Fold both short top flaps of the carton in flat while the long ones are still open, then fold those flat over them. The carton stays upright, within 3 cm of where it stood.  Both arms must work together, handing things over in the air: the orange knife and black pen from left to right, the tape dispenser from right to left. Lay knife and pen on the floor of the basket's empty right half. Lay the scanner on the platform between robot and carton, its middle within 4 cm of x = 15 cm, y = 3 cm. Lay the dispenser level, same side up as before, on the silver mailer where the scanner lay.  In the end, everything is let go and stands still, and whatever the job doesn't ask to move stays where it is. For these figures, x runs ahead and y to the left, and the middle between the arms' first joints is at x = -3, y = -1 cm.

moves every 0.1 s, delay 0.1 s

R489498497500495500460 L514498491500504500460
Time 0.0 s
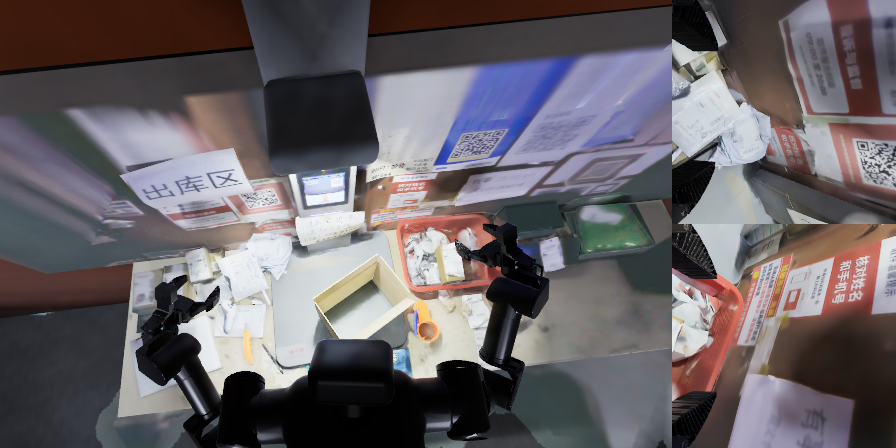C568 R605784358462559571588498548106e600771241 L391788318525560576595500469105e426775208

R478496493500489500460 L529497482500508500460
R467495489500482500460 L545496473500514499460
R462495487499477500460 L554496467501519499460e505489463
R462496486499475500460 L555495464501521499460e501484459
R464496486499475501460 L553495461500520499460
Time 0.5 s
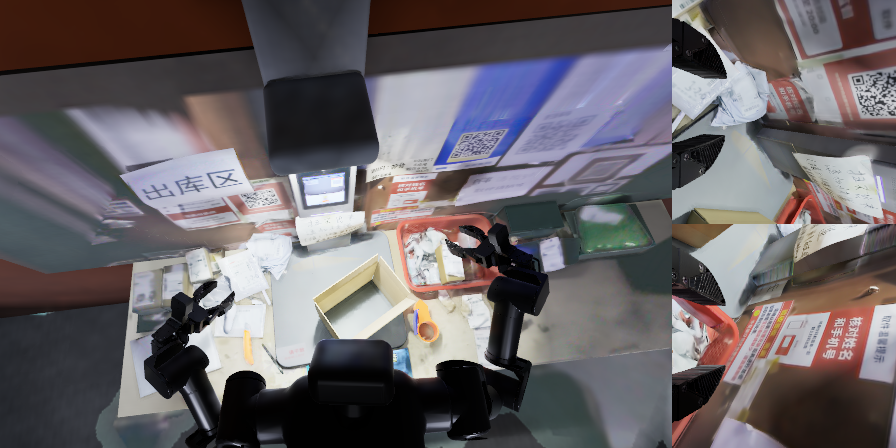C568 R591782353443559558571499570055e604768241 L412785307543558569585499448053e429773198

R465496486499475501460 L554494462500521498460
R466495487500475500464 L556493463501521497467e500479466
R466495486500475501476 L557494464502520497480e496475464
R465495486500475501490e518482515 L557495461502520498494
R465496485500475501500e519480516 L559495462502519497500
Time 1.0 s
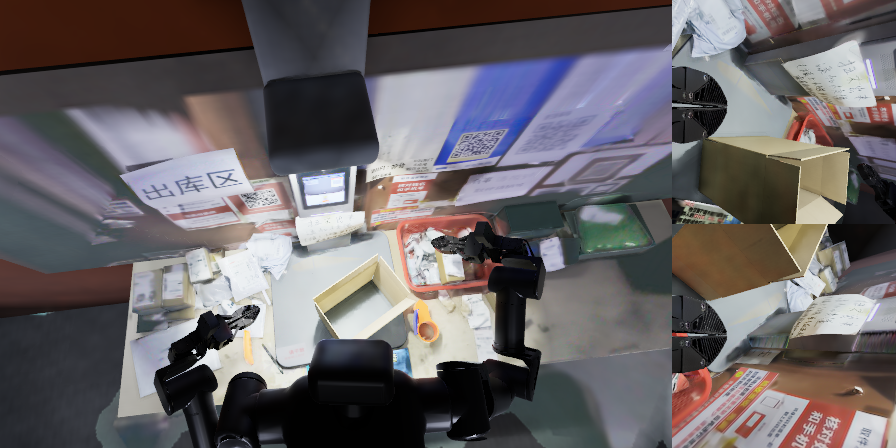C568 R573779345422557526533501594000e610763246 L440782290567554551561499421000e430764181

R467498483500475500500 L561494463502519496500e497475474
R464502480500475501500 L564495467502517496500e489471475
R462503479501476501500e505489517 L565498467502516497500
R467507480500486501500e510489503 L554503485501511497500
R474512481500495499500 L542508504500505498500e480502511
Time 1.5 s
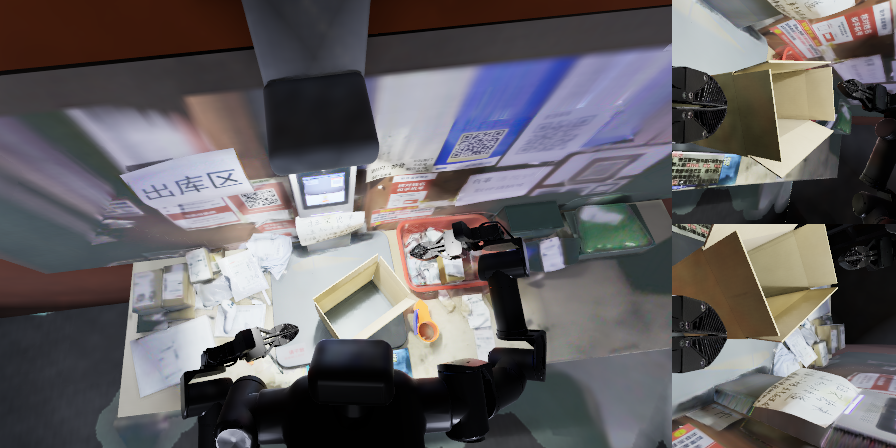C568 R556778335417555495493500600000e614757254 L468779277581549533538501407000e430754171

R485510486 L523505507e481503511
R494504493 L510501499
hold
hold
hold
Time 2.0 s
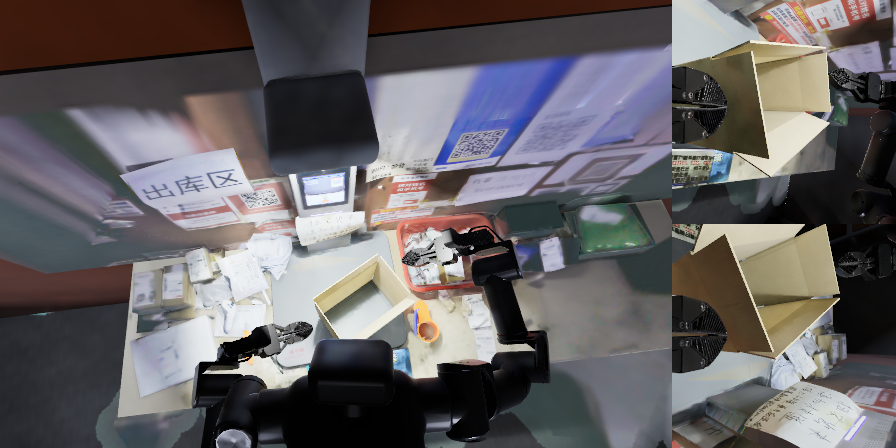C568 R550781330418556491489500599000e616756251 L478781278583547530534500406000e425755174

hold
R490501492 L512501506
R480502484 L523501511
R479502482 L527498511
R482501484e508494490 L523498509
R480502485e508494491 L523500512
R478505482 L526501515
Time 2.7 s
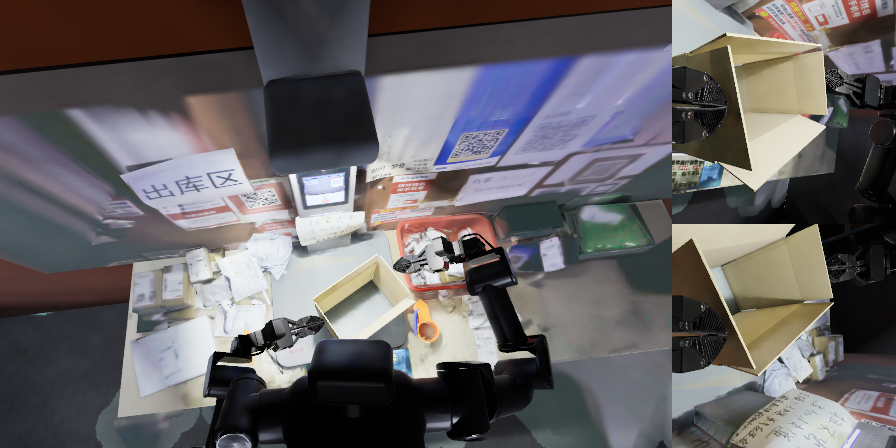C568 R542781324417556492490499599000e617757247 L488783283583548530534500406000e423760180

R476509481 L525504515
R477511483 L523508513
R481514486 L519512511
R484516488 L516514509
R487517490 L512516507
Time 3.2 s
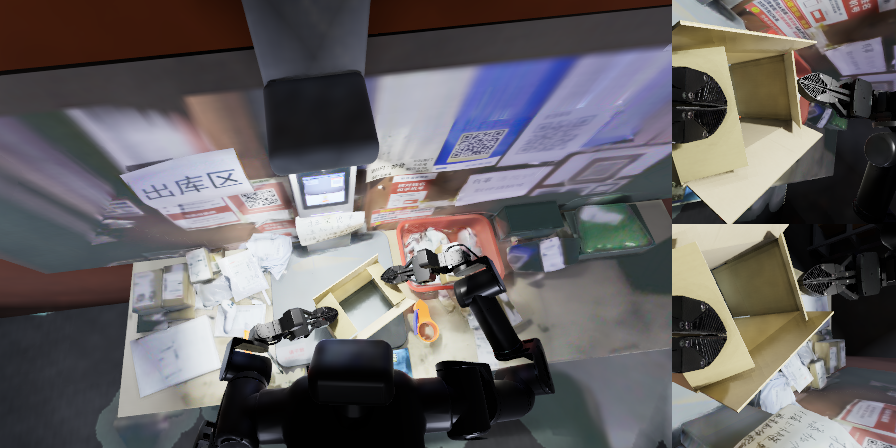C568 R533786317418556492490499599000e616758243 L498786290583547530534500406000e422767190

R489517491 L510517506
R493515494 L507514504
R495513496 L505511503
R497507498 L502505502
R499503498 L501502501
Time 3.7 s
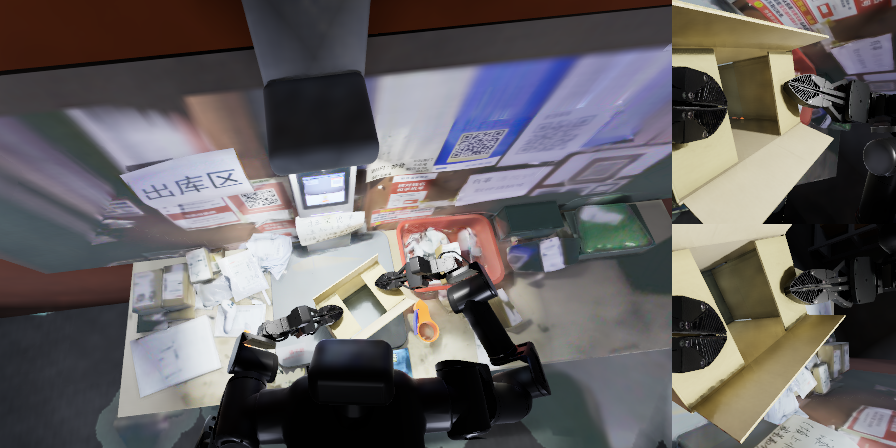C568 R529793314418556491489500599000e615760240 L501793292583548529533500406000e423769193

R504488499 L496488500
R509475498500500501500 L492475499501501499500
R514462484502501505500 L495459509503502496500
R515458468502501508500 L500452520505503495500
R515464454501501508500 L502453538506503495500
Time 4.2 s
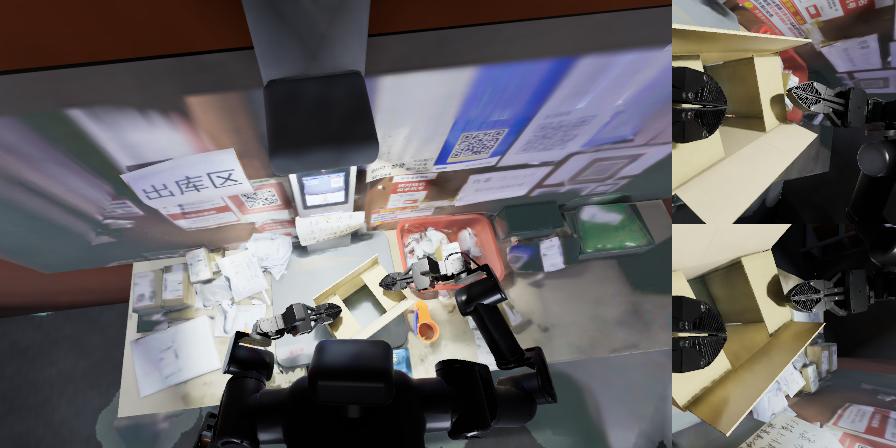C568 R532784312416553492490499599000e617758238 L500785292585545528531499405000e423769195

R515469449502502508500 L502460548505504495500
R513483442500503508500e479495425 L500477558503505496500
R511495439499504507500 L499491561502506497500
R503518448498504505500 L505514553500506499500
R496536458497504503500 L511529542498506500500
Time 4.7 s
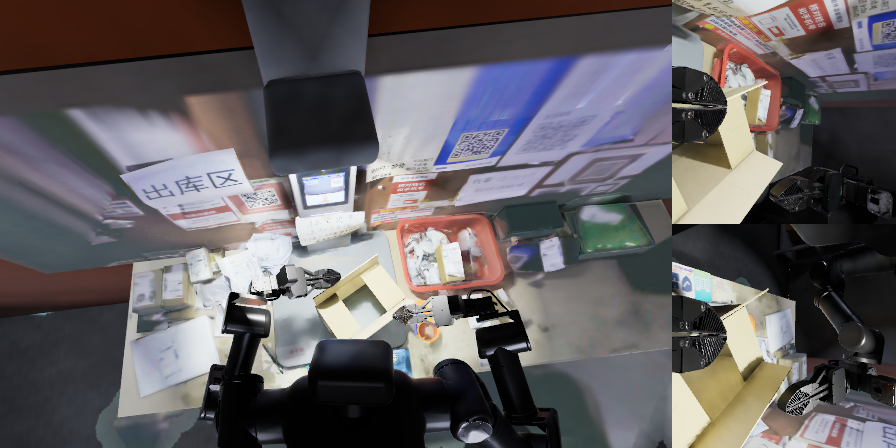C568 R539772284408540496493496600000e611755203 L500772318590537522523503403000e424777226

R487537477496503502500 L517532520497505500500
R482530493496503502500e494500494 L518526507498504500500
R487514500e501501502 L512514500
R495505499 L504504500
hold
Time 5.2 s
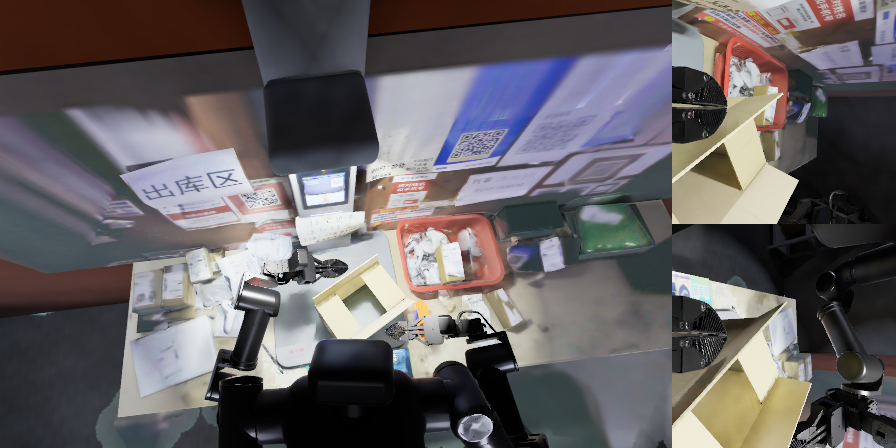C568 R534785276407537498498500600000e605753192 L506783325591538515516500401000e427777236

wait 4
R496498506 L505498494
R493495511 L509498488
R487491519 L513500480
R483489524 L515500476
R482492525 L515502476
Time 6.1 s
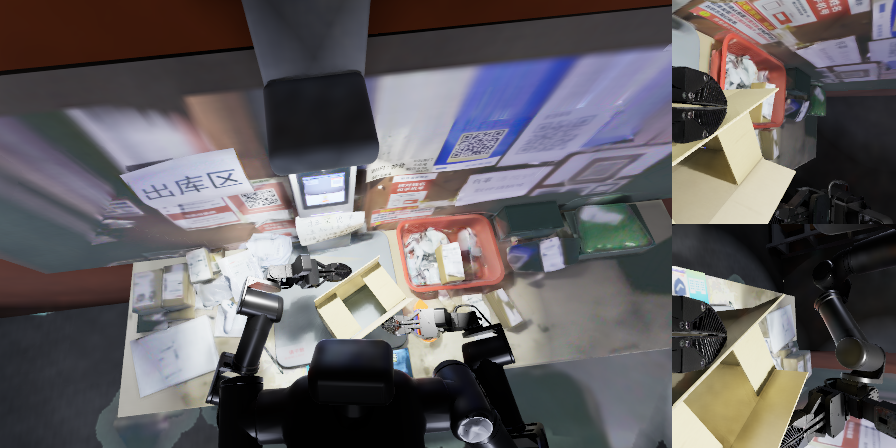C568 R531784281407538499499501600000e606755198 L509782321591538515516501401000e427778233

R483497524 L513505479e494499486
R485504522 L512509481e493498486
R487508520 L510513481
R489513516 L510515482
R490516514 L508518484
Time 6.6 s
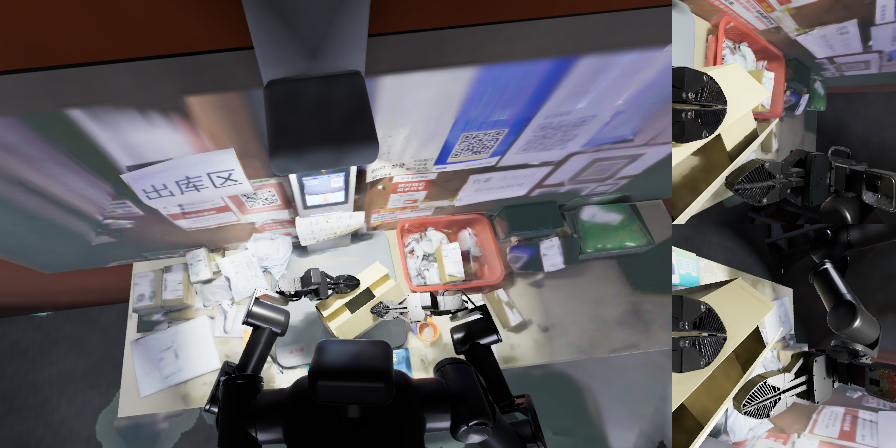C568 R523785292407537498498500600000e607762210 L516785312591538516516501401000e427778226

R492517511 L506518488
R494516508 L504519491
R496511505 L502514494
R498507502 L501510496
R509491501 L490493497e488496499
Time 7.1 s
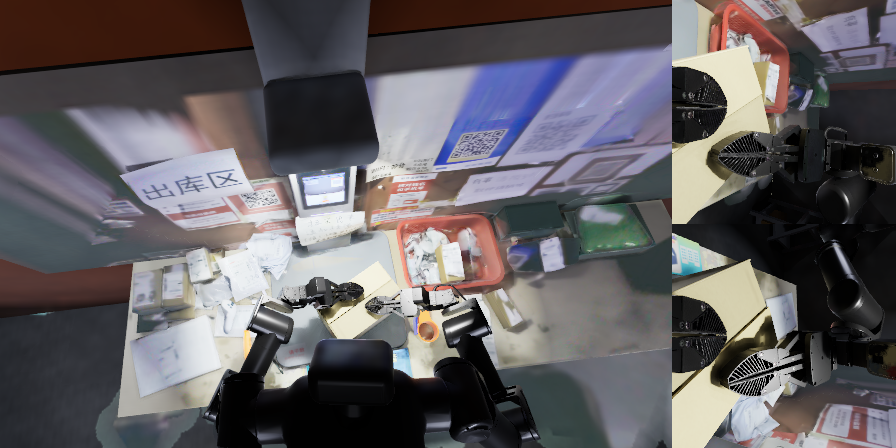C568 R520792296407538498498500600000e605765215 L518791309591538515516501401000e428778221

R520477500 L479480496e483494498
R517482501 L483484499
R507494501 L494495500
L499501498
L499501498
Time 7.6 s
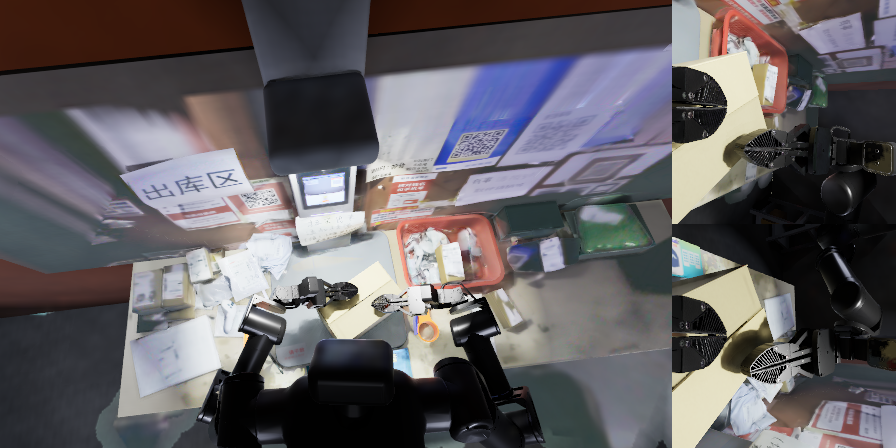C568 R525786297407537498498500600000e607763215 L513786308591538515516501401000e423776220

L499502499
L499502499
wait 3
R503496500498500501540 L487493498499496500540
R505491500497501502540 L475485495497493501540
R506489502494504505540 L456488491496488502540
R505488503491505507527 L443495488495485503522
R502490504489506509515 L437507485492482504510
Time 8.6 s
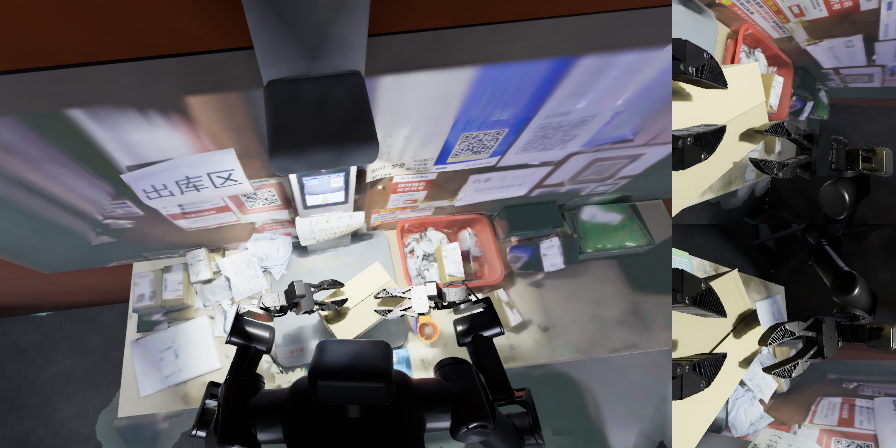C568 R526783297406534498500505600036e607763214 L504782305589539521525497403037e421775213

R500490506488506510508 L438512484492481504500
R497491508487506511500 L441518484491480505500
R496491510488507510500 L443522484491479505500
R496492509488507510500 L446524484490479505500
R496492508488506510500 L447527484490479506500
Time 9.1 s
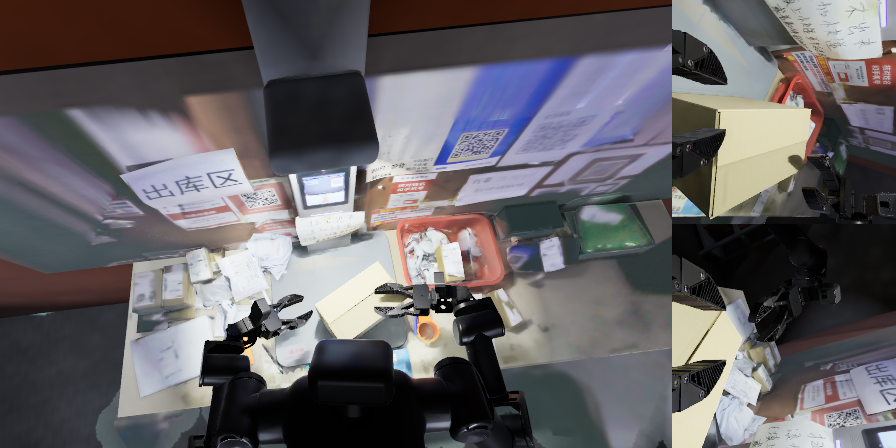C568 R525777299401515503507531595051e602767213 L472790295574551544558485420047e425764185

R495492509488506511500 L449529484490479507500
R494492509488507511500 L451531483489479506500
R494493509487507510500 L454532484489479506500e509483480
R495493509487506510500 L455534485489479507500e505485484
R495493509488506511500 L457537483489480508500
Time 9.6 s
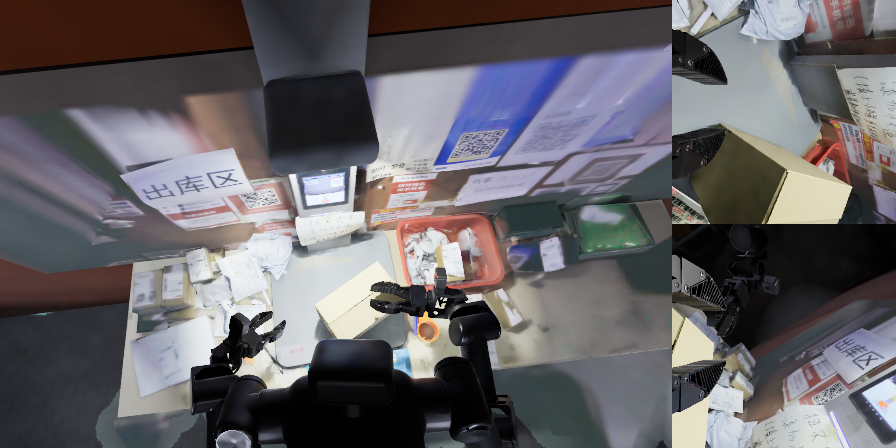C568 R522773302401499512509554584051e594771212 L447806287548567556585480451047e434756172

R494493510488506511500 L459537484489479507500
R493494510488506511500 L461539484489479507500
R493493510488506511500e490503498 L462540486490480508500e507505502
R493494510487506511500e493501498 L465542487490481507500e504507506
R492497507487504510500 L465545486490481507500
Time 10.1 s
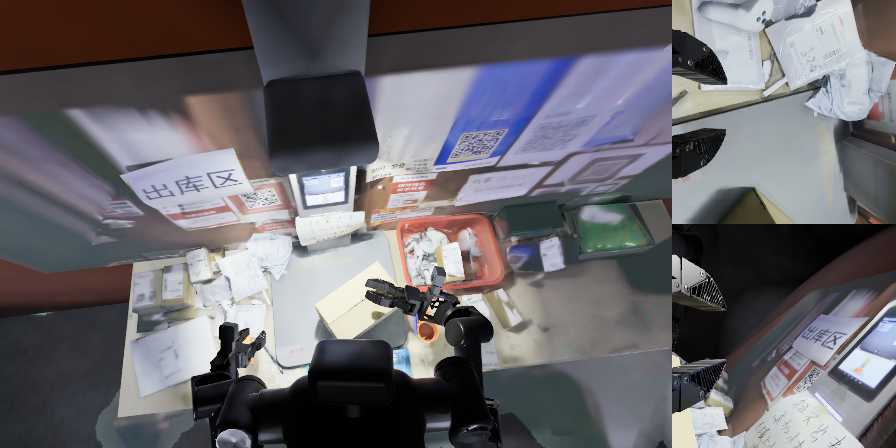C568 R518769307404484524505573569051e586774211 L426826278517583553599487489047e440756171

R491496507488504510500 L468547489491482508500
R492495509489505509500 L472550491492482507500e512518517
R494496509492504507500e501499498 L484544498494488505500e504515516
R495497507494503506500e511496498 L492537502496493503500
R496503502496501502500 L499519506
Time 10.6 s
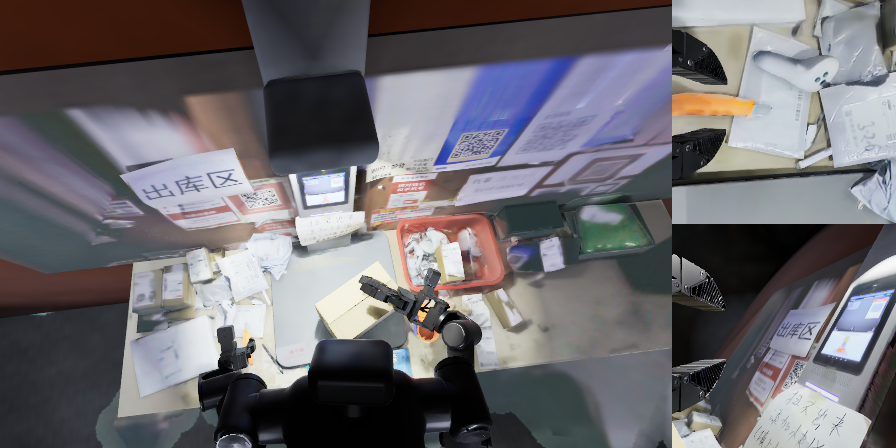C568 R515766311410475535497584554051e581775210 L411848272493591541598500517047e444763177

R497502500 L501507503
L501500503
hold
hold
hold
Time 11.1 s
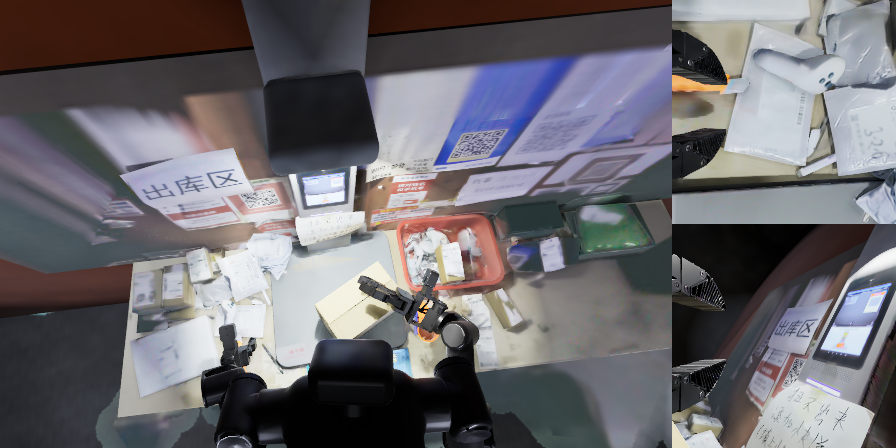C568 R514766311410475536497586552051e582774210 L411852273492591541598500519047e445765179

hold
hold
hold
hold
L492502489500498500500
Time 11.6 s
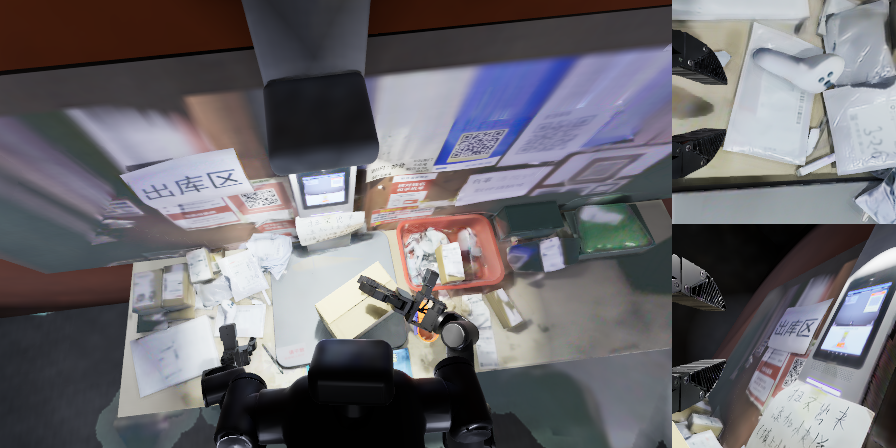C568 R514766311410475536497586551051e582774210 L411852273492591541598500519047e445765179

L483503478500495500500
L474506465499493500500
L471506461500492500500e494479478
L474513467499493500500e487482483
L476519473498495501500
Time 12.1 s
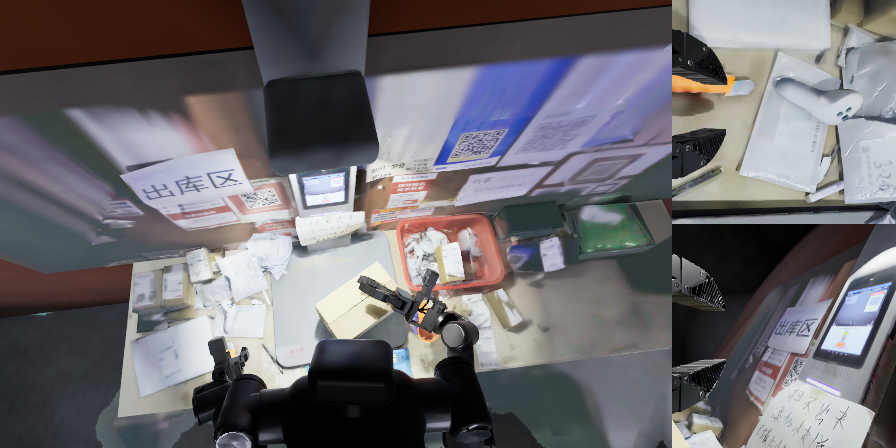C568 R514766311410475536497586551051e582774210 L403854262488590541596499528047e446760174

L488521489
L495522497
L499518504e480500504
L499514504e476497502
L498507499
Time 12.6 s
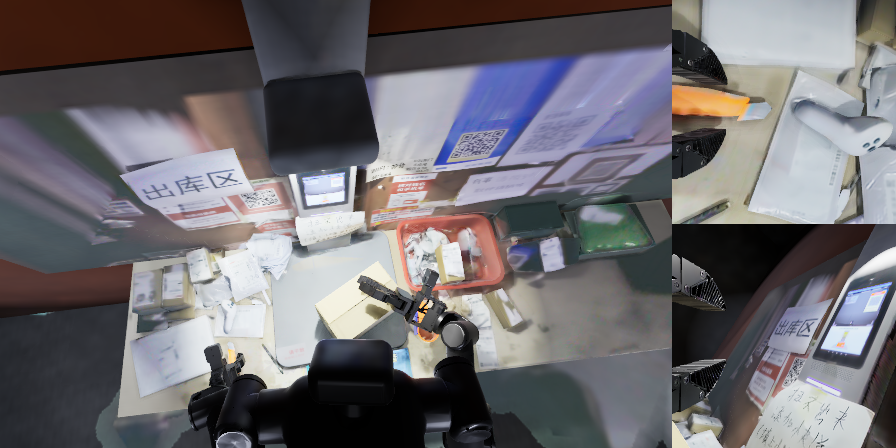C568 R514766311410475536497586551051e582774210 L398863259486590540595500532047e441759173

L501504497
hold
hold
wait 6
L500499500500500500460
L500498500500500500460
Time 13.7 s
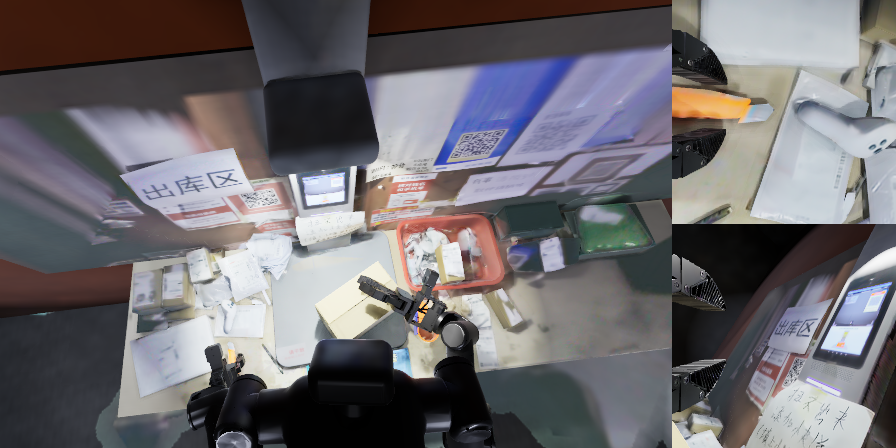C568 R514766311410475536497586551051e583774210 L398864259487591540595500531043e437758173

Re517495500 L500498500500500500462e486493497
Re522493500 L500497500500500500470e482491497
R499504497 L500488499500501500470
L501478499500501499470
L512462506504504494490
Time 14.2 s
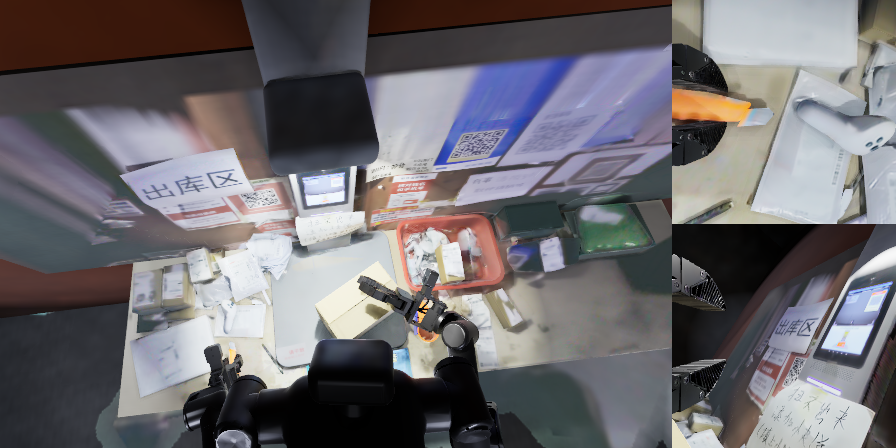C568 R514767311410475536497586551051e587773210 L399861258487591540595499531031e433755171

Re518494501 L523452511507507489490e484472484
Re520493502 L532451516508508487490e481473487
R499503499 L535455520508509487490
L538457524509509486490
L537458525509509486490
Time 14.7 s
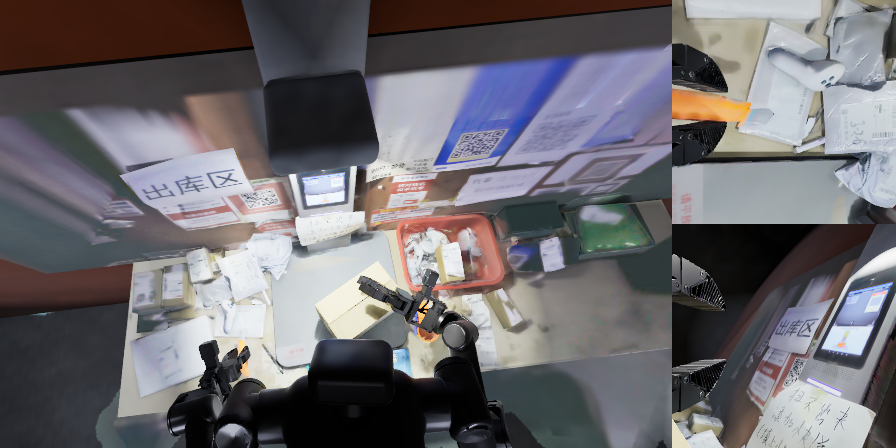C568 R514766311410475536497586552051e591771210 L414839267512585552595475518031e427746166

L536459526509509485490
Re512496502 L536459527509509484490
Re512496502 L535459529509509484490e483503511
L536459529509509484490e484507513
L537460528509509484490
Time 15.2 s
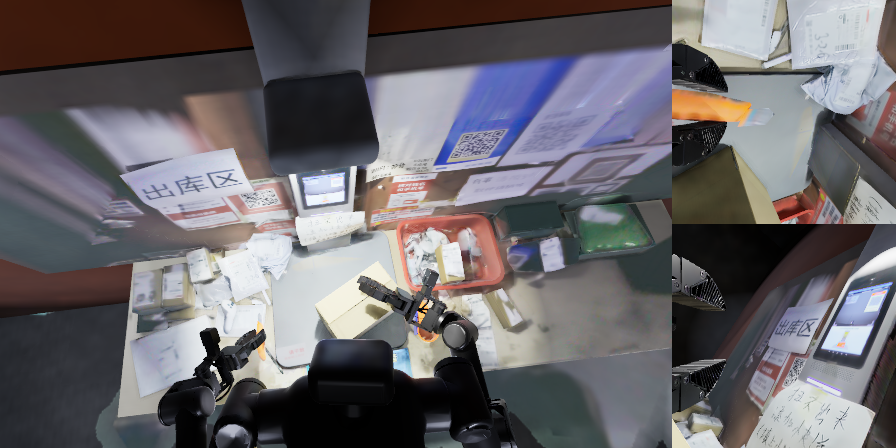C568 R514767311410475536497586552051e593770210 L432821279541569560587450499031e422745168

L537461529510509484490
L538461529510509483490
L539461528509509483490
L540461528508509483490
L540461528509509483490
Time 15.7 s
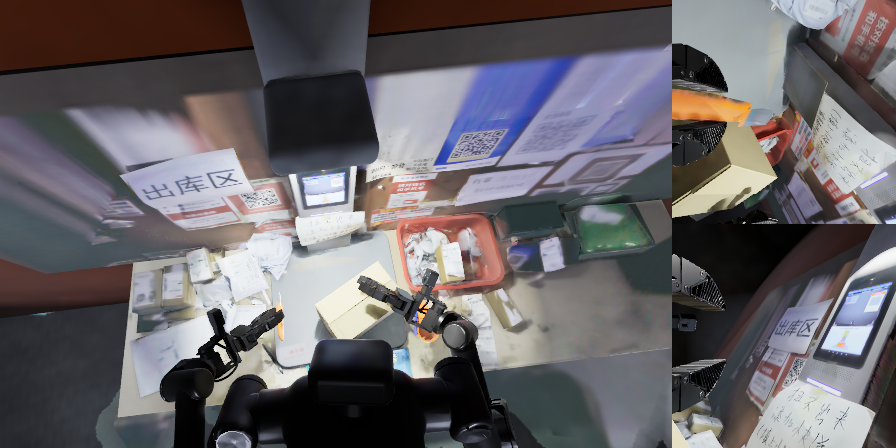C568 R514766311410475536497586552051e594770210 L452799295569540560564427475031e416754179

L541460528509509483490
L542460528508508483490
Re506498502 L543459528508508483490e511530539
Re506498502 L544459528508508483490e516530541
R493499502 L545457528508508484490
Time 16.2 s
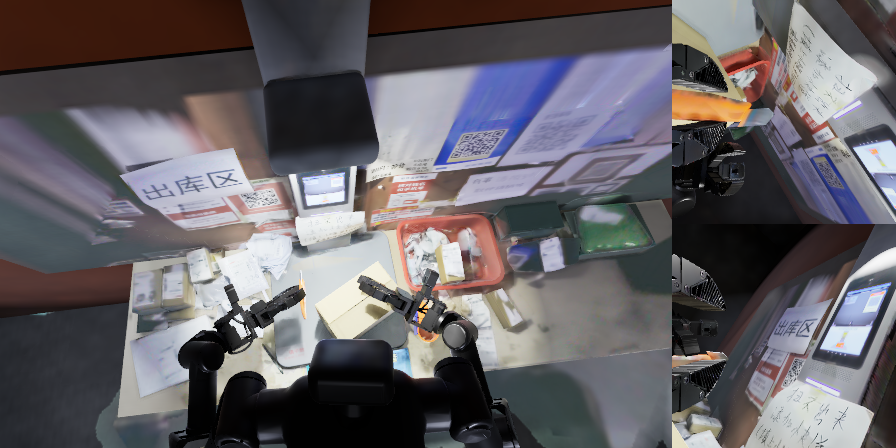C568 R514766311410475536497586552051e595770210 L470782307583512554539418458031e415765194

R487497506 L545458527508507484490
R481493509 L545458527507507485490
R478492510502499500500 L546458527507506486490
R479492509 L538465522506505489490
R481493508 L530472517504504492490
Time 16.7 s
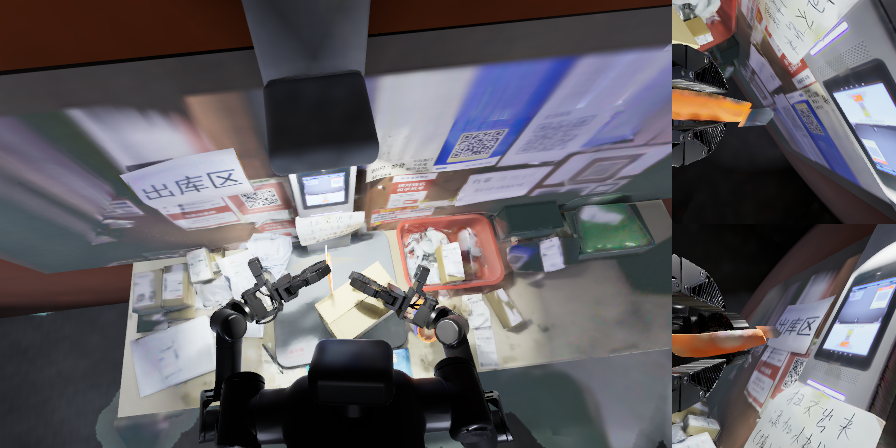C568 R507765314410476536497586552051e592772214 L492762322588483544512418444031e424776215

R486495506 L515485510502502496490
R489496504e503501508 L506492503e491497506
R494498502e506499505 L501498500e488496500
R498499500
hold
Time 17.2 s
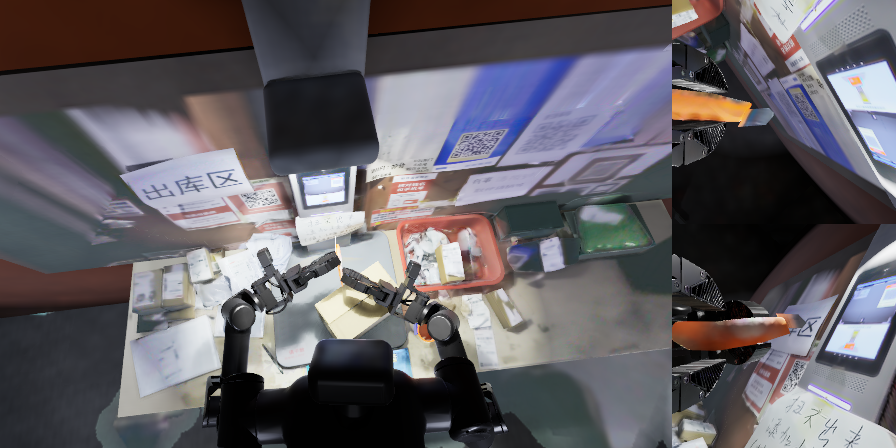C568 R500763316410475535497585552051e590774218 L499755326588475540504420441031e426778223

hold
hold
hold
hold
hold
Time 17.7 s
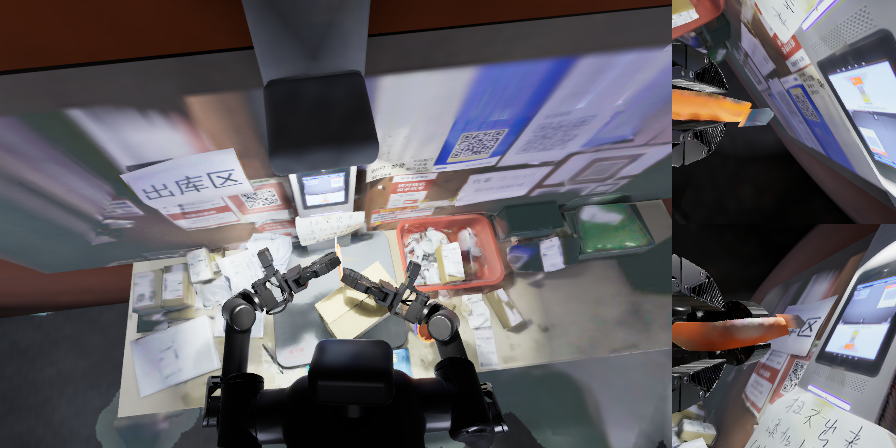C568 R501763316410475535497585552051e590774218 L499756326588475540504420441031e426778223

hold
R499500501500500500460
R499499501500500500460
R499499501500500501460
R500499500500500501467
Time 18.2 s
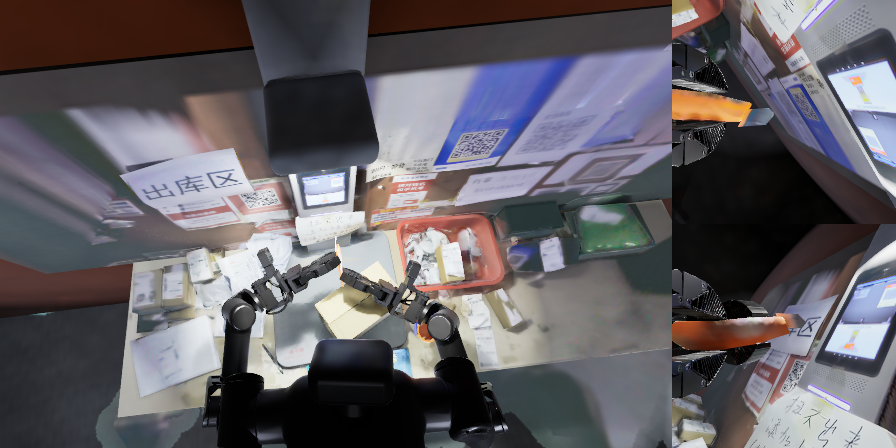C568 R500763316410475535497585552033e590774218 L499755326588475540504420441031e426778223

R500500500500500500467
R500499500500500500467
hold
R501500500 L488504495500500500518
L475507490500500500518
R517505500500502498490 L465520485495497505516
R530510497500501496490 L463531484490494511507
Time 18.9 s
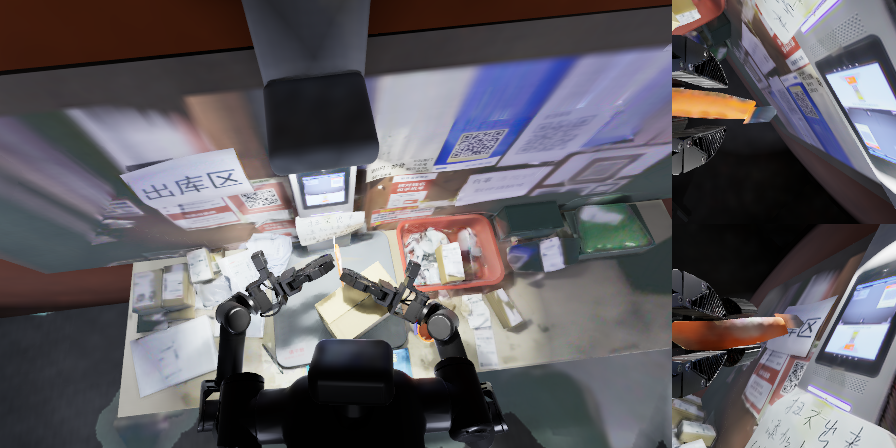C568 R501763316410475535497585552033e592773218 L493757323588476540505419441044e422776219

R548518503499502490490 L466539480486493514500
R558523511498503486490 L469542479486493515500
R564526517497505483490 L472543478485493516500
R563526518497505482490 L472542478485492516500
R562527518497505481490 L473539478485492516500
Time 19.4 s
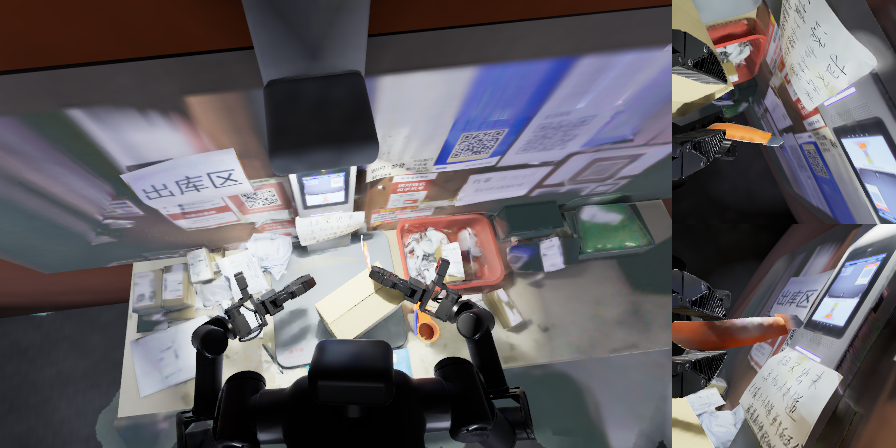C568 R526773321409495540517585550033e605766218 L478776313585508553530412464048e415769203

R561526518497506481490 L473539477485492516500
R561526517497506481490 L474537478485492516500
R560527516497506481490 L474538477484492516500
R560527516496506480490 L474536477484492516500
R559527515496506480490 L474536477484492516500
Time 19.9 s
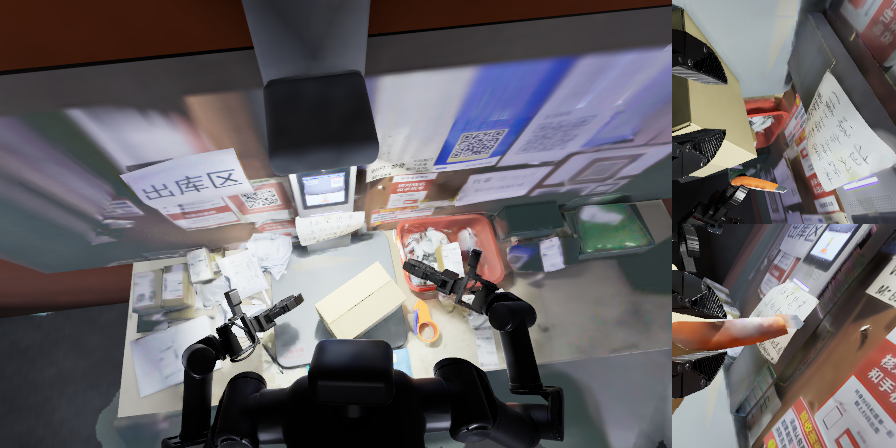C568 R556787331417526549549575543033e618756221 L465795302569545557557418496048e413762190

R559526516496507480490e510490509 L475535478485492515500
R558528515496507480490e508493510 L475535478485492515500
R557525516496507481490 L475535477484493516500
R557526515496507481490 L476535477484493515500
R557528513496507480490 L476535477485493515500
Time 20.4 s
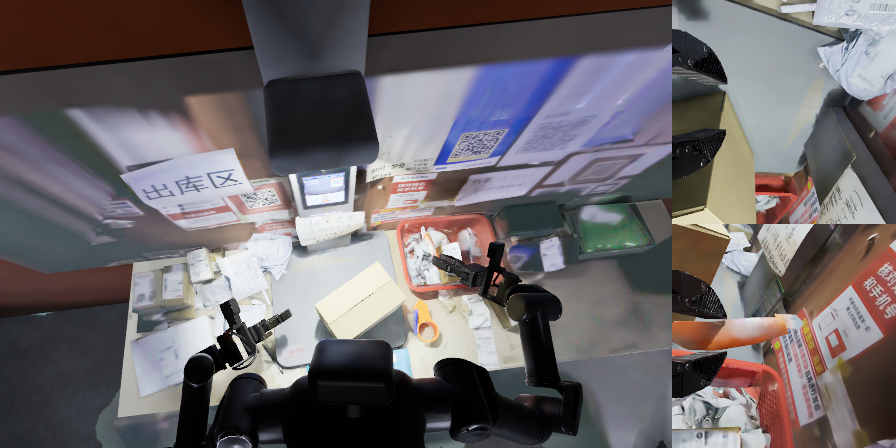C568 R582800340436554555576557533033e623750226 L453811292547573549574437524048e411757185

R555531512495507481490 L476536476485492515500
R554531511495507482490 L476537476484492514500
R555532511496507482490 L476538475484492514500
R554535509495506482490e499504517 L475538477485493514500
R553538507495506482490e496507519 L475539477485493513500
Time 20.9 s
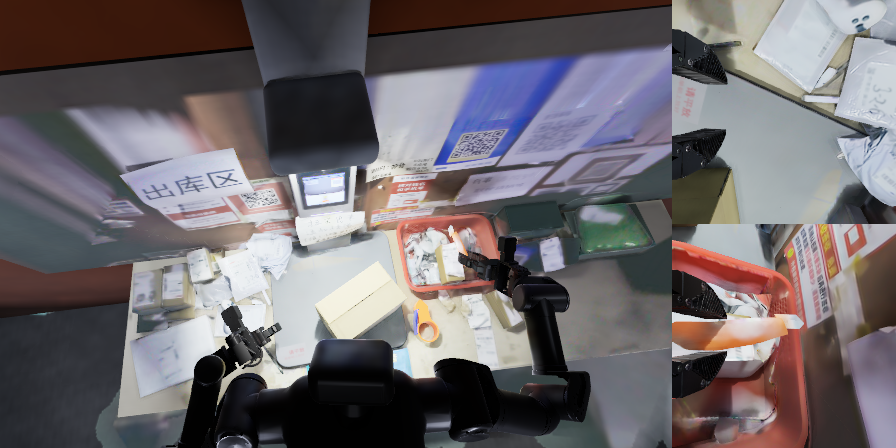C568 R615817348470576558595525517033e626747233 L439831279517595527581471551048e411757186

R547542506495507484490 L475540477486493513500
R543547503495507485490 L476541478487493513500
R524545500497504491490 L486537485490495508500
R507541500498501496490 L494532493494497504500
R500525499 L497518498498499502500
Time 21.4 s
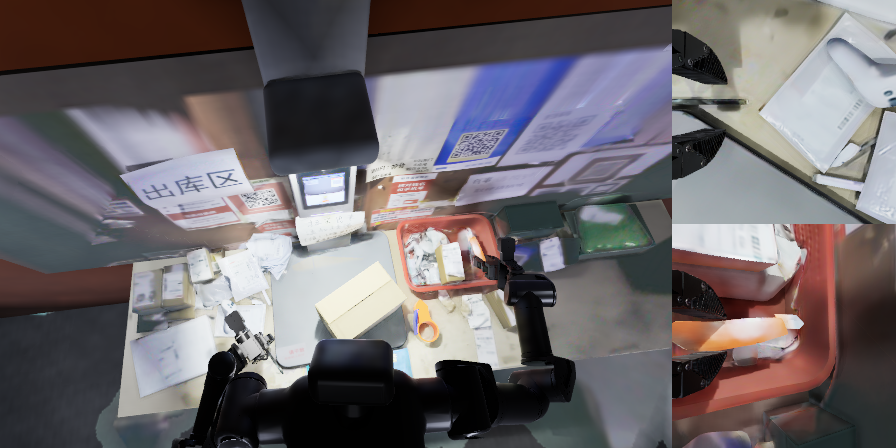C568 R635838350496583555600501507033e623751241 L429850269497600507578498562048e414762190

R498508499 L500506499
hold
hold
hold
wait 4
R500513502 L498513499500500500472
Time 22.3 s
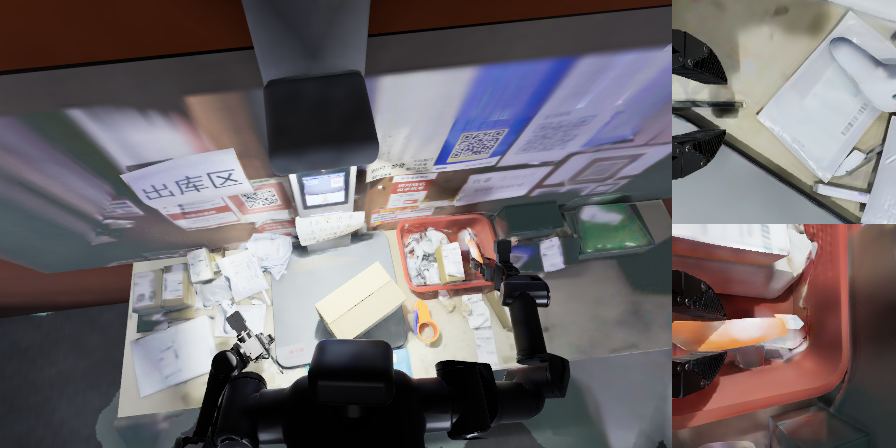C568 R635842350496584554600500507033e621753242 L429853269496600506578500563048e415763191

R499526504 L497526499500500500472
R495537503500499501490 L498529499499500500478
R495539504500498501490 L500524500499500500492
R497534502 L500517501
R497529501 L500513500
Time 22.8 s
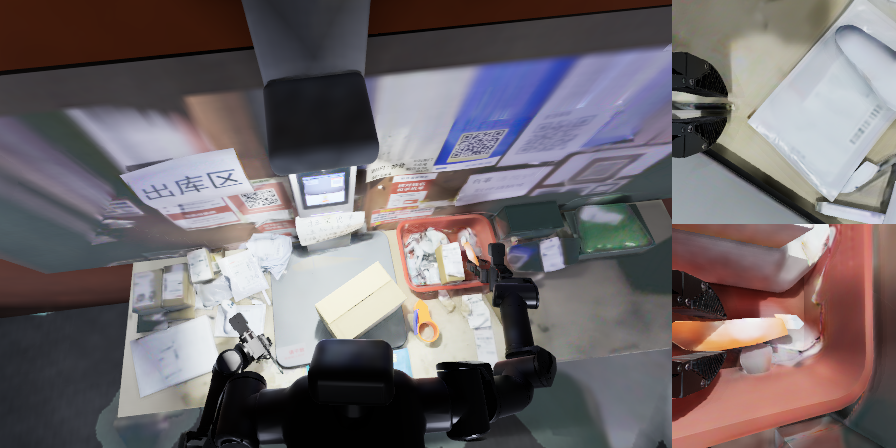C568 R635855352495584555600500509033e616757248 L427864269495600505578500562020e416765194

R499521500 L500507500
R500517499 L501502500
R499508501
R498503501
hold
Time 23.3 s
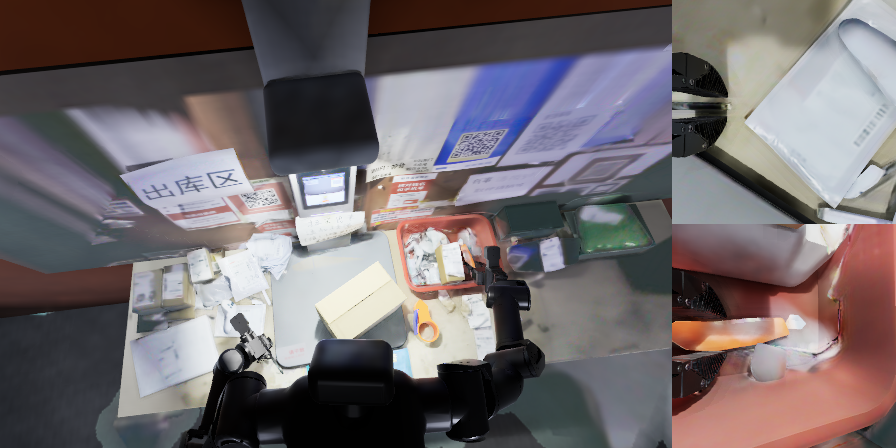C568 R635863352495584554600500508033e612760253 L427866269495600505578500563020e417766194

hold
hold
R498501500
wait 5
R501488499500500500514 L500501500500500500480
R501475498500500500509 L500501500500500500480
R506453497500500499508 L498499499500504500487
R506439494 L498497499500509500492
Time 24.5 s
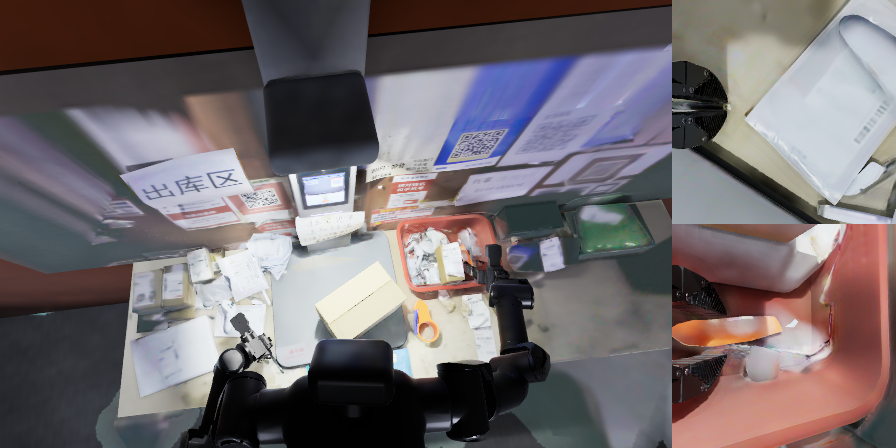C568 R634857352494584554600501508040e615758249 L428866270496600505579500562008e416766195

R506437495 L496476499500509501492
R505444495 L495455501500505501492
R503469496 L495467503
R504488499e501500496 L496489502
R501501497e497504499
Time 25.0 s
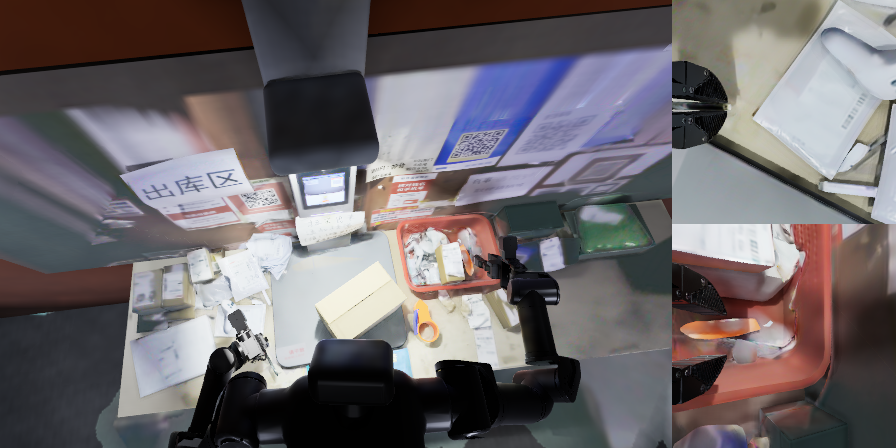C568 R636833350495584554600500509041e624749241 L427855269496600505584500555008e412762193

hold
L499498501
L499498501
hold
hold
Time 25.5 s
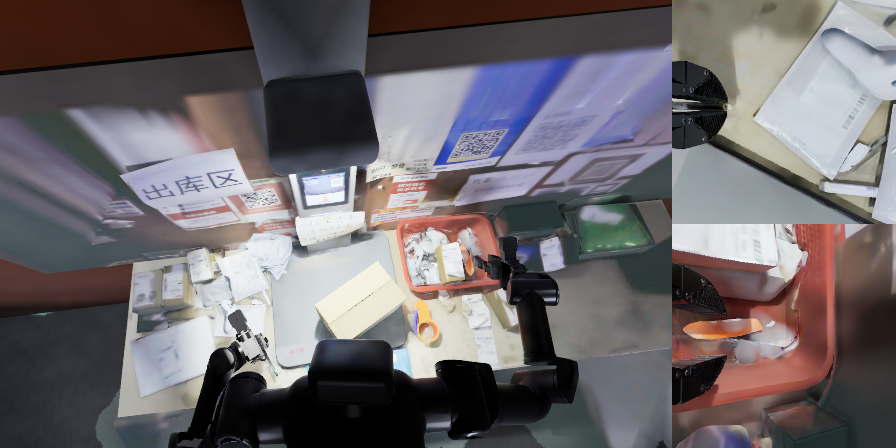C568 R636833350495584554600500509041e624750240 L427855269496600505584500555008e412762193

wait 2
R493488498500498502500 L509485508503502497492
R486475497501497504500 L519469517505504494492
R469466495502494508500 L526455525509506492492
R453467490503492512500 L529449529511507490492
R445469487503490514500 L529445528512507489492
R445471485503490515500 L528445527513507489492
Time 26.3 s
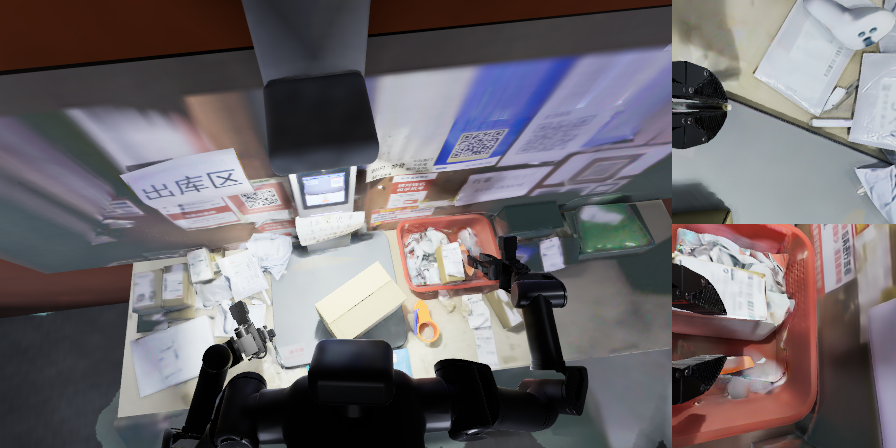C568 R621820346478581555597514518041e626747234 L438836279511598518587482546008e408760193

R445472485503490515500e495505483 L528446526513507489492
R445473485503490516500e493508485 L527446526514507488492
R444473487504490517500 L527446527515506488492
R445474487505490516500 L526446526515506488492
R445474486505490516500 L528446526516506488492
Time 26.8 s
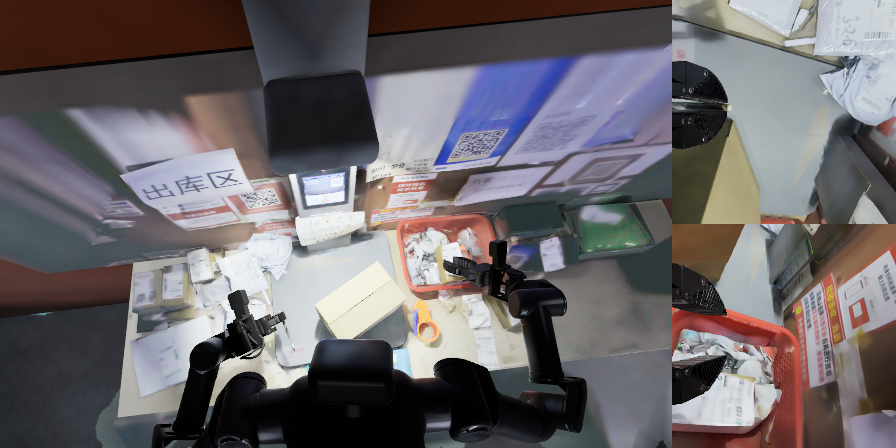C568 R592806338446567551584540537041e624749227 L453809292533586538585455528008e405758195

R444474485504490517500 L528447527517506488492
R445474485504490517500 L530448526517506487492
R444474485505490517500 L531449527517505488492e504509512
R442475483505490517500e484518494 L534451528517505488492e507513516
R442475482505490517500e481520495 L537453529517505488492
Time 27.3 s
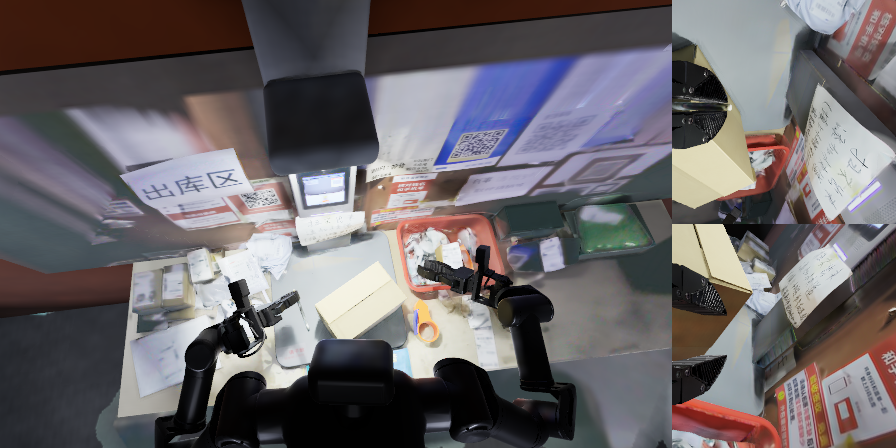C568 R564792329421543543561559553041e620753223 L467783306554563556575434502008e407762200

R441474483505490516500 L542459531518505489492
R441473483505491516500 L547464533518505489492
R440472481505491516500 L552472534516505490492
R440473480505491515500 L553478537515504491492
R439477485504492513500 L546483530512504492492
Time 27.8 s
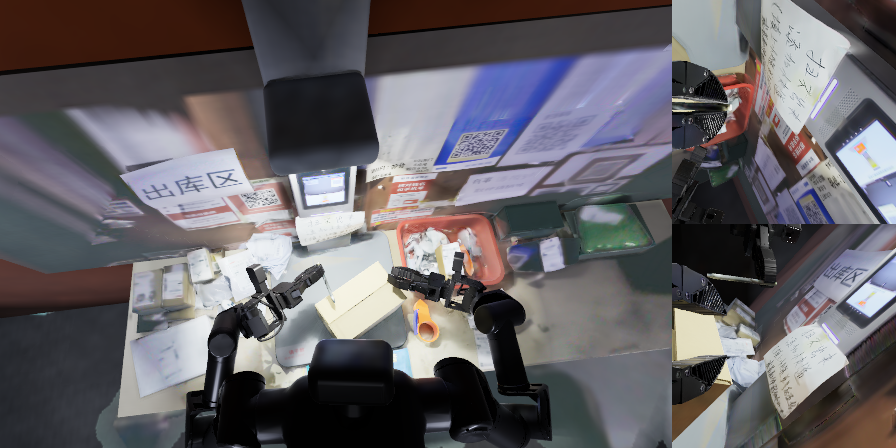C568 R536779319406516531533567566041e611762221 L488766323567534566563426475008e418773213

R438481490504493512500 L537487524509503494492e516509523
R444488500503496508500e471523514 L520493513505501497492e502502513
R451496508501498503500e471521517 L509497503
R463497509
R473497507
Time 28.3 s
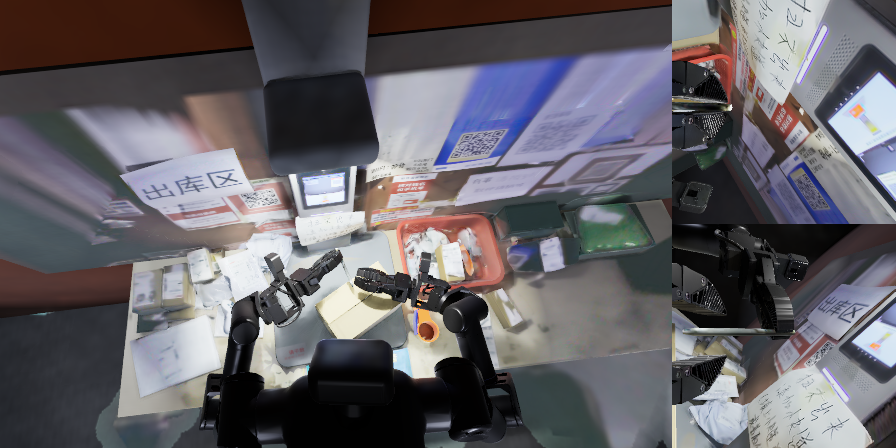C568 R510774317403503525520568570041e600771224 L500762331570522567557426465008e425777221

R486500503
R494500501 Le495498502
Le495498501
hold
hold
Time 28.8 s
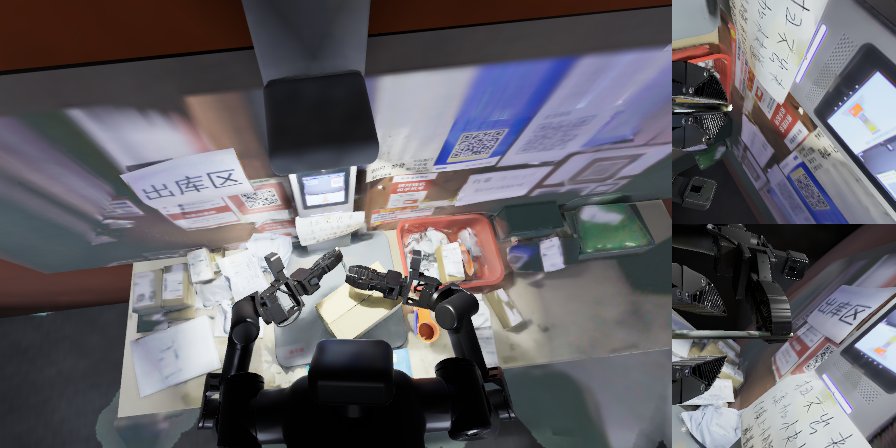C568 R505773318403502524519568571041e596773227 L500762332570522567557426465008e423777221

hold
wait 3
R500500500500500500460
R499500500500500500460
R499500500500500500468
R499500500500500500487
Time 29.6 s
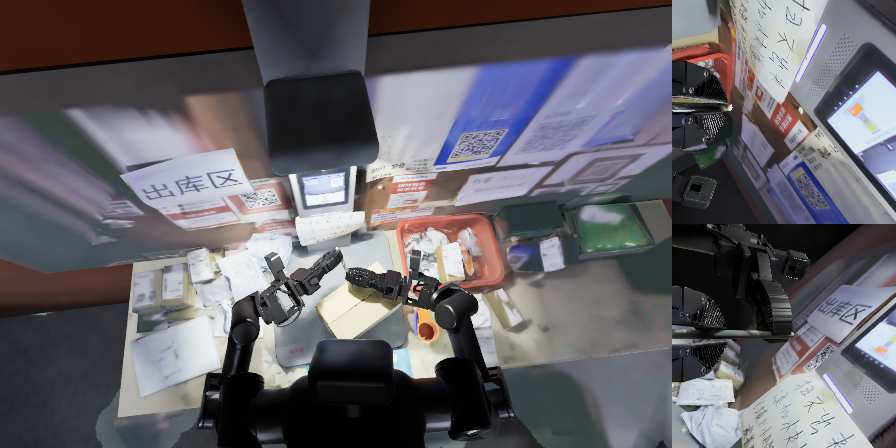C568 R505773318403502524519568571011e596773227 L500762332571522567557426465008e423776220

R500500500500500500492
R500500500500500500492
R500500500500500500492 L490497491500500500540
R501500499 L480494482500500500540
R518502500500501498492 L465506480498500504540
R533503500499502497492 L455520481496499508540
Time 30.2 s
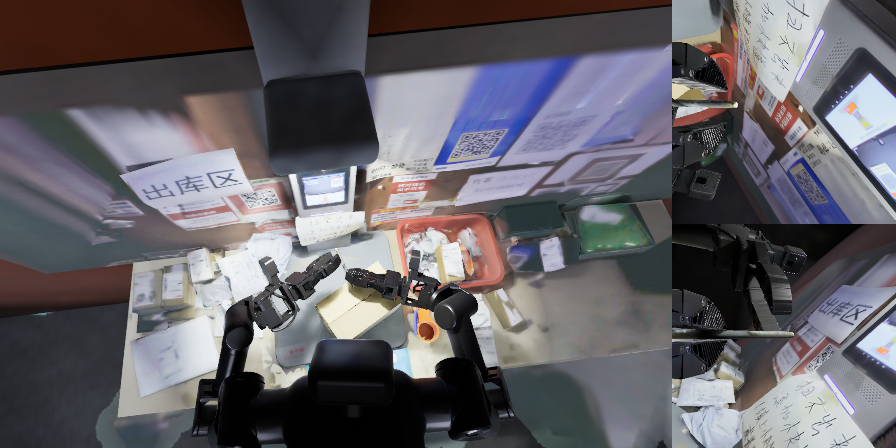C568 R505773318403503524519568570009e597772227 L495761327571522567557426464039e419774216

R551509507498505494492 L450531486495498511533
R561515514496506491492 L451536488495498512522
R568518519495507488492 L451539490494498513509
R568517521496508488492 L450541490493498514500
R567517521496508487492e519486506 L451540491493498514500
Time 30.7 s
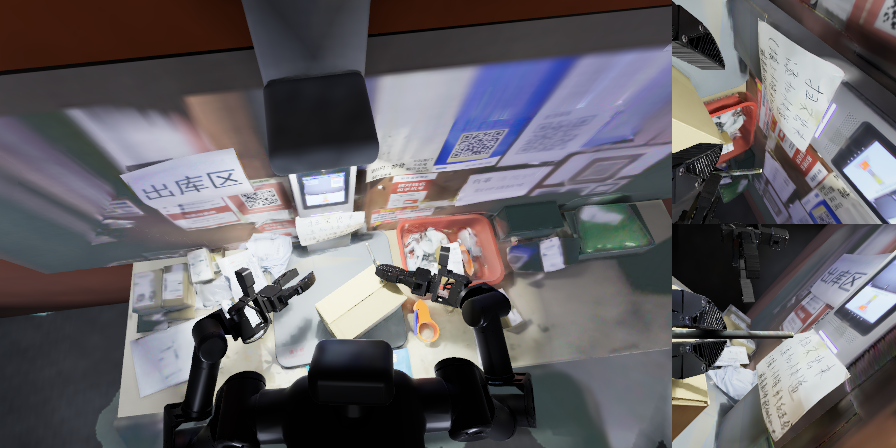C568 R532780325407518532535568565009e608766226 L472776319564541565570435472077e407765205

R567518520495508487492e518486508 L451539491493498514500
R566514522496508487492 L452539491492498514500
R566515521495509486492 L452539491492497515500
R566515520495509485492 L452539491492497515500
R566516520495509485492 L453538490492498514500
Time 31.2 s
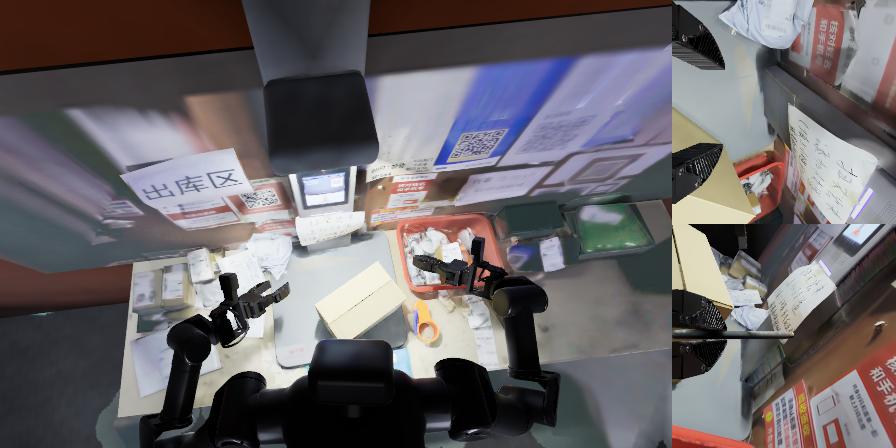C568 R564789336419542542559561552009e617758231 L449795314549563560585451483077e399756201

R565516519495508485492 L452538490492498514500
R565517518495508485492 L453537490492498514500
R564520516495508485492e510487515 L453537489492498514500
R562524514494508485492e507490515 L453537489492498514500
R557528512495508486492 L454538487492498513500e496497504
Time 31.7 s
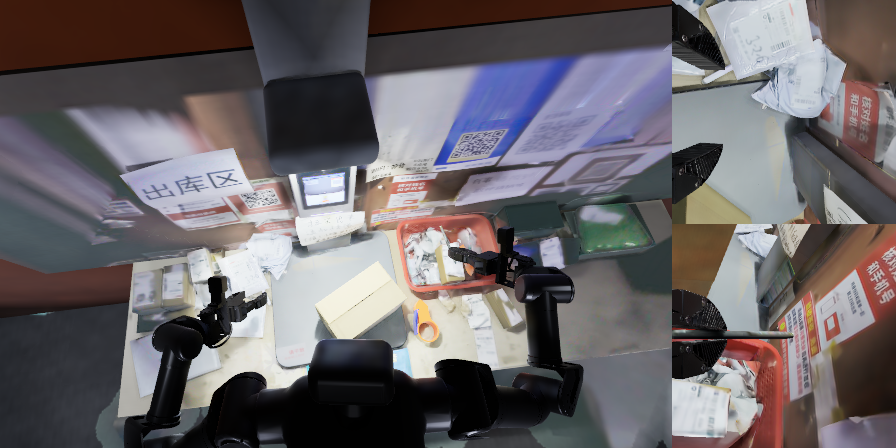C568 R597799346442565548581545537009e624749238 L425814309529581551595471491077e394751202

R557532511495508485492 L454537487492498513500e497498505
R547545506495508486492 L455536487492497512500
R538553504496507486492 L453536488492498512500
R521564499496506488492 L455537487493498511500
R510567498496506489492 L457537488493498510500
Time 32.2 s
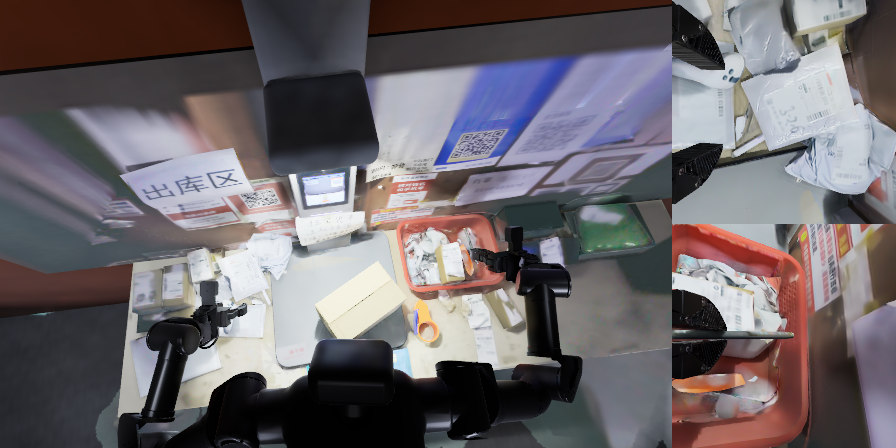C568 R621817351466580550594525524009e624748243 L404831303510591540599490497077e391749204

R500557498497503494492 L475535493495499506500
R496545500498501498492 L490531501497499504500
R499523501 L500518501
R497508500e494506501 L501506501
R500498502e497503499
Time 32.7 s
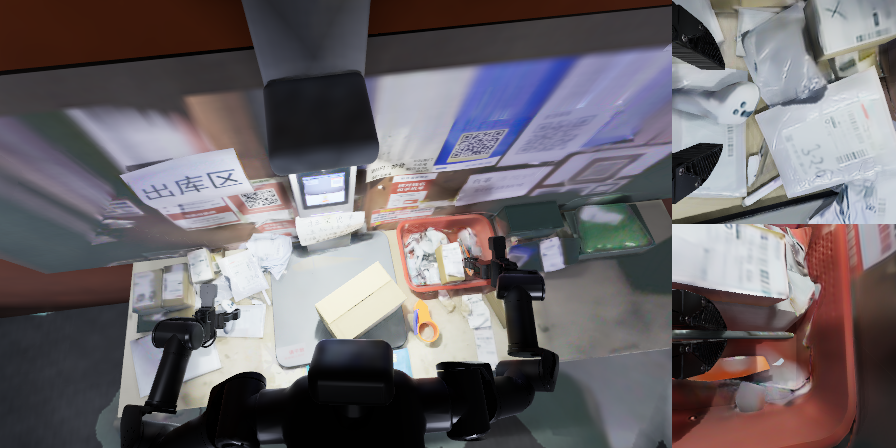C568 R624843350479585548597515517009e617756247 L393846300500594533600500500077e391750209

R498498502
R500498501
R499498501
hold
hold
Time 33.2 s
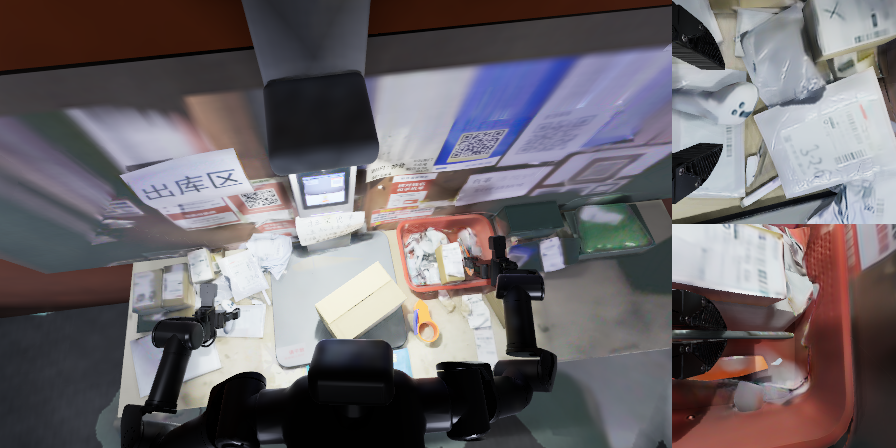C568 R624842351478585548597515517009e616757247 L393846300500594533600500500077e391750209

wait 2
R500513500 L498514502500503500500
R500526501 L496527504500505500500
R497537501 L497531502500503500500
R497539502500499500492 L500528504
R498533501 L502522503
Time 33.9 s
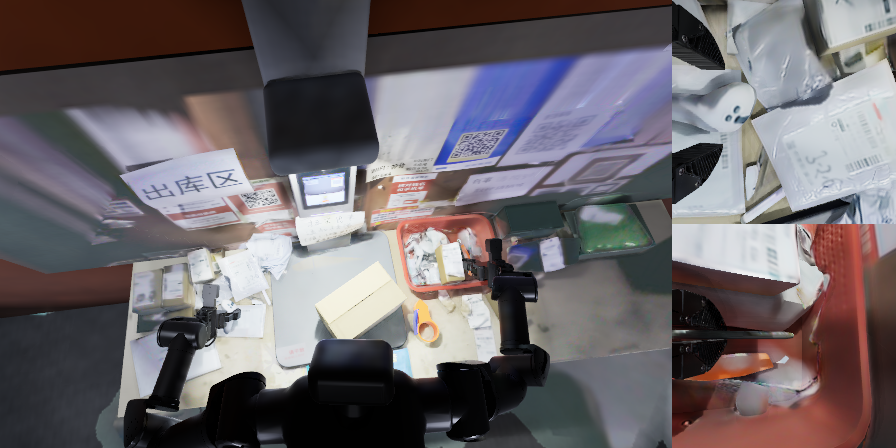C568 R624852351479585549597515518009e613759250 L391855302501594534600501496077e391751212

R498528500 L502516503
R499520501 L501508502
R498515500 L501502501
R500508500
R499503500
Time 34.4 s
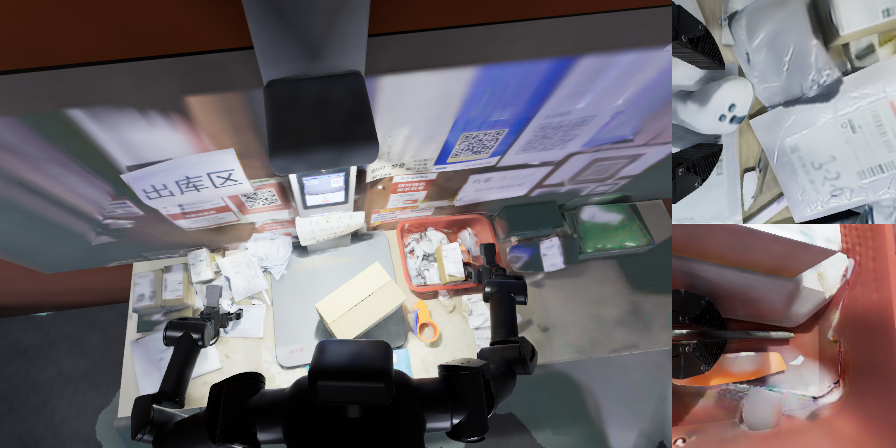C568 R624863351478585548597515518009e609762256 L391861303501594534600501496077e393754215

hold
hold
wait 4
R500489499500500500514 L500499500500501500460
R501476498500500500509 L500499500500501500460
R506453497500500499507 L500498500500500500460
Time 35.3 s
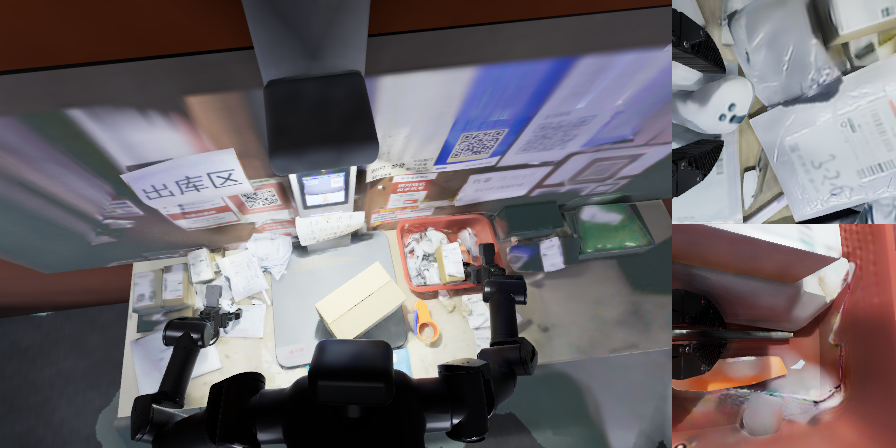C568 R623861351478585548597515518012e610761254 L392860303501594534600500495062e392754215

R507437496 L500498500499500500460
R507435498 L502488498500500500460
R507442497 L504477498500500500460
R505468498 L505465495
R505488500 L506457495
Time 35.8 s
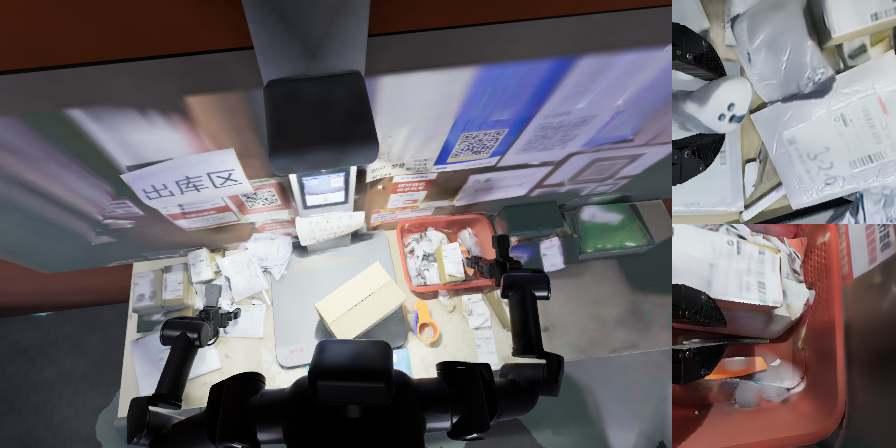C568 R624836349478585547597515518016e619755245 L393856302502594534600500496055e391752213

L502471498
L499490500
R501498501 L499500498
R501498501
R501499501
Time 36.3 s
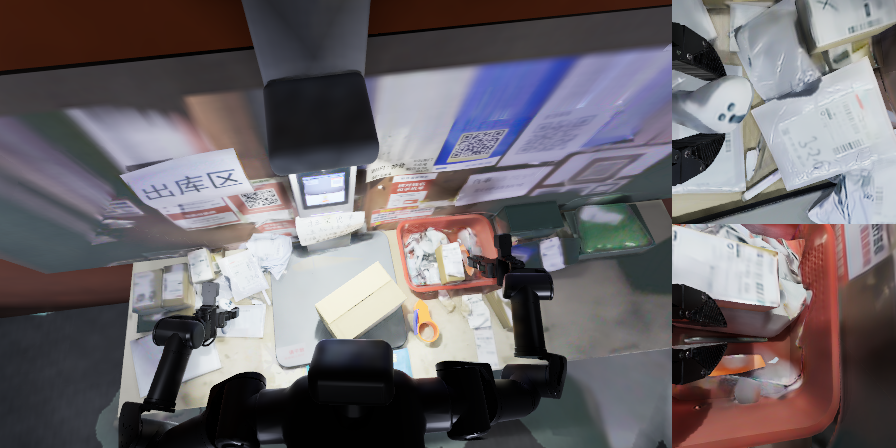C568 R625834349478585548597514518016e620754244 L394845301502594534600500496055e390749210

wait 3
R500488500501500500540 L515496496498497501490
R500477499501500500540 L530493493497493501490
R492480483503499498540 L553488494496489500490
R482488467504498497540 L560484493495485501490
R473503452503498497540 L570481495498483499490
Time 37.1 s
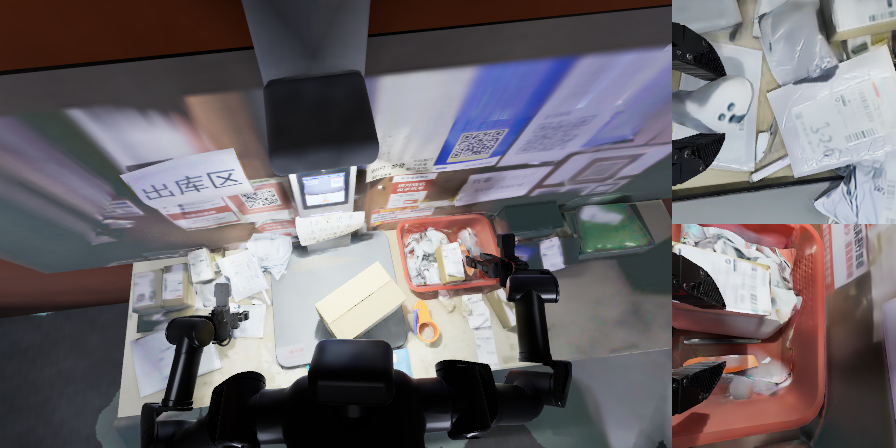C568 R625826348480584551597512519054e621753240 L403843297495596527600504506055e398758209

R473506451504499497540 L570481494499480499490
R471508450504499497527 L574484488500479497490
R471508450503499497514 L576488483502478496490e542509472
R471509450503499498505 L574496475505481493490e529495455
R471509450503499498500e469494446 L563502469506484493490
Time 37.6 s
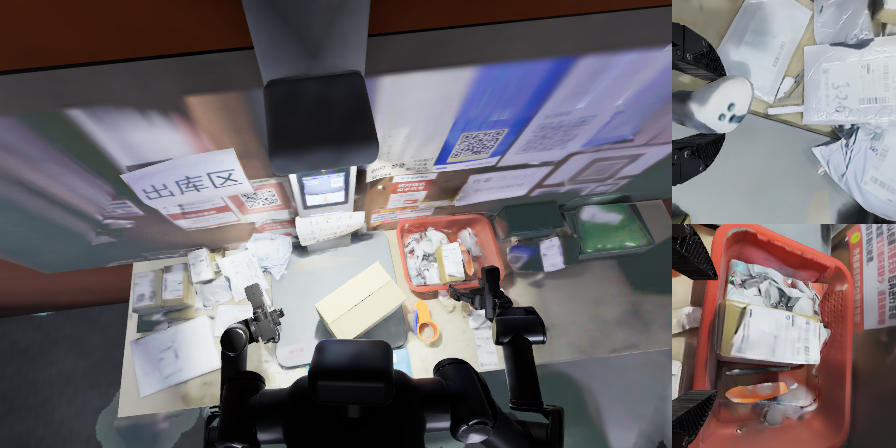C568 R610828323483580557597505522104e613755209 L438836293487596524591501542055e430774203

R471509449e468490449 L564507465508485489490
R468508451501500499500 L560509465510485487490
R470508452 L555513462511487486490e513460442
R466511450500500500500 L553516462511489485490e503459452
R467512450 L546521465509492487490
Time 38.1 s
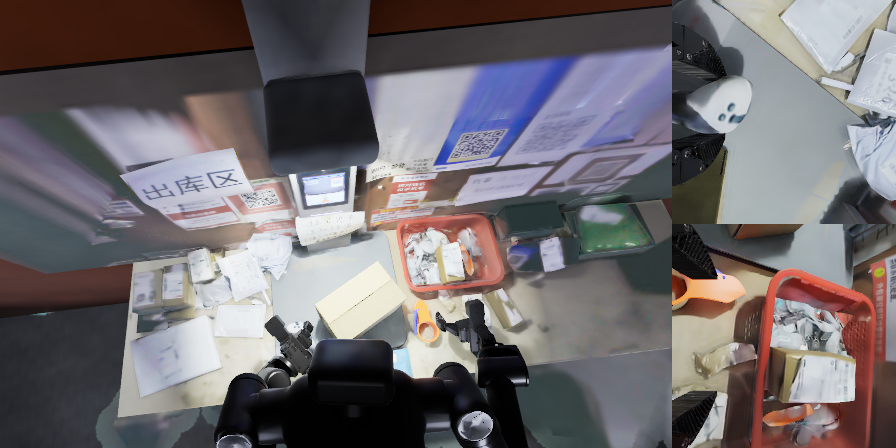C568 R599831302486578560598501522105e601750186 L464838282494592540575478562055e446764178

R466513450 L541524471508493488490
R468516454498500500500 L528527486505496492490e500497498
R469519458e493475483 L519530494501498496490e492512511
R477523478e505491497 L511522505
R488527493 L510516505
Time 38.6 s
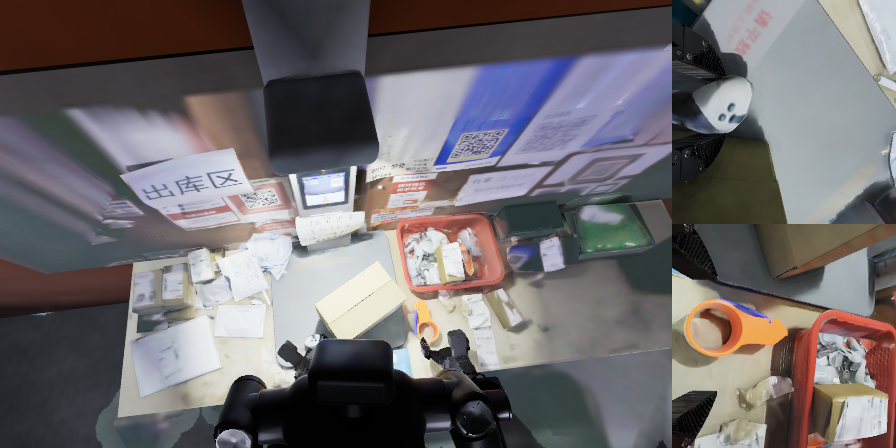C568 R586837281488578561598498521105e591738172 L479851273503586551564459565055e447757170

R495515503 L506508504e494508509
R497505502 L503502503e492505506
R498501500 L503501500
L502501499
R498501499 L502501499
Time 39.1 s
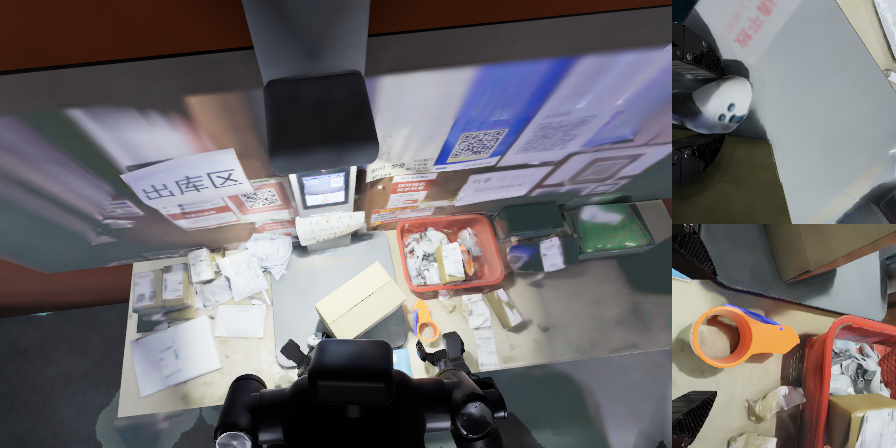C568 R583843279487579560598500522105e593740173 L481854274504585552564458565055e446760173

R498501499 L502501499
L502501499
L502501499
L502501499
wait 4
R500514507500499500500 L501493497499501500514
R499528514500497500500 L500486496499501500507
R497532517 L496471494501502499506e473490495
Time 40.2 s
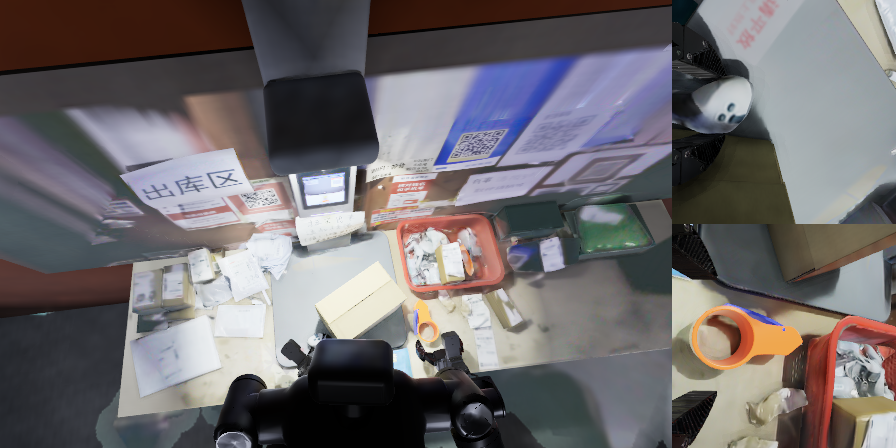C568 R583847280486579559597500523105e593742175 L482853274504586551564459565058e443759173

R496530515 L493462491501503499500e463485494
R496523510 L481459489501512500500
R498517508e506511513 L471459488501519500500
R499509505e508504508 L462464490501520501500
R499503502 L468467491501518501500
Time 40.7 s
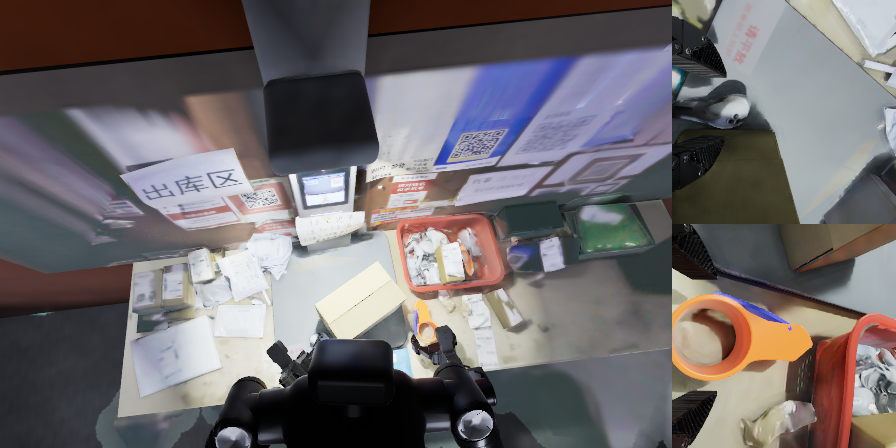C568 R582859286485579559597500524105e594751183 L474836267515586549575458551062e421749171

L481481496501510501500e470475506
L493493500e494492499
hold
L500498502
L501498501
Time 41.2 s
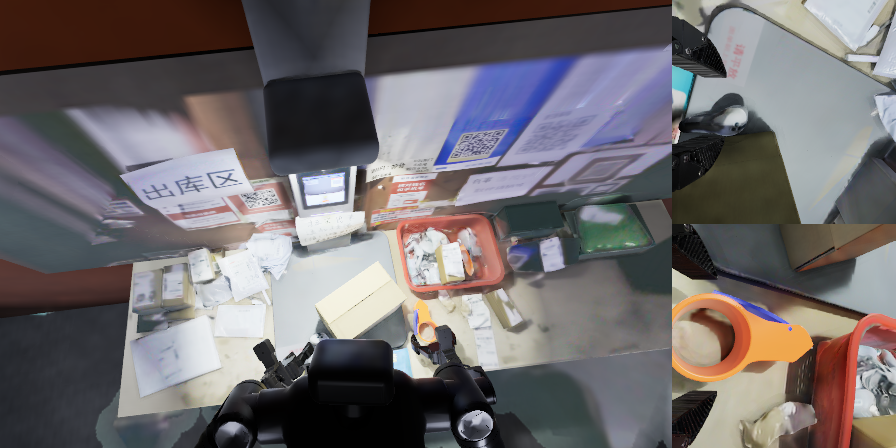C568 R582859286485579559597500525105e595752183 L467830265520586547581458541062e407740173

L501498501
hold
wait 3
R500499500500500500460 L498498510500505501523
R500499500500500500460 L496496520501510501523
R500498500500500500460 L492491536503516501518
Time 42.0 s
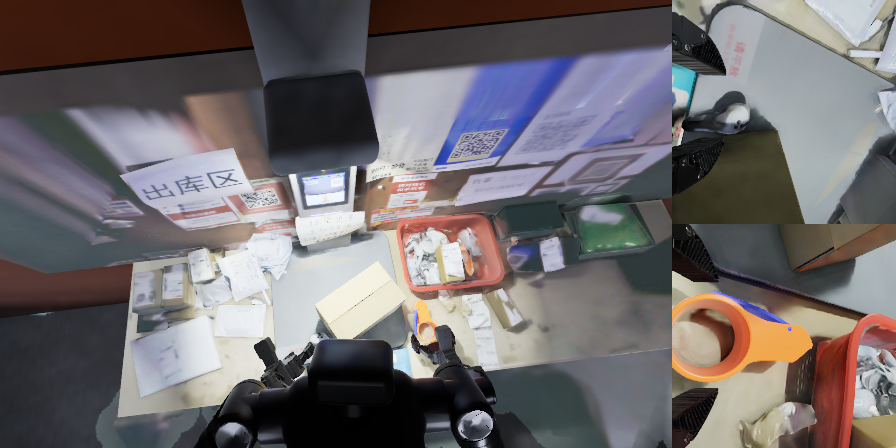C568 R582859286485579559597500525094e595751183 L468830267523586546582458538072e405741177

R501498500500500500460 L492490542503520501506
R501488500500500500460 L489487547505522502500
R501477500500500500460 L490486545505523501500
R502457502501499500460 L491484542505523500500
R502443502501498501490 L491482542506522500500e483496551
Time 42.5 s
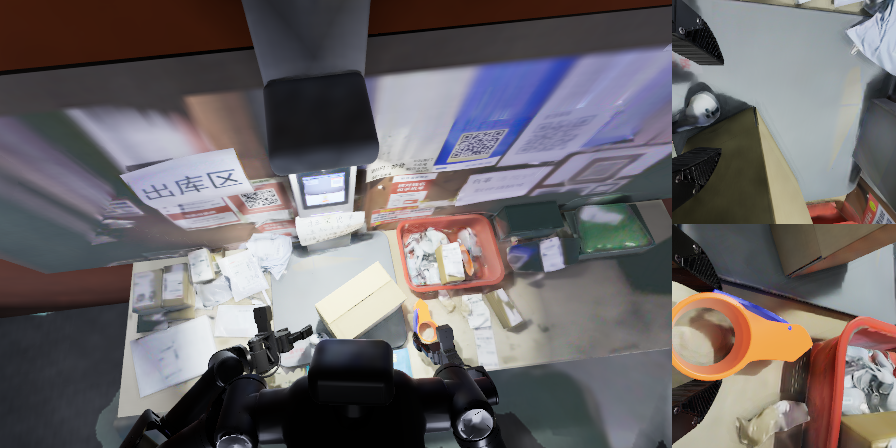C568 R581853285484579559597501525085e597748181 L465824284540584538590456503085e389743201

R502432506501496502490 L493480539506522500500e488497547
R502430507501495502490 L495479537506523500500
R503429513502493502490 L496478536507523499500
R502430515502492503490 L496476535507522499500
R502432524503491503490 L497474532507521498500
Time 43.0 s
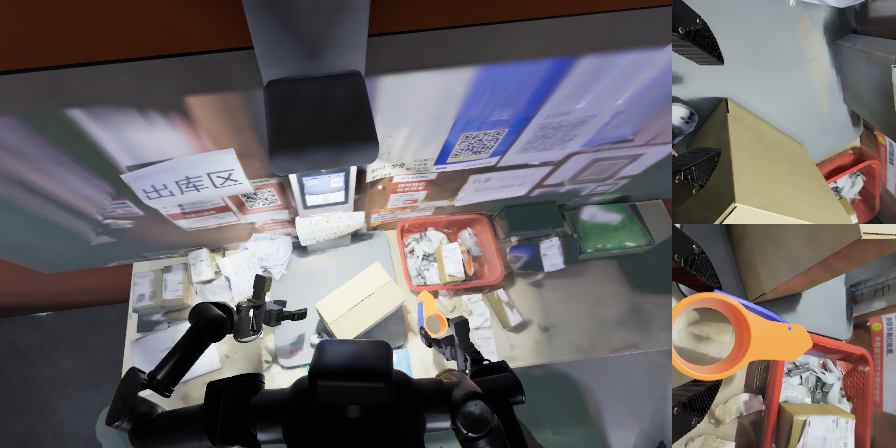C568 R580824288476578558595506531086e602735176 L464815299554580527583455466085e383741222

R501435531503490503490 L499472531508521498500
R496442542505487502490 L501471528508521498500
R492448550506486502490 L503469526508522497500
R478457550506484503490e538523561 L504468524509522497500
R470462548506482503490 L504468522509521497500
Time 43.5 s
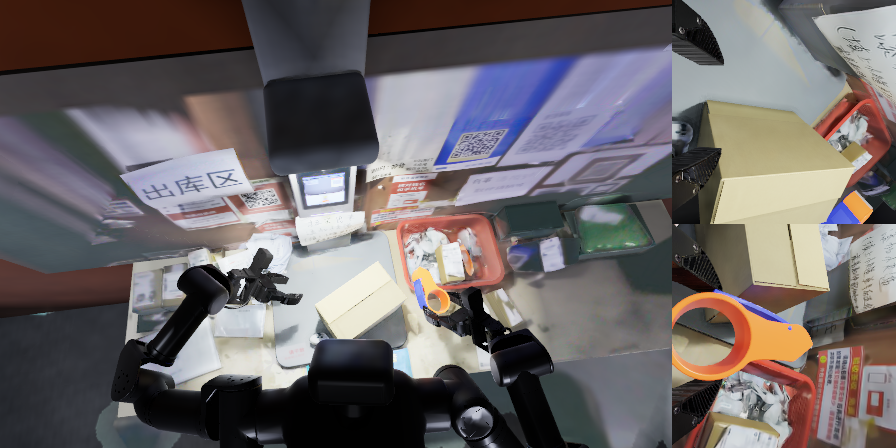C568 R575795302458573553586514550086e615738189 L464801312566574512560459431085e383740239

R456468536506480503490 L506466520510521497500
R451473527506479502490 L506466519510520498500
R445479517505477501490 L508464516511520498500
R446483513504477500490 L509462514511520497500
R445488509504476499490 L511461512511520497500
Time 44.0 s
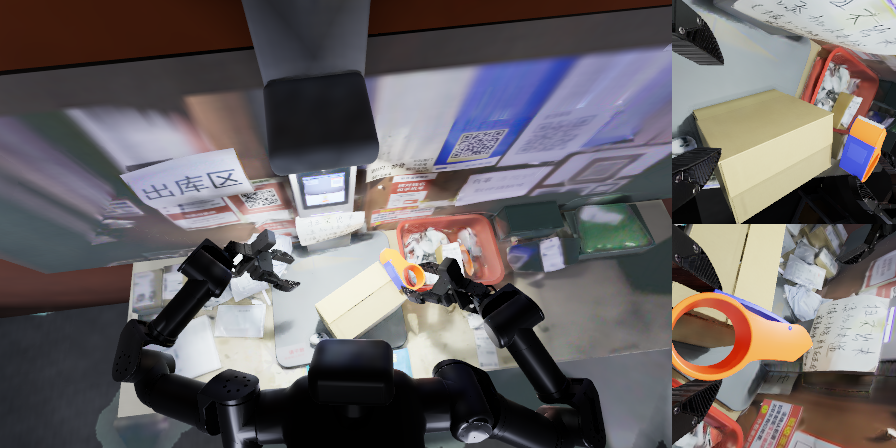C568 R550780318436566539559511580086e630738223 L467782321571570497523472407085e384734251

R447492508504476498490e514468567 L512461511512519498500
R453497506503478498490e502485561 L518461506512519498500
R469499504502484498490 L512476503507511499500e508502513
R463499506503482498490 L515477501508511499500e509503514
R452501507503478498490 L525495496507510499500
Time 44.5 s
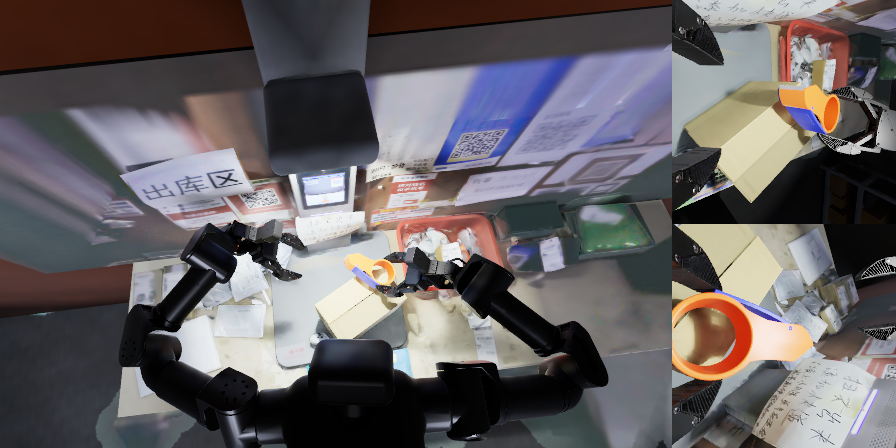C568 R530778319428566519530506595086e633730248 L473767324571570488496487401085e387732260

R443501506502475498490 L536512493507509499500
R454502505502480498490 L534527489502505500500
R465503505502485498490 L529527490
R482503503501492498490 L520521493
R492500501 L515516494
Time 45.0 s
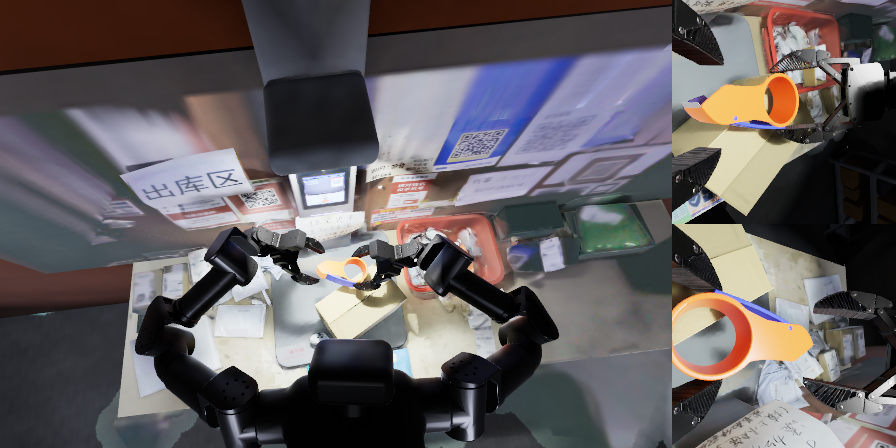C568 R508780321428570495495502600086e617742272 L488772322570570486484496401085e393738264

L507509497
L503504498
hold
hold
L500501500500500500460
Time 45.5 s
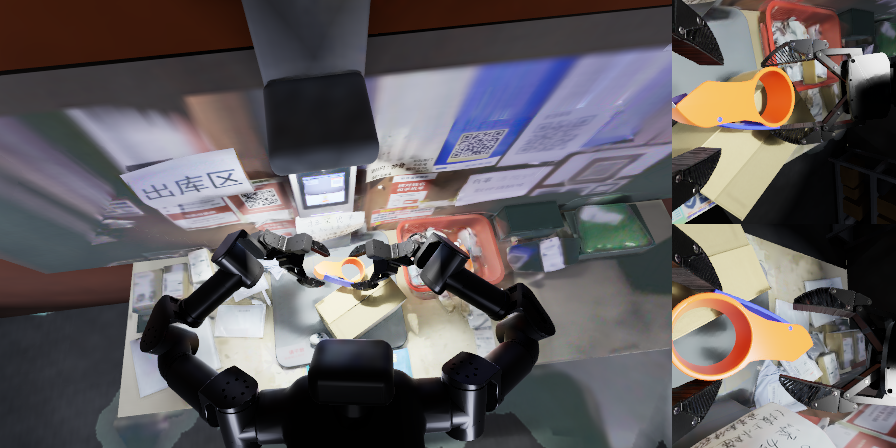C568 R507780321429570494494502600086e616742274 L490775321570570485484495401085e395740265

L501502500500500500460
L501502500500500500460
L501501500500500500460
L500500500500500500460
L500500500500500500460
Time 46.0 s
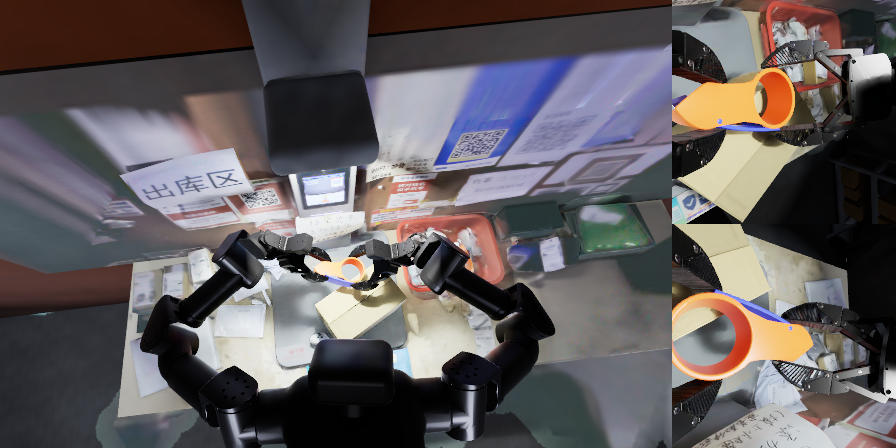C568 R507780321429570494493502600086e616742274 L491776321570570486484496401046e395740265

L500500500500500500460
R500499501500500501520
R500498501500500501520 L500499500
R507483501500500500518 L500498499
R514469500500500500510 L500497500
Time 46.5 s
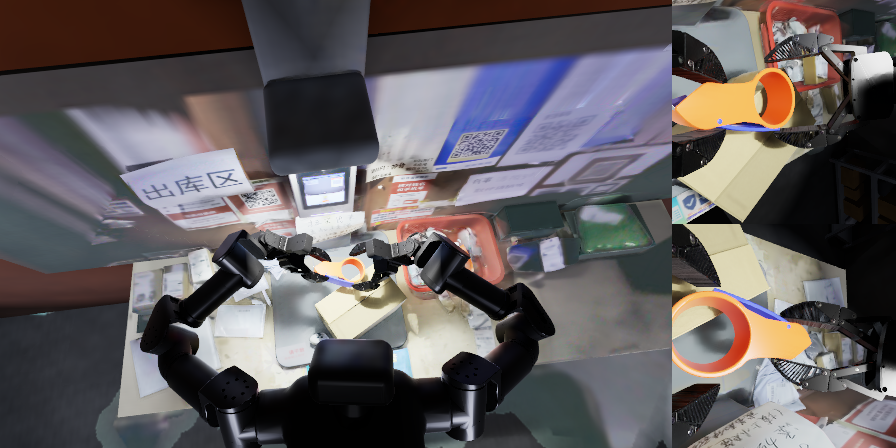C568 R507780322428570494493502600095e616742274 L491776321570570486484495401046e395741265

R527462506501509499500 L487499500
R536464508501518498500 L475501500
R546479511502523498500 L455506504501498496490
R551494513502526499500 L444510507502497492490
R556505511501527499500e516507455 L438526510502495490490
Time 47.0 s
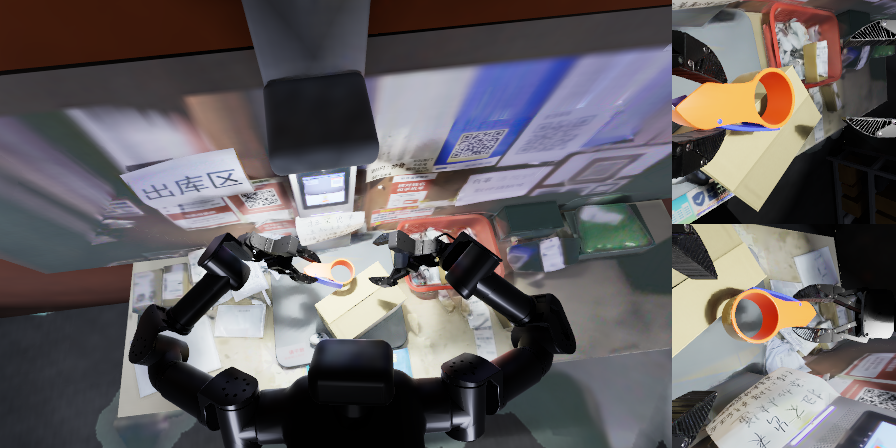C568 R521765325430570510514501599105e623736268 L483776320572568486483497401046e390739259

R556506509501526500500e511511454 L443538509502495489490
R557507508501526501500 L444546501501493488490e495514467
R559509507500526501500 L445545494501492487490e500518470
R561510506500524502500 L445543485499490487490
R562509507501523503500e496511454 L445541481498489487490
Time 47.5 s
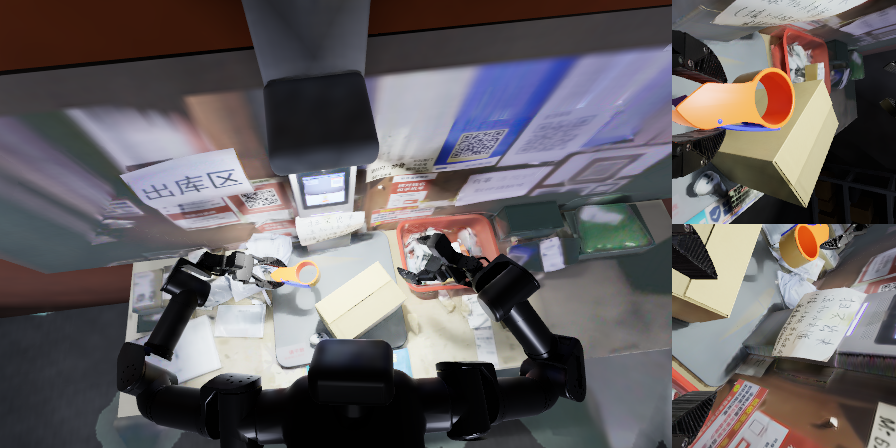C568 R552768333444569545561499579105e628743245 L452794320587550497494506400046e385742240

R553509506501518502500e499503462 L444538477497487490490
R544508504500513501500 L445537476497485491490
R523505501499506501500 L446534474496484495490
R507502499 L447535473494482497490
L448532473494480501490e500502471
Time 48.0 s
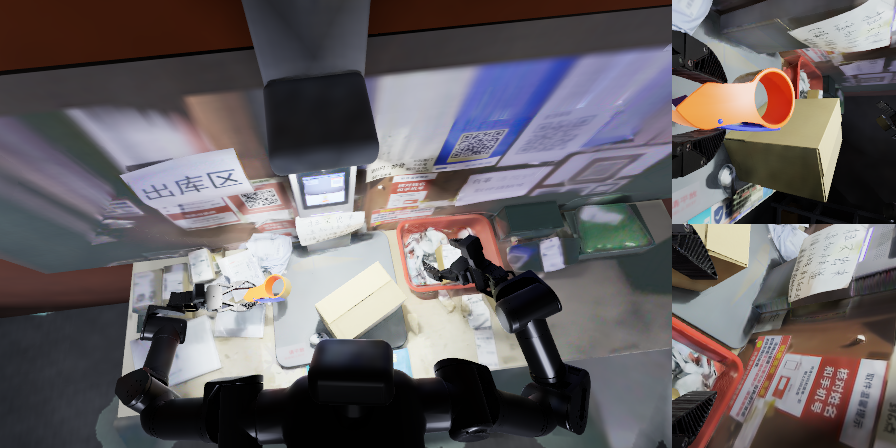C568 R572770337454567558578500562105e627746231 L429811309592536515515502401046e387747230

Re505491496 L450533472494479504490e498497469
Re506490496 L454532473494479507490
R502502500 L456533474493479510490
L463533476494480512490
L469535478494481512490
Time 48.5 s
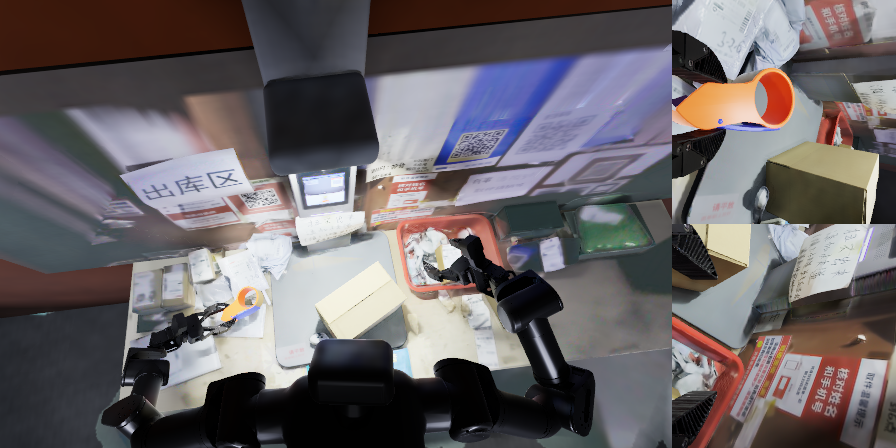C568 R572771337454567558578500562105e628743230 L403829295575548546555496416046e385744215

L481536483495485511490
L490536490497488509490e506506485
Re504491497 L498533496499494504490e515524492
Re505491496 L500531500
L497522506
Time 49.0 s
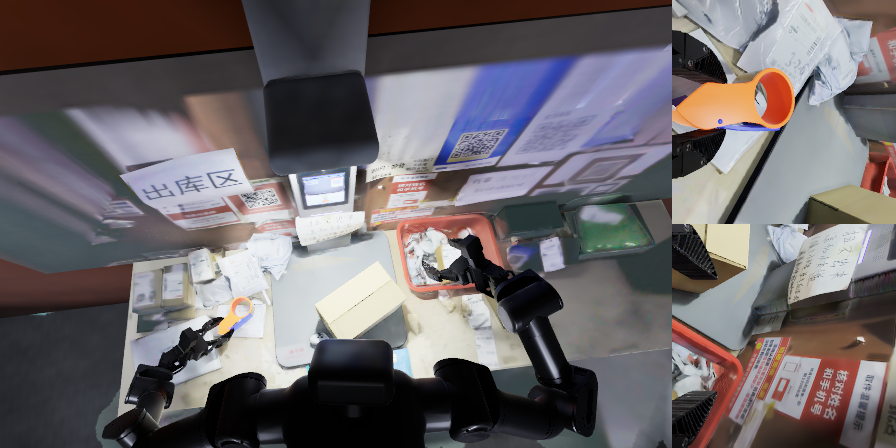C568 R572771337453567558578500563105e629742230 L396848288556561556571499430046e387745209

L498515507
L498506505
L499501504
L498499502
hold
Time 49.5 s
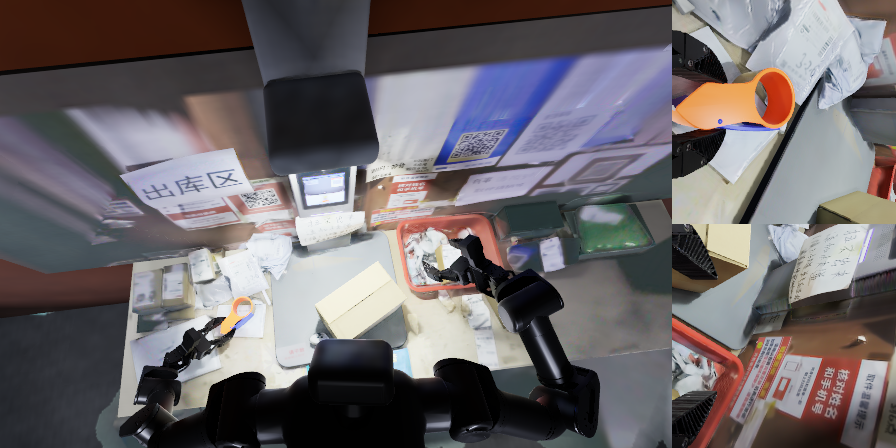C568 R572771336454567558578500563105e629741229 L396853289556560557572500430046e392753212

hold
hold
hold
L500499501500500500526
L500498500500500500526
L496488496500500500523
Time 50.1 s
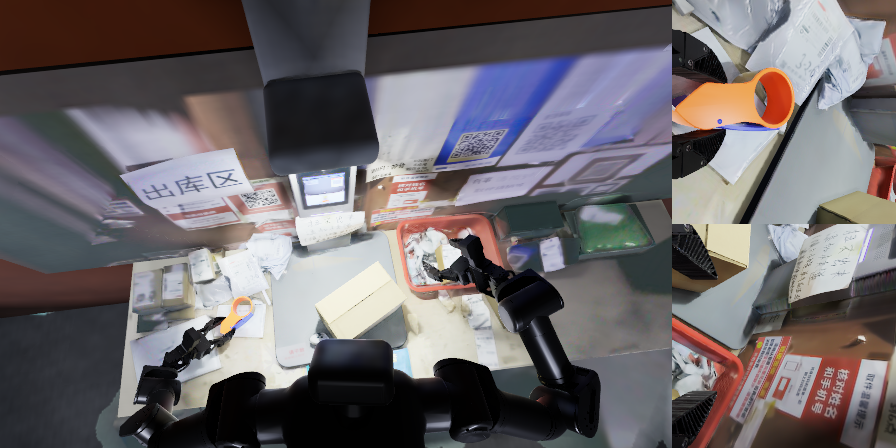C568 R572771337454567558578500563105e629741229 L396853289556560557571500430054e392752212

L490479491500500501510
L484462484
L481450478
L484454478
L489465479
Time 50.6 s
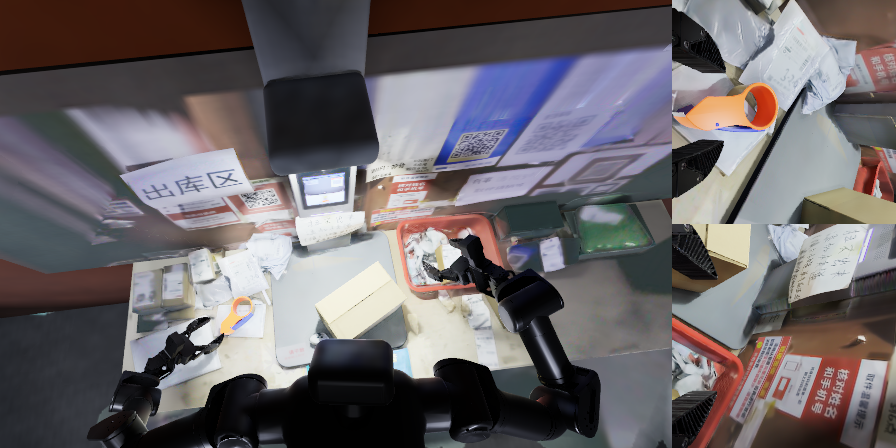C568 R572771337454567558578500563105e629741229 L389838285555560559572502431070e383737208

L496484485e493477500
L500498491e499494496
L501501497
hold
hold
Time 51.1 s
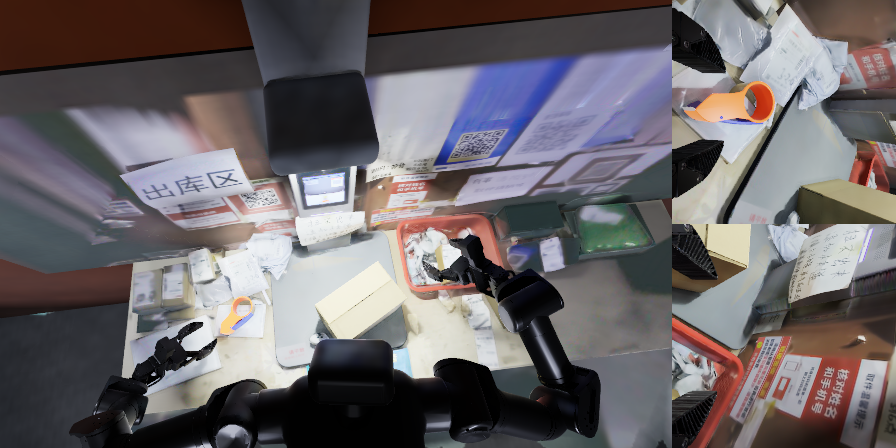C568 R572771337454567558578500563105e629741229 L386829280555560557571501430070e379725208

hold
hold
hold
hold
hold
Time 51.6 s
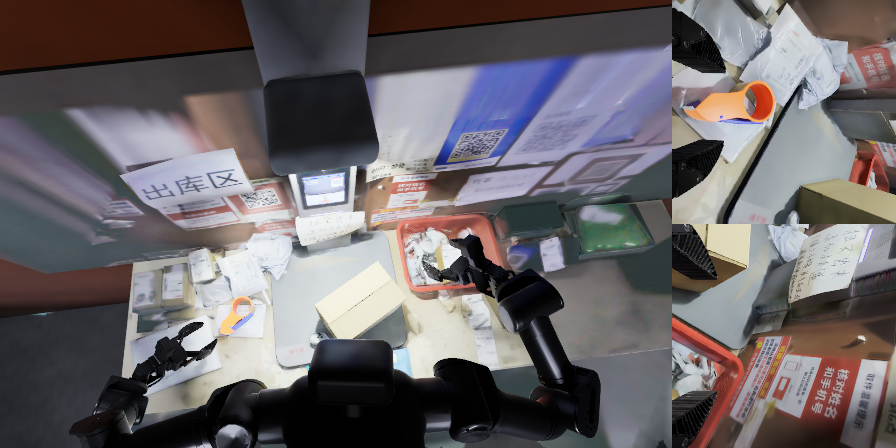C568 R572771337454567558578500563105e629741229 L386829280556560557571500430070e379725208

hold
hold
hold
hold
hold
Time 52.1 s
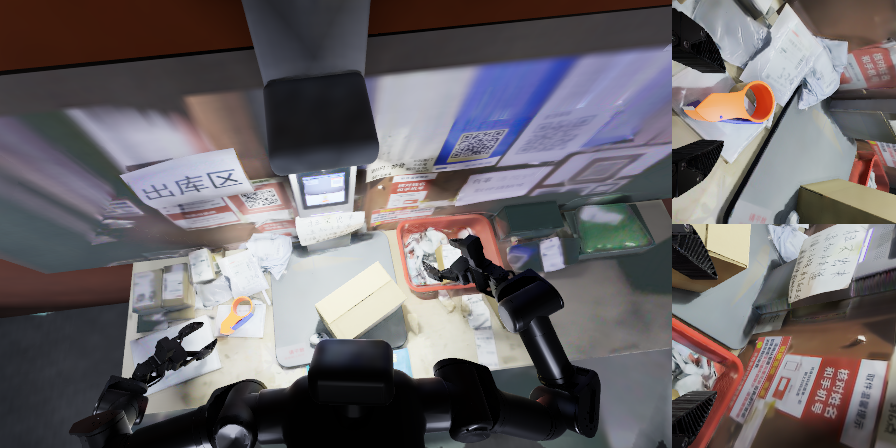C568 R572771337454567558578500563105e629741229 L387829280556560557571500430070e379725208

done
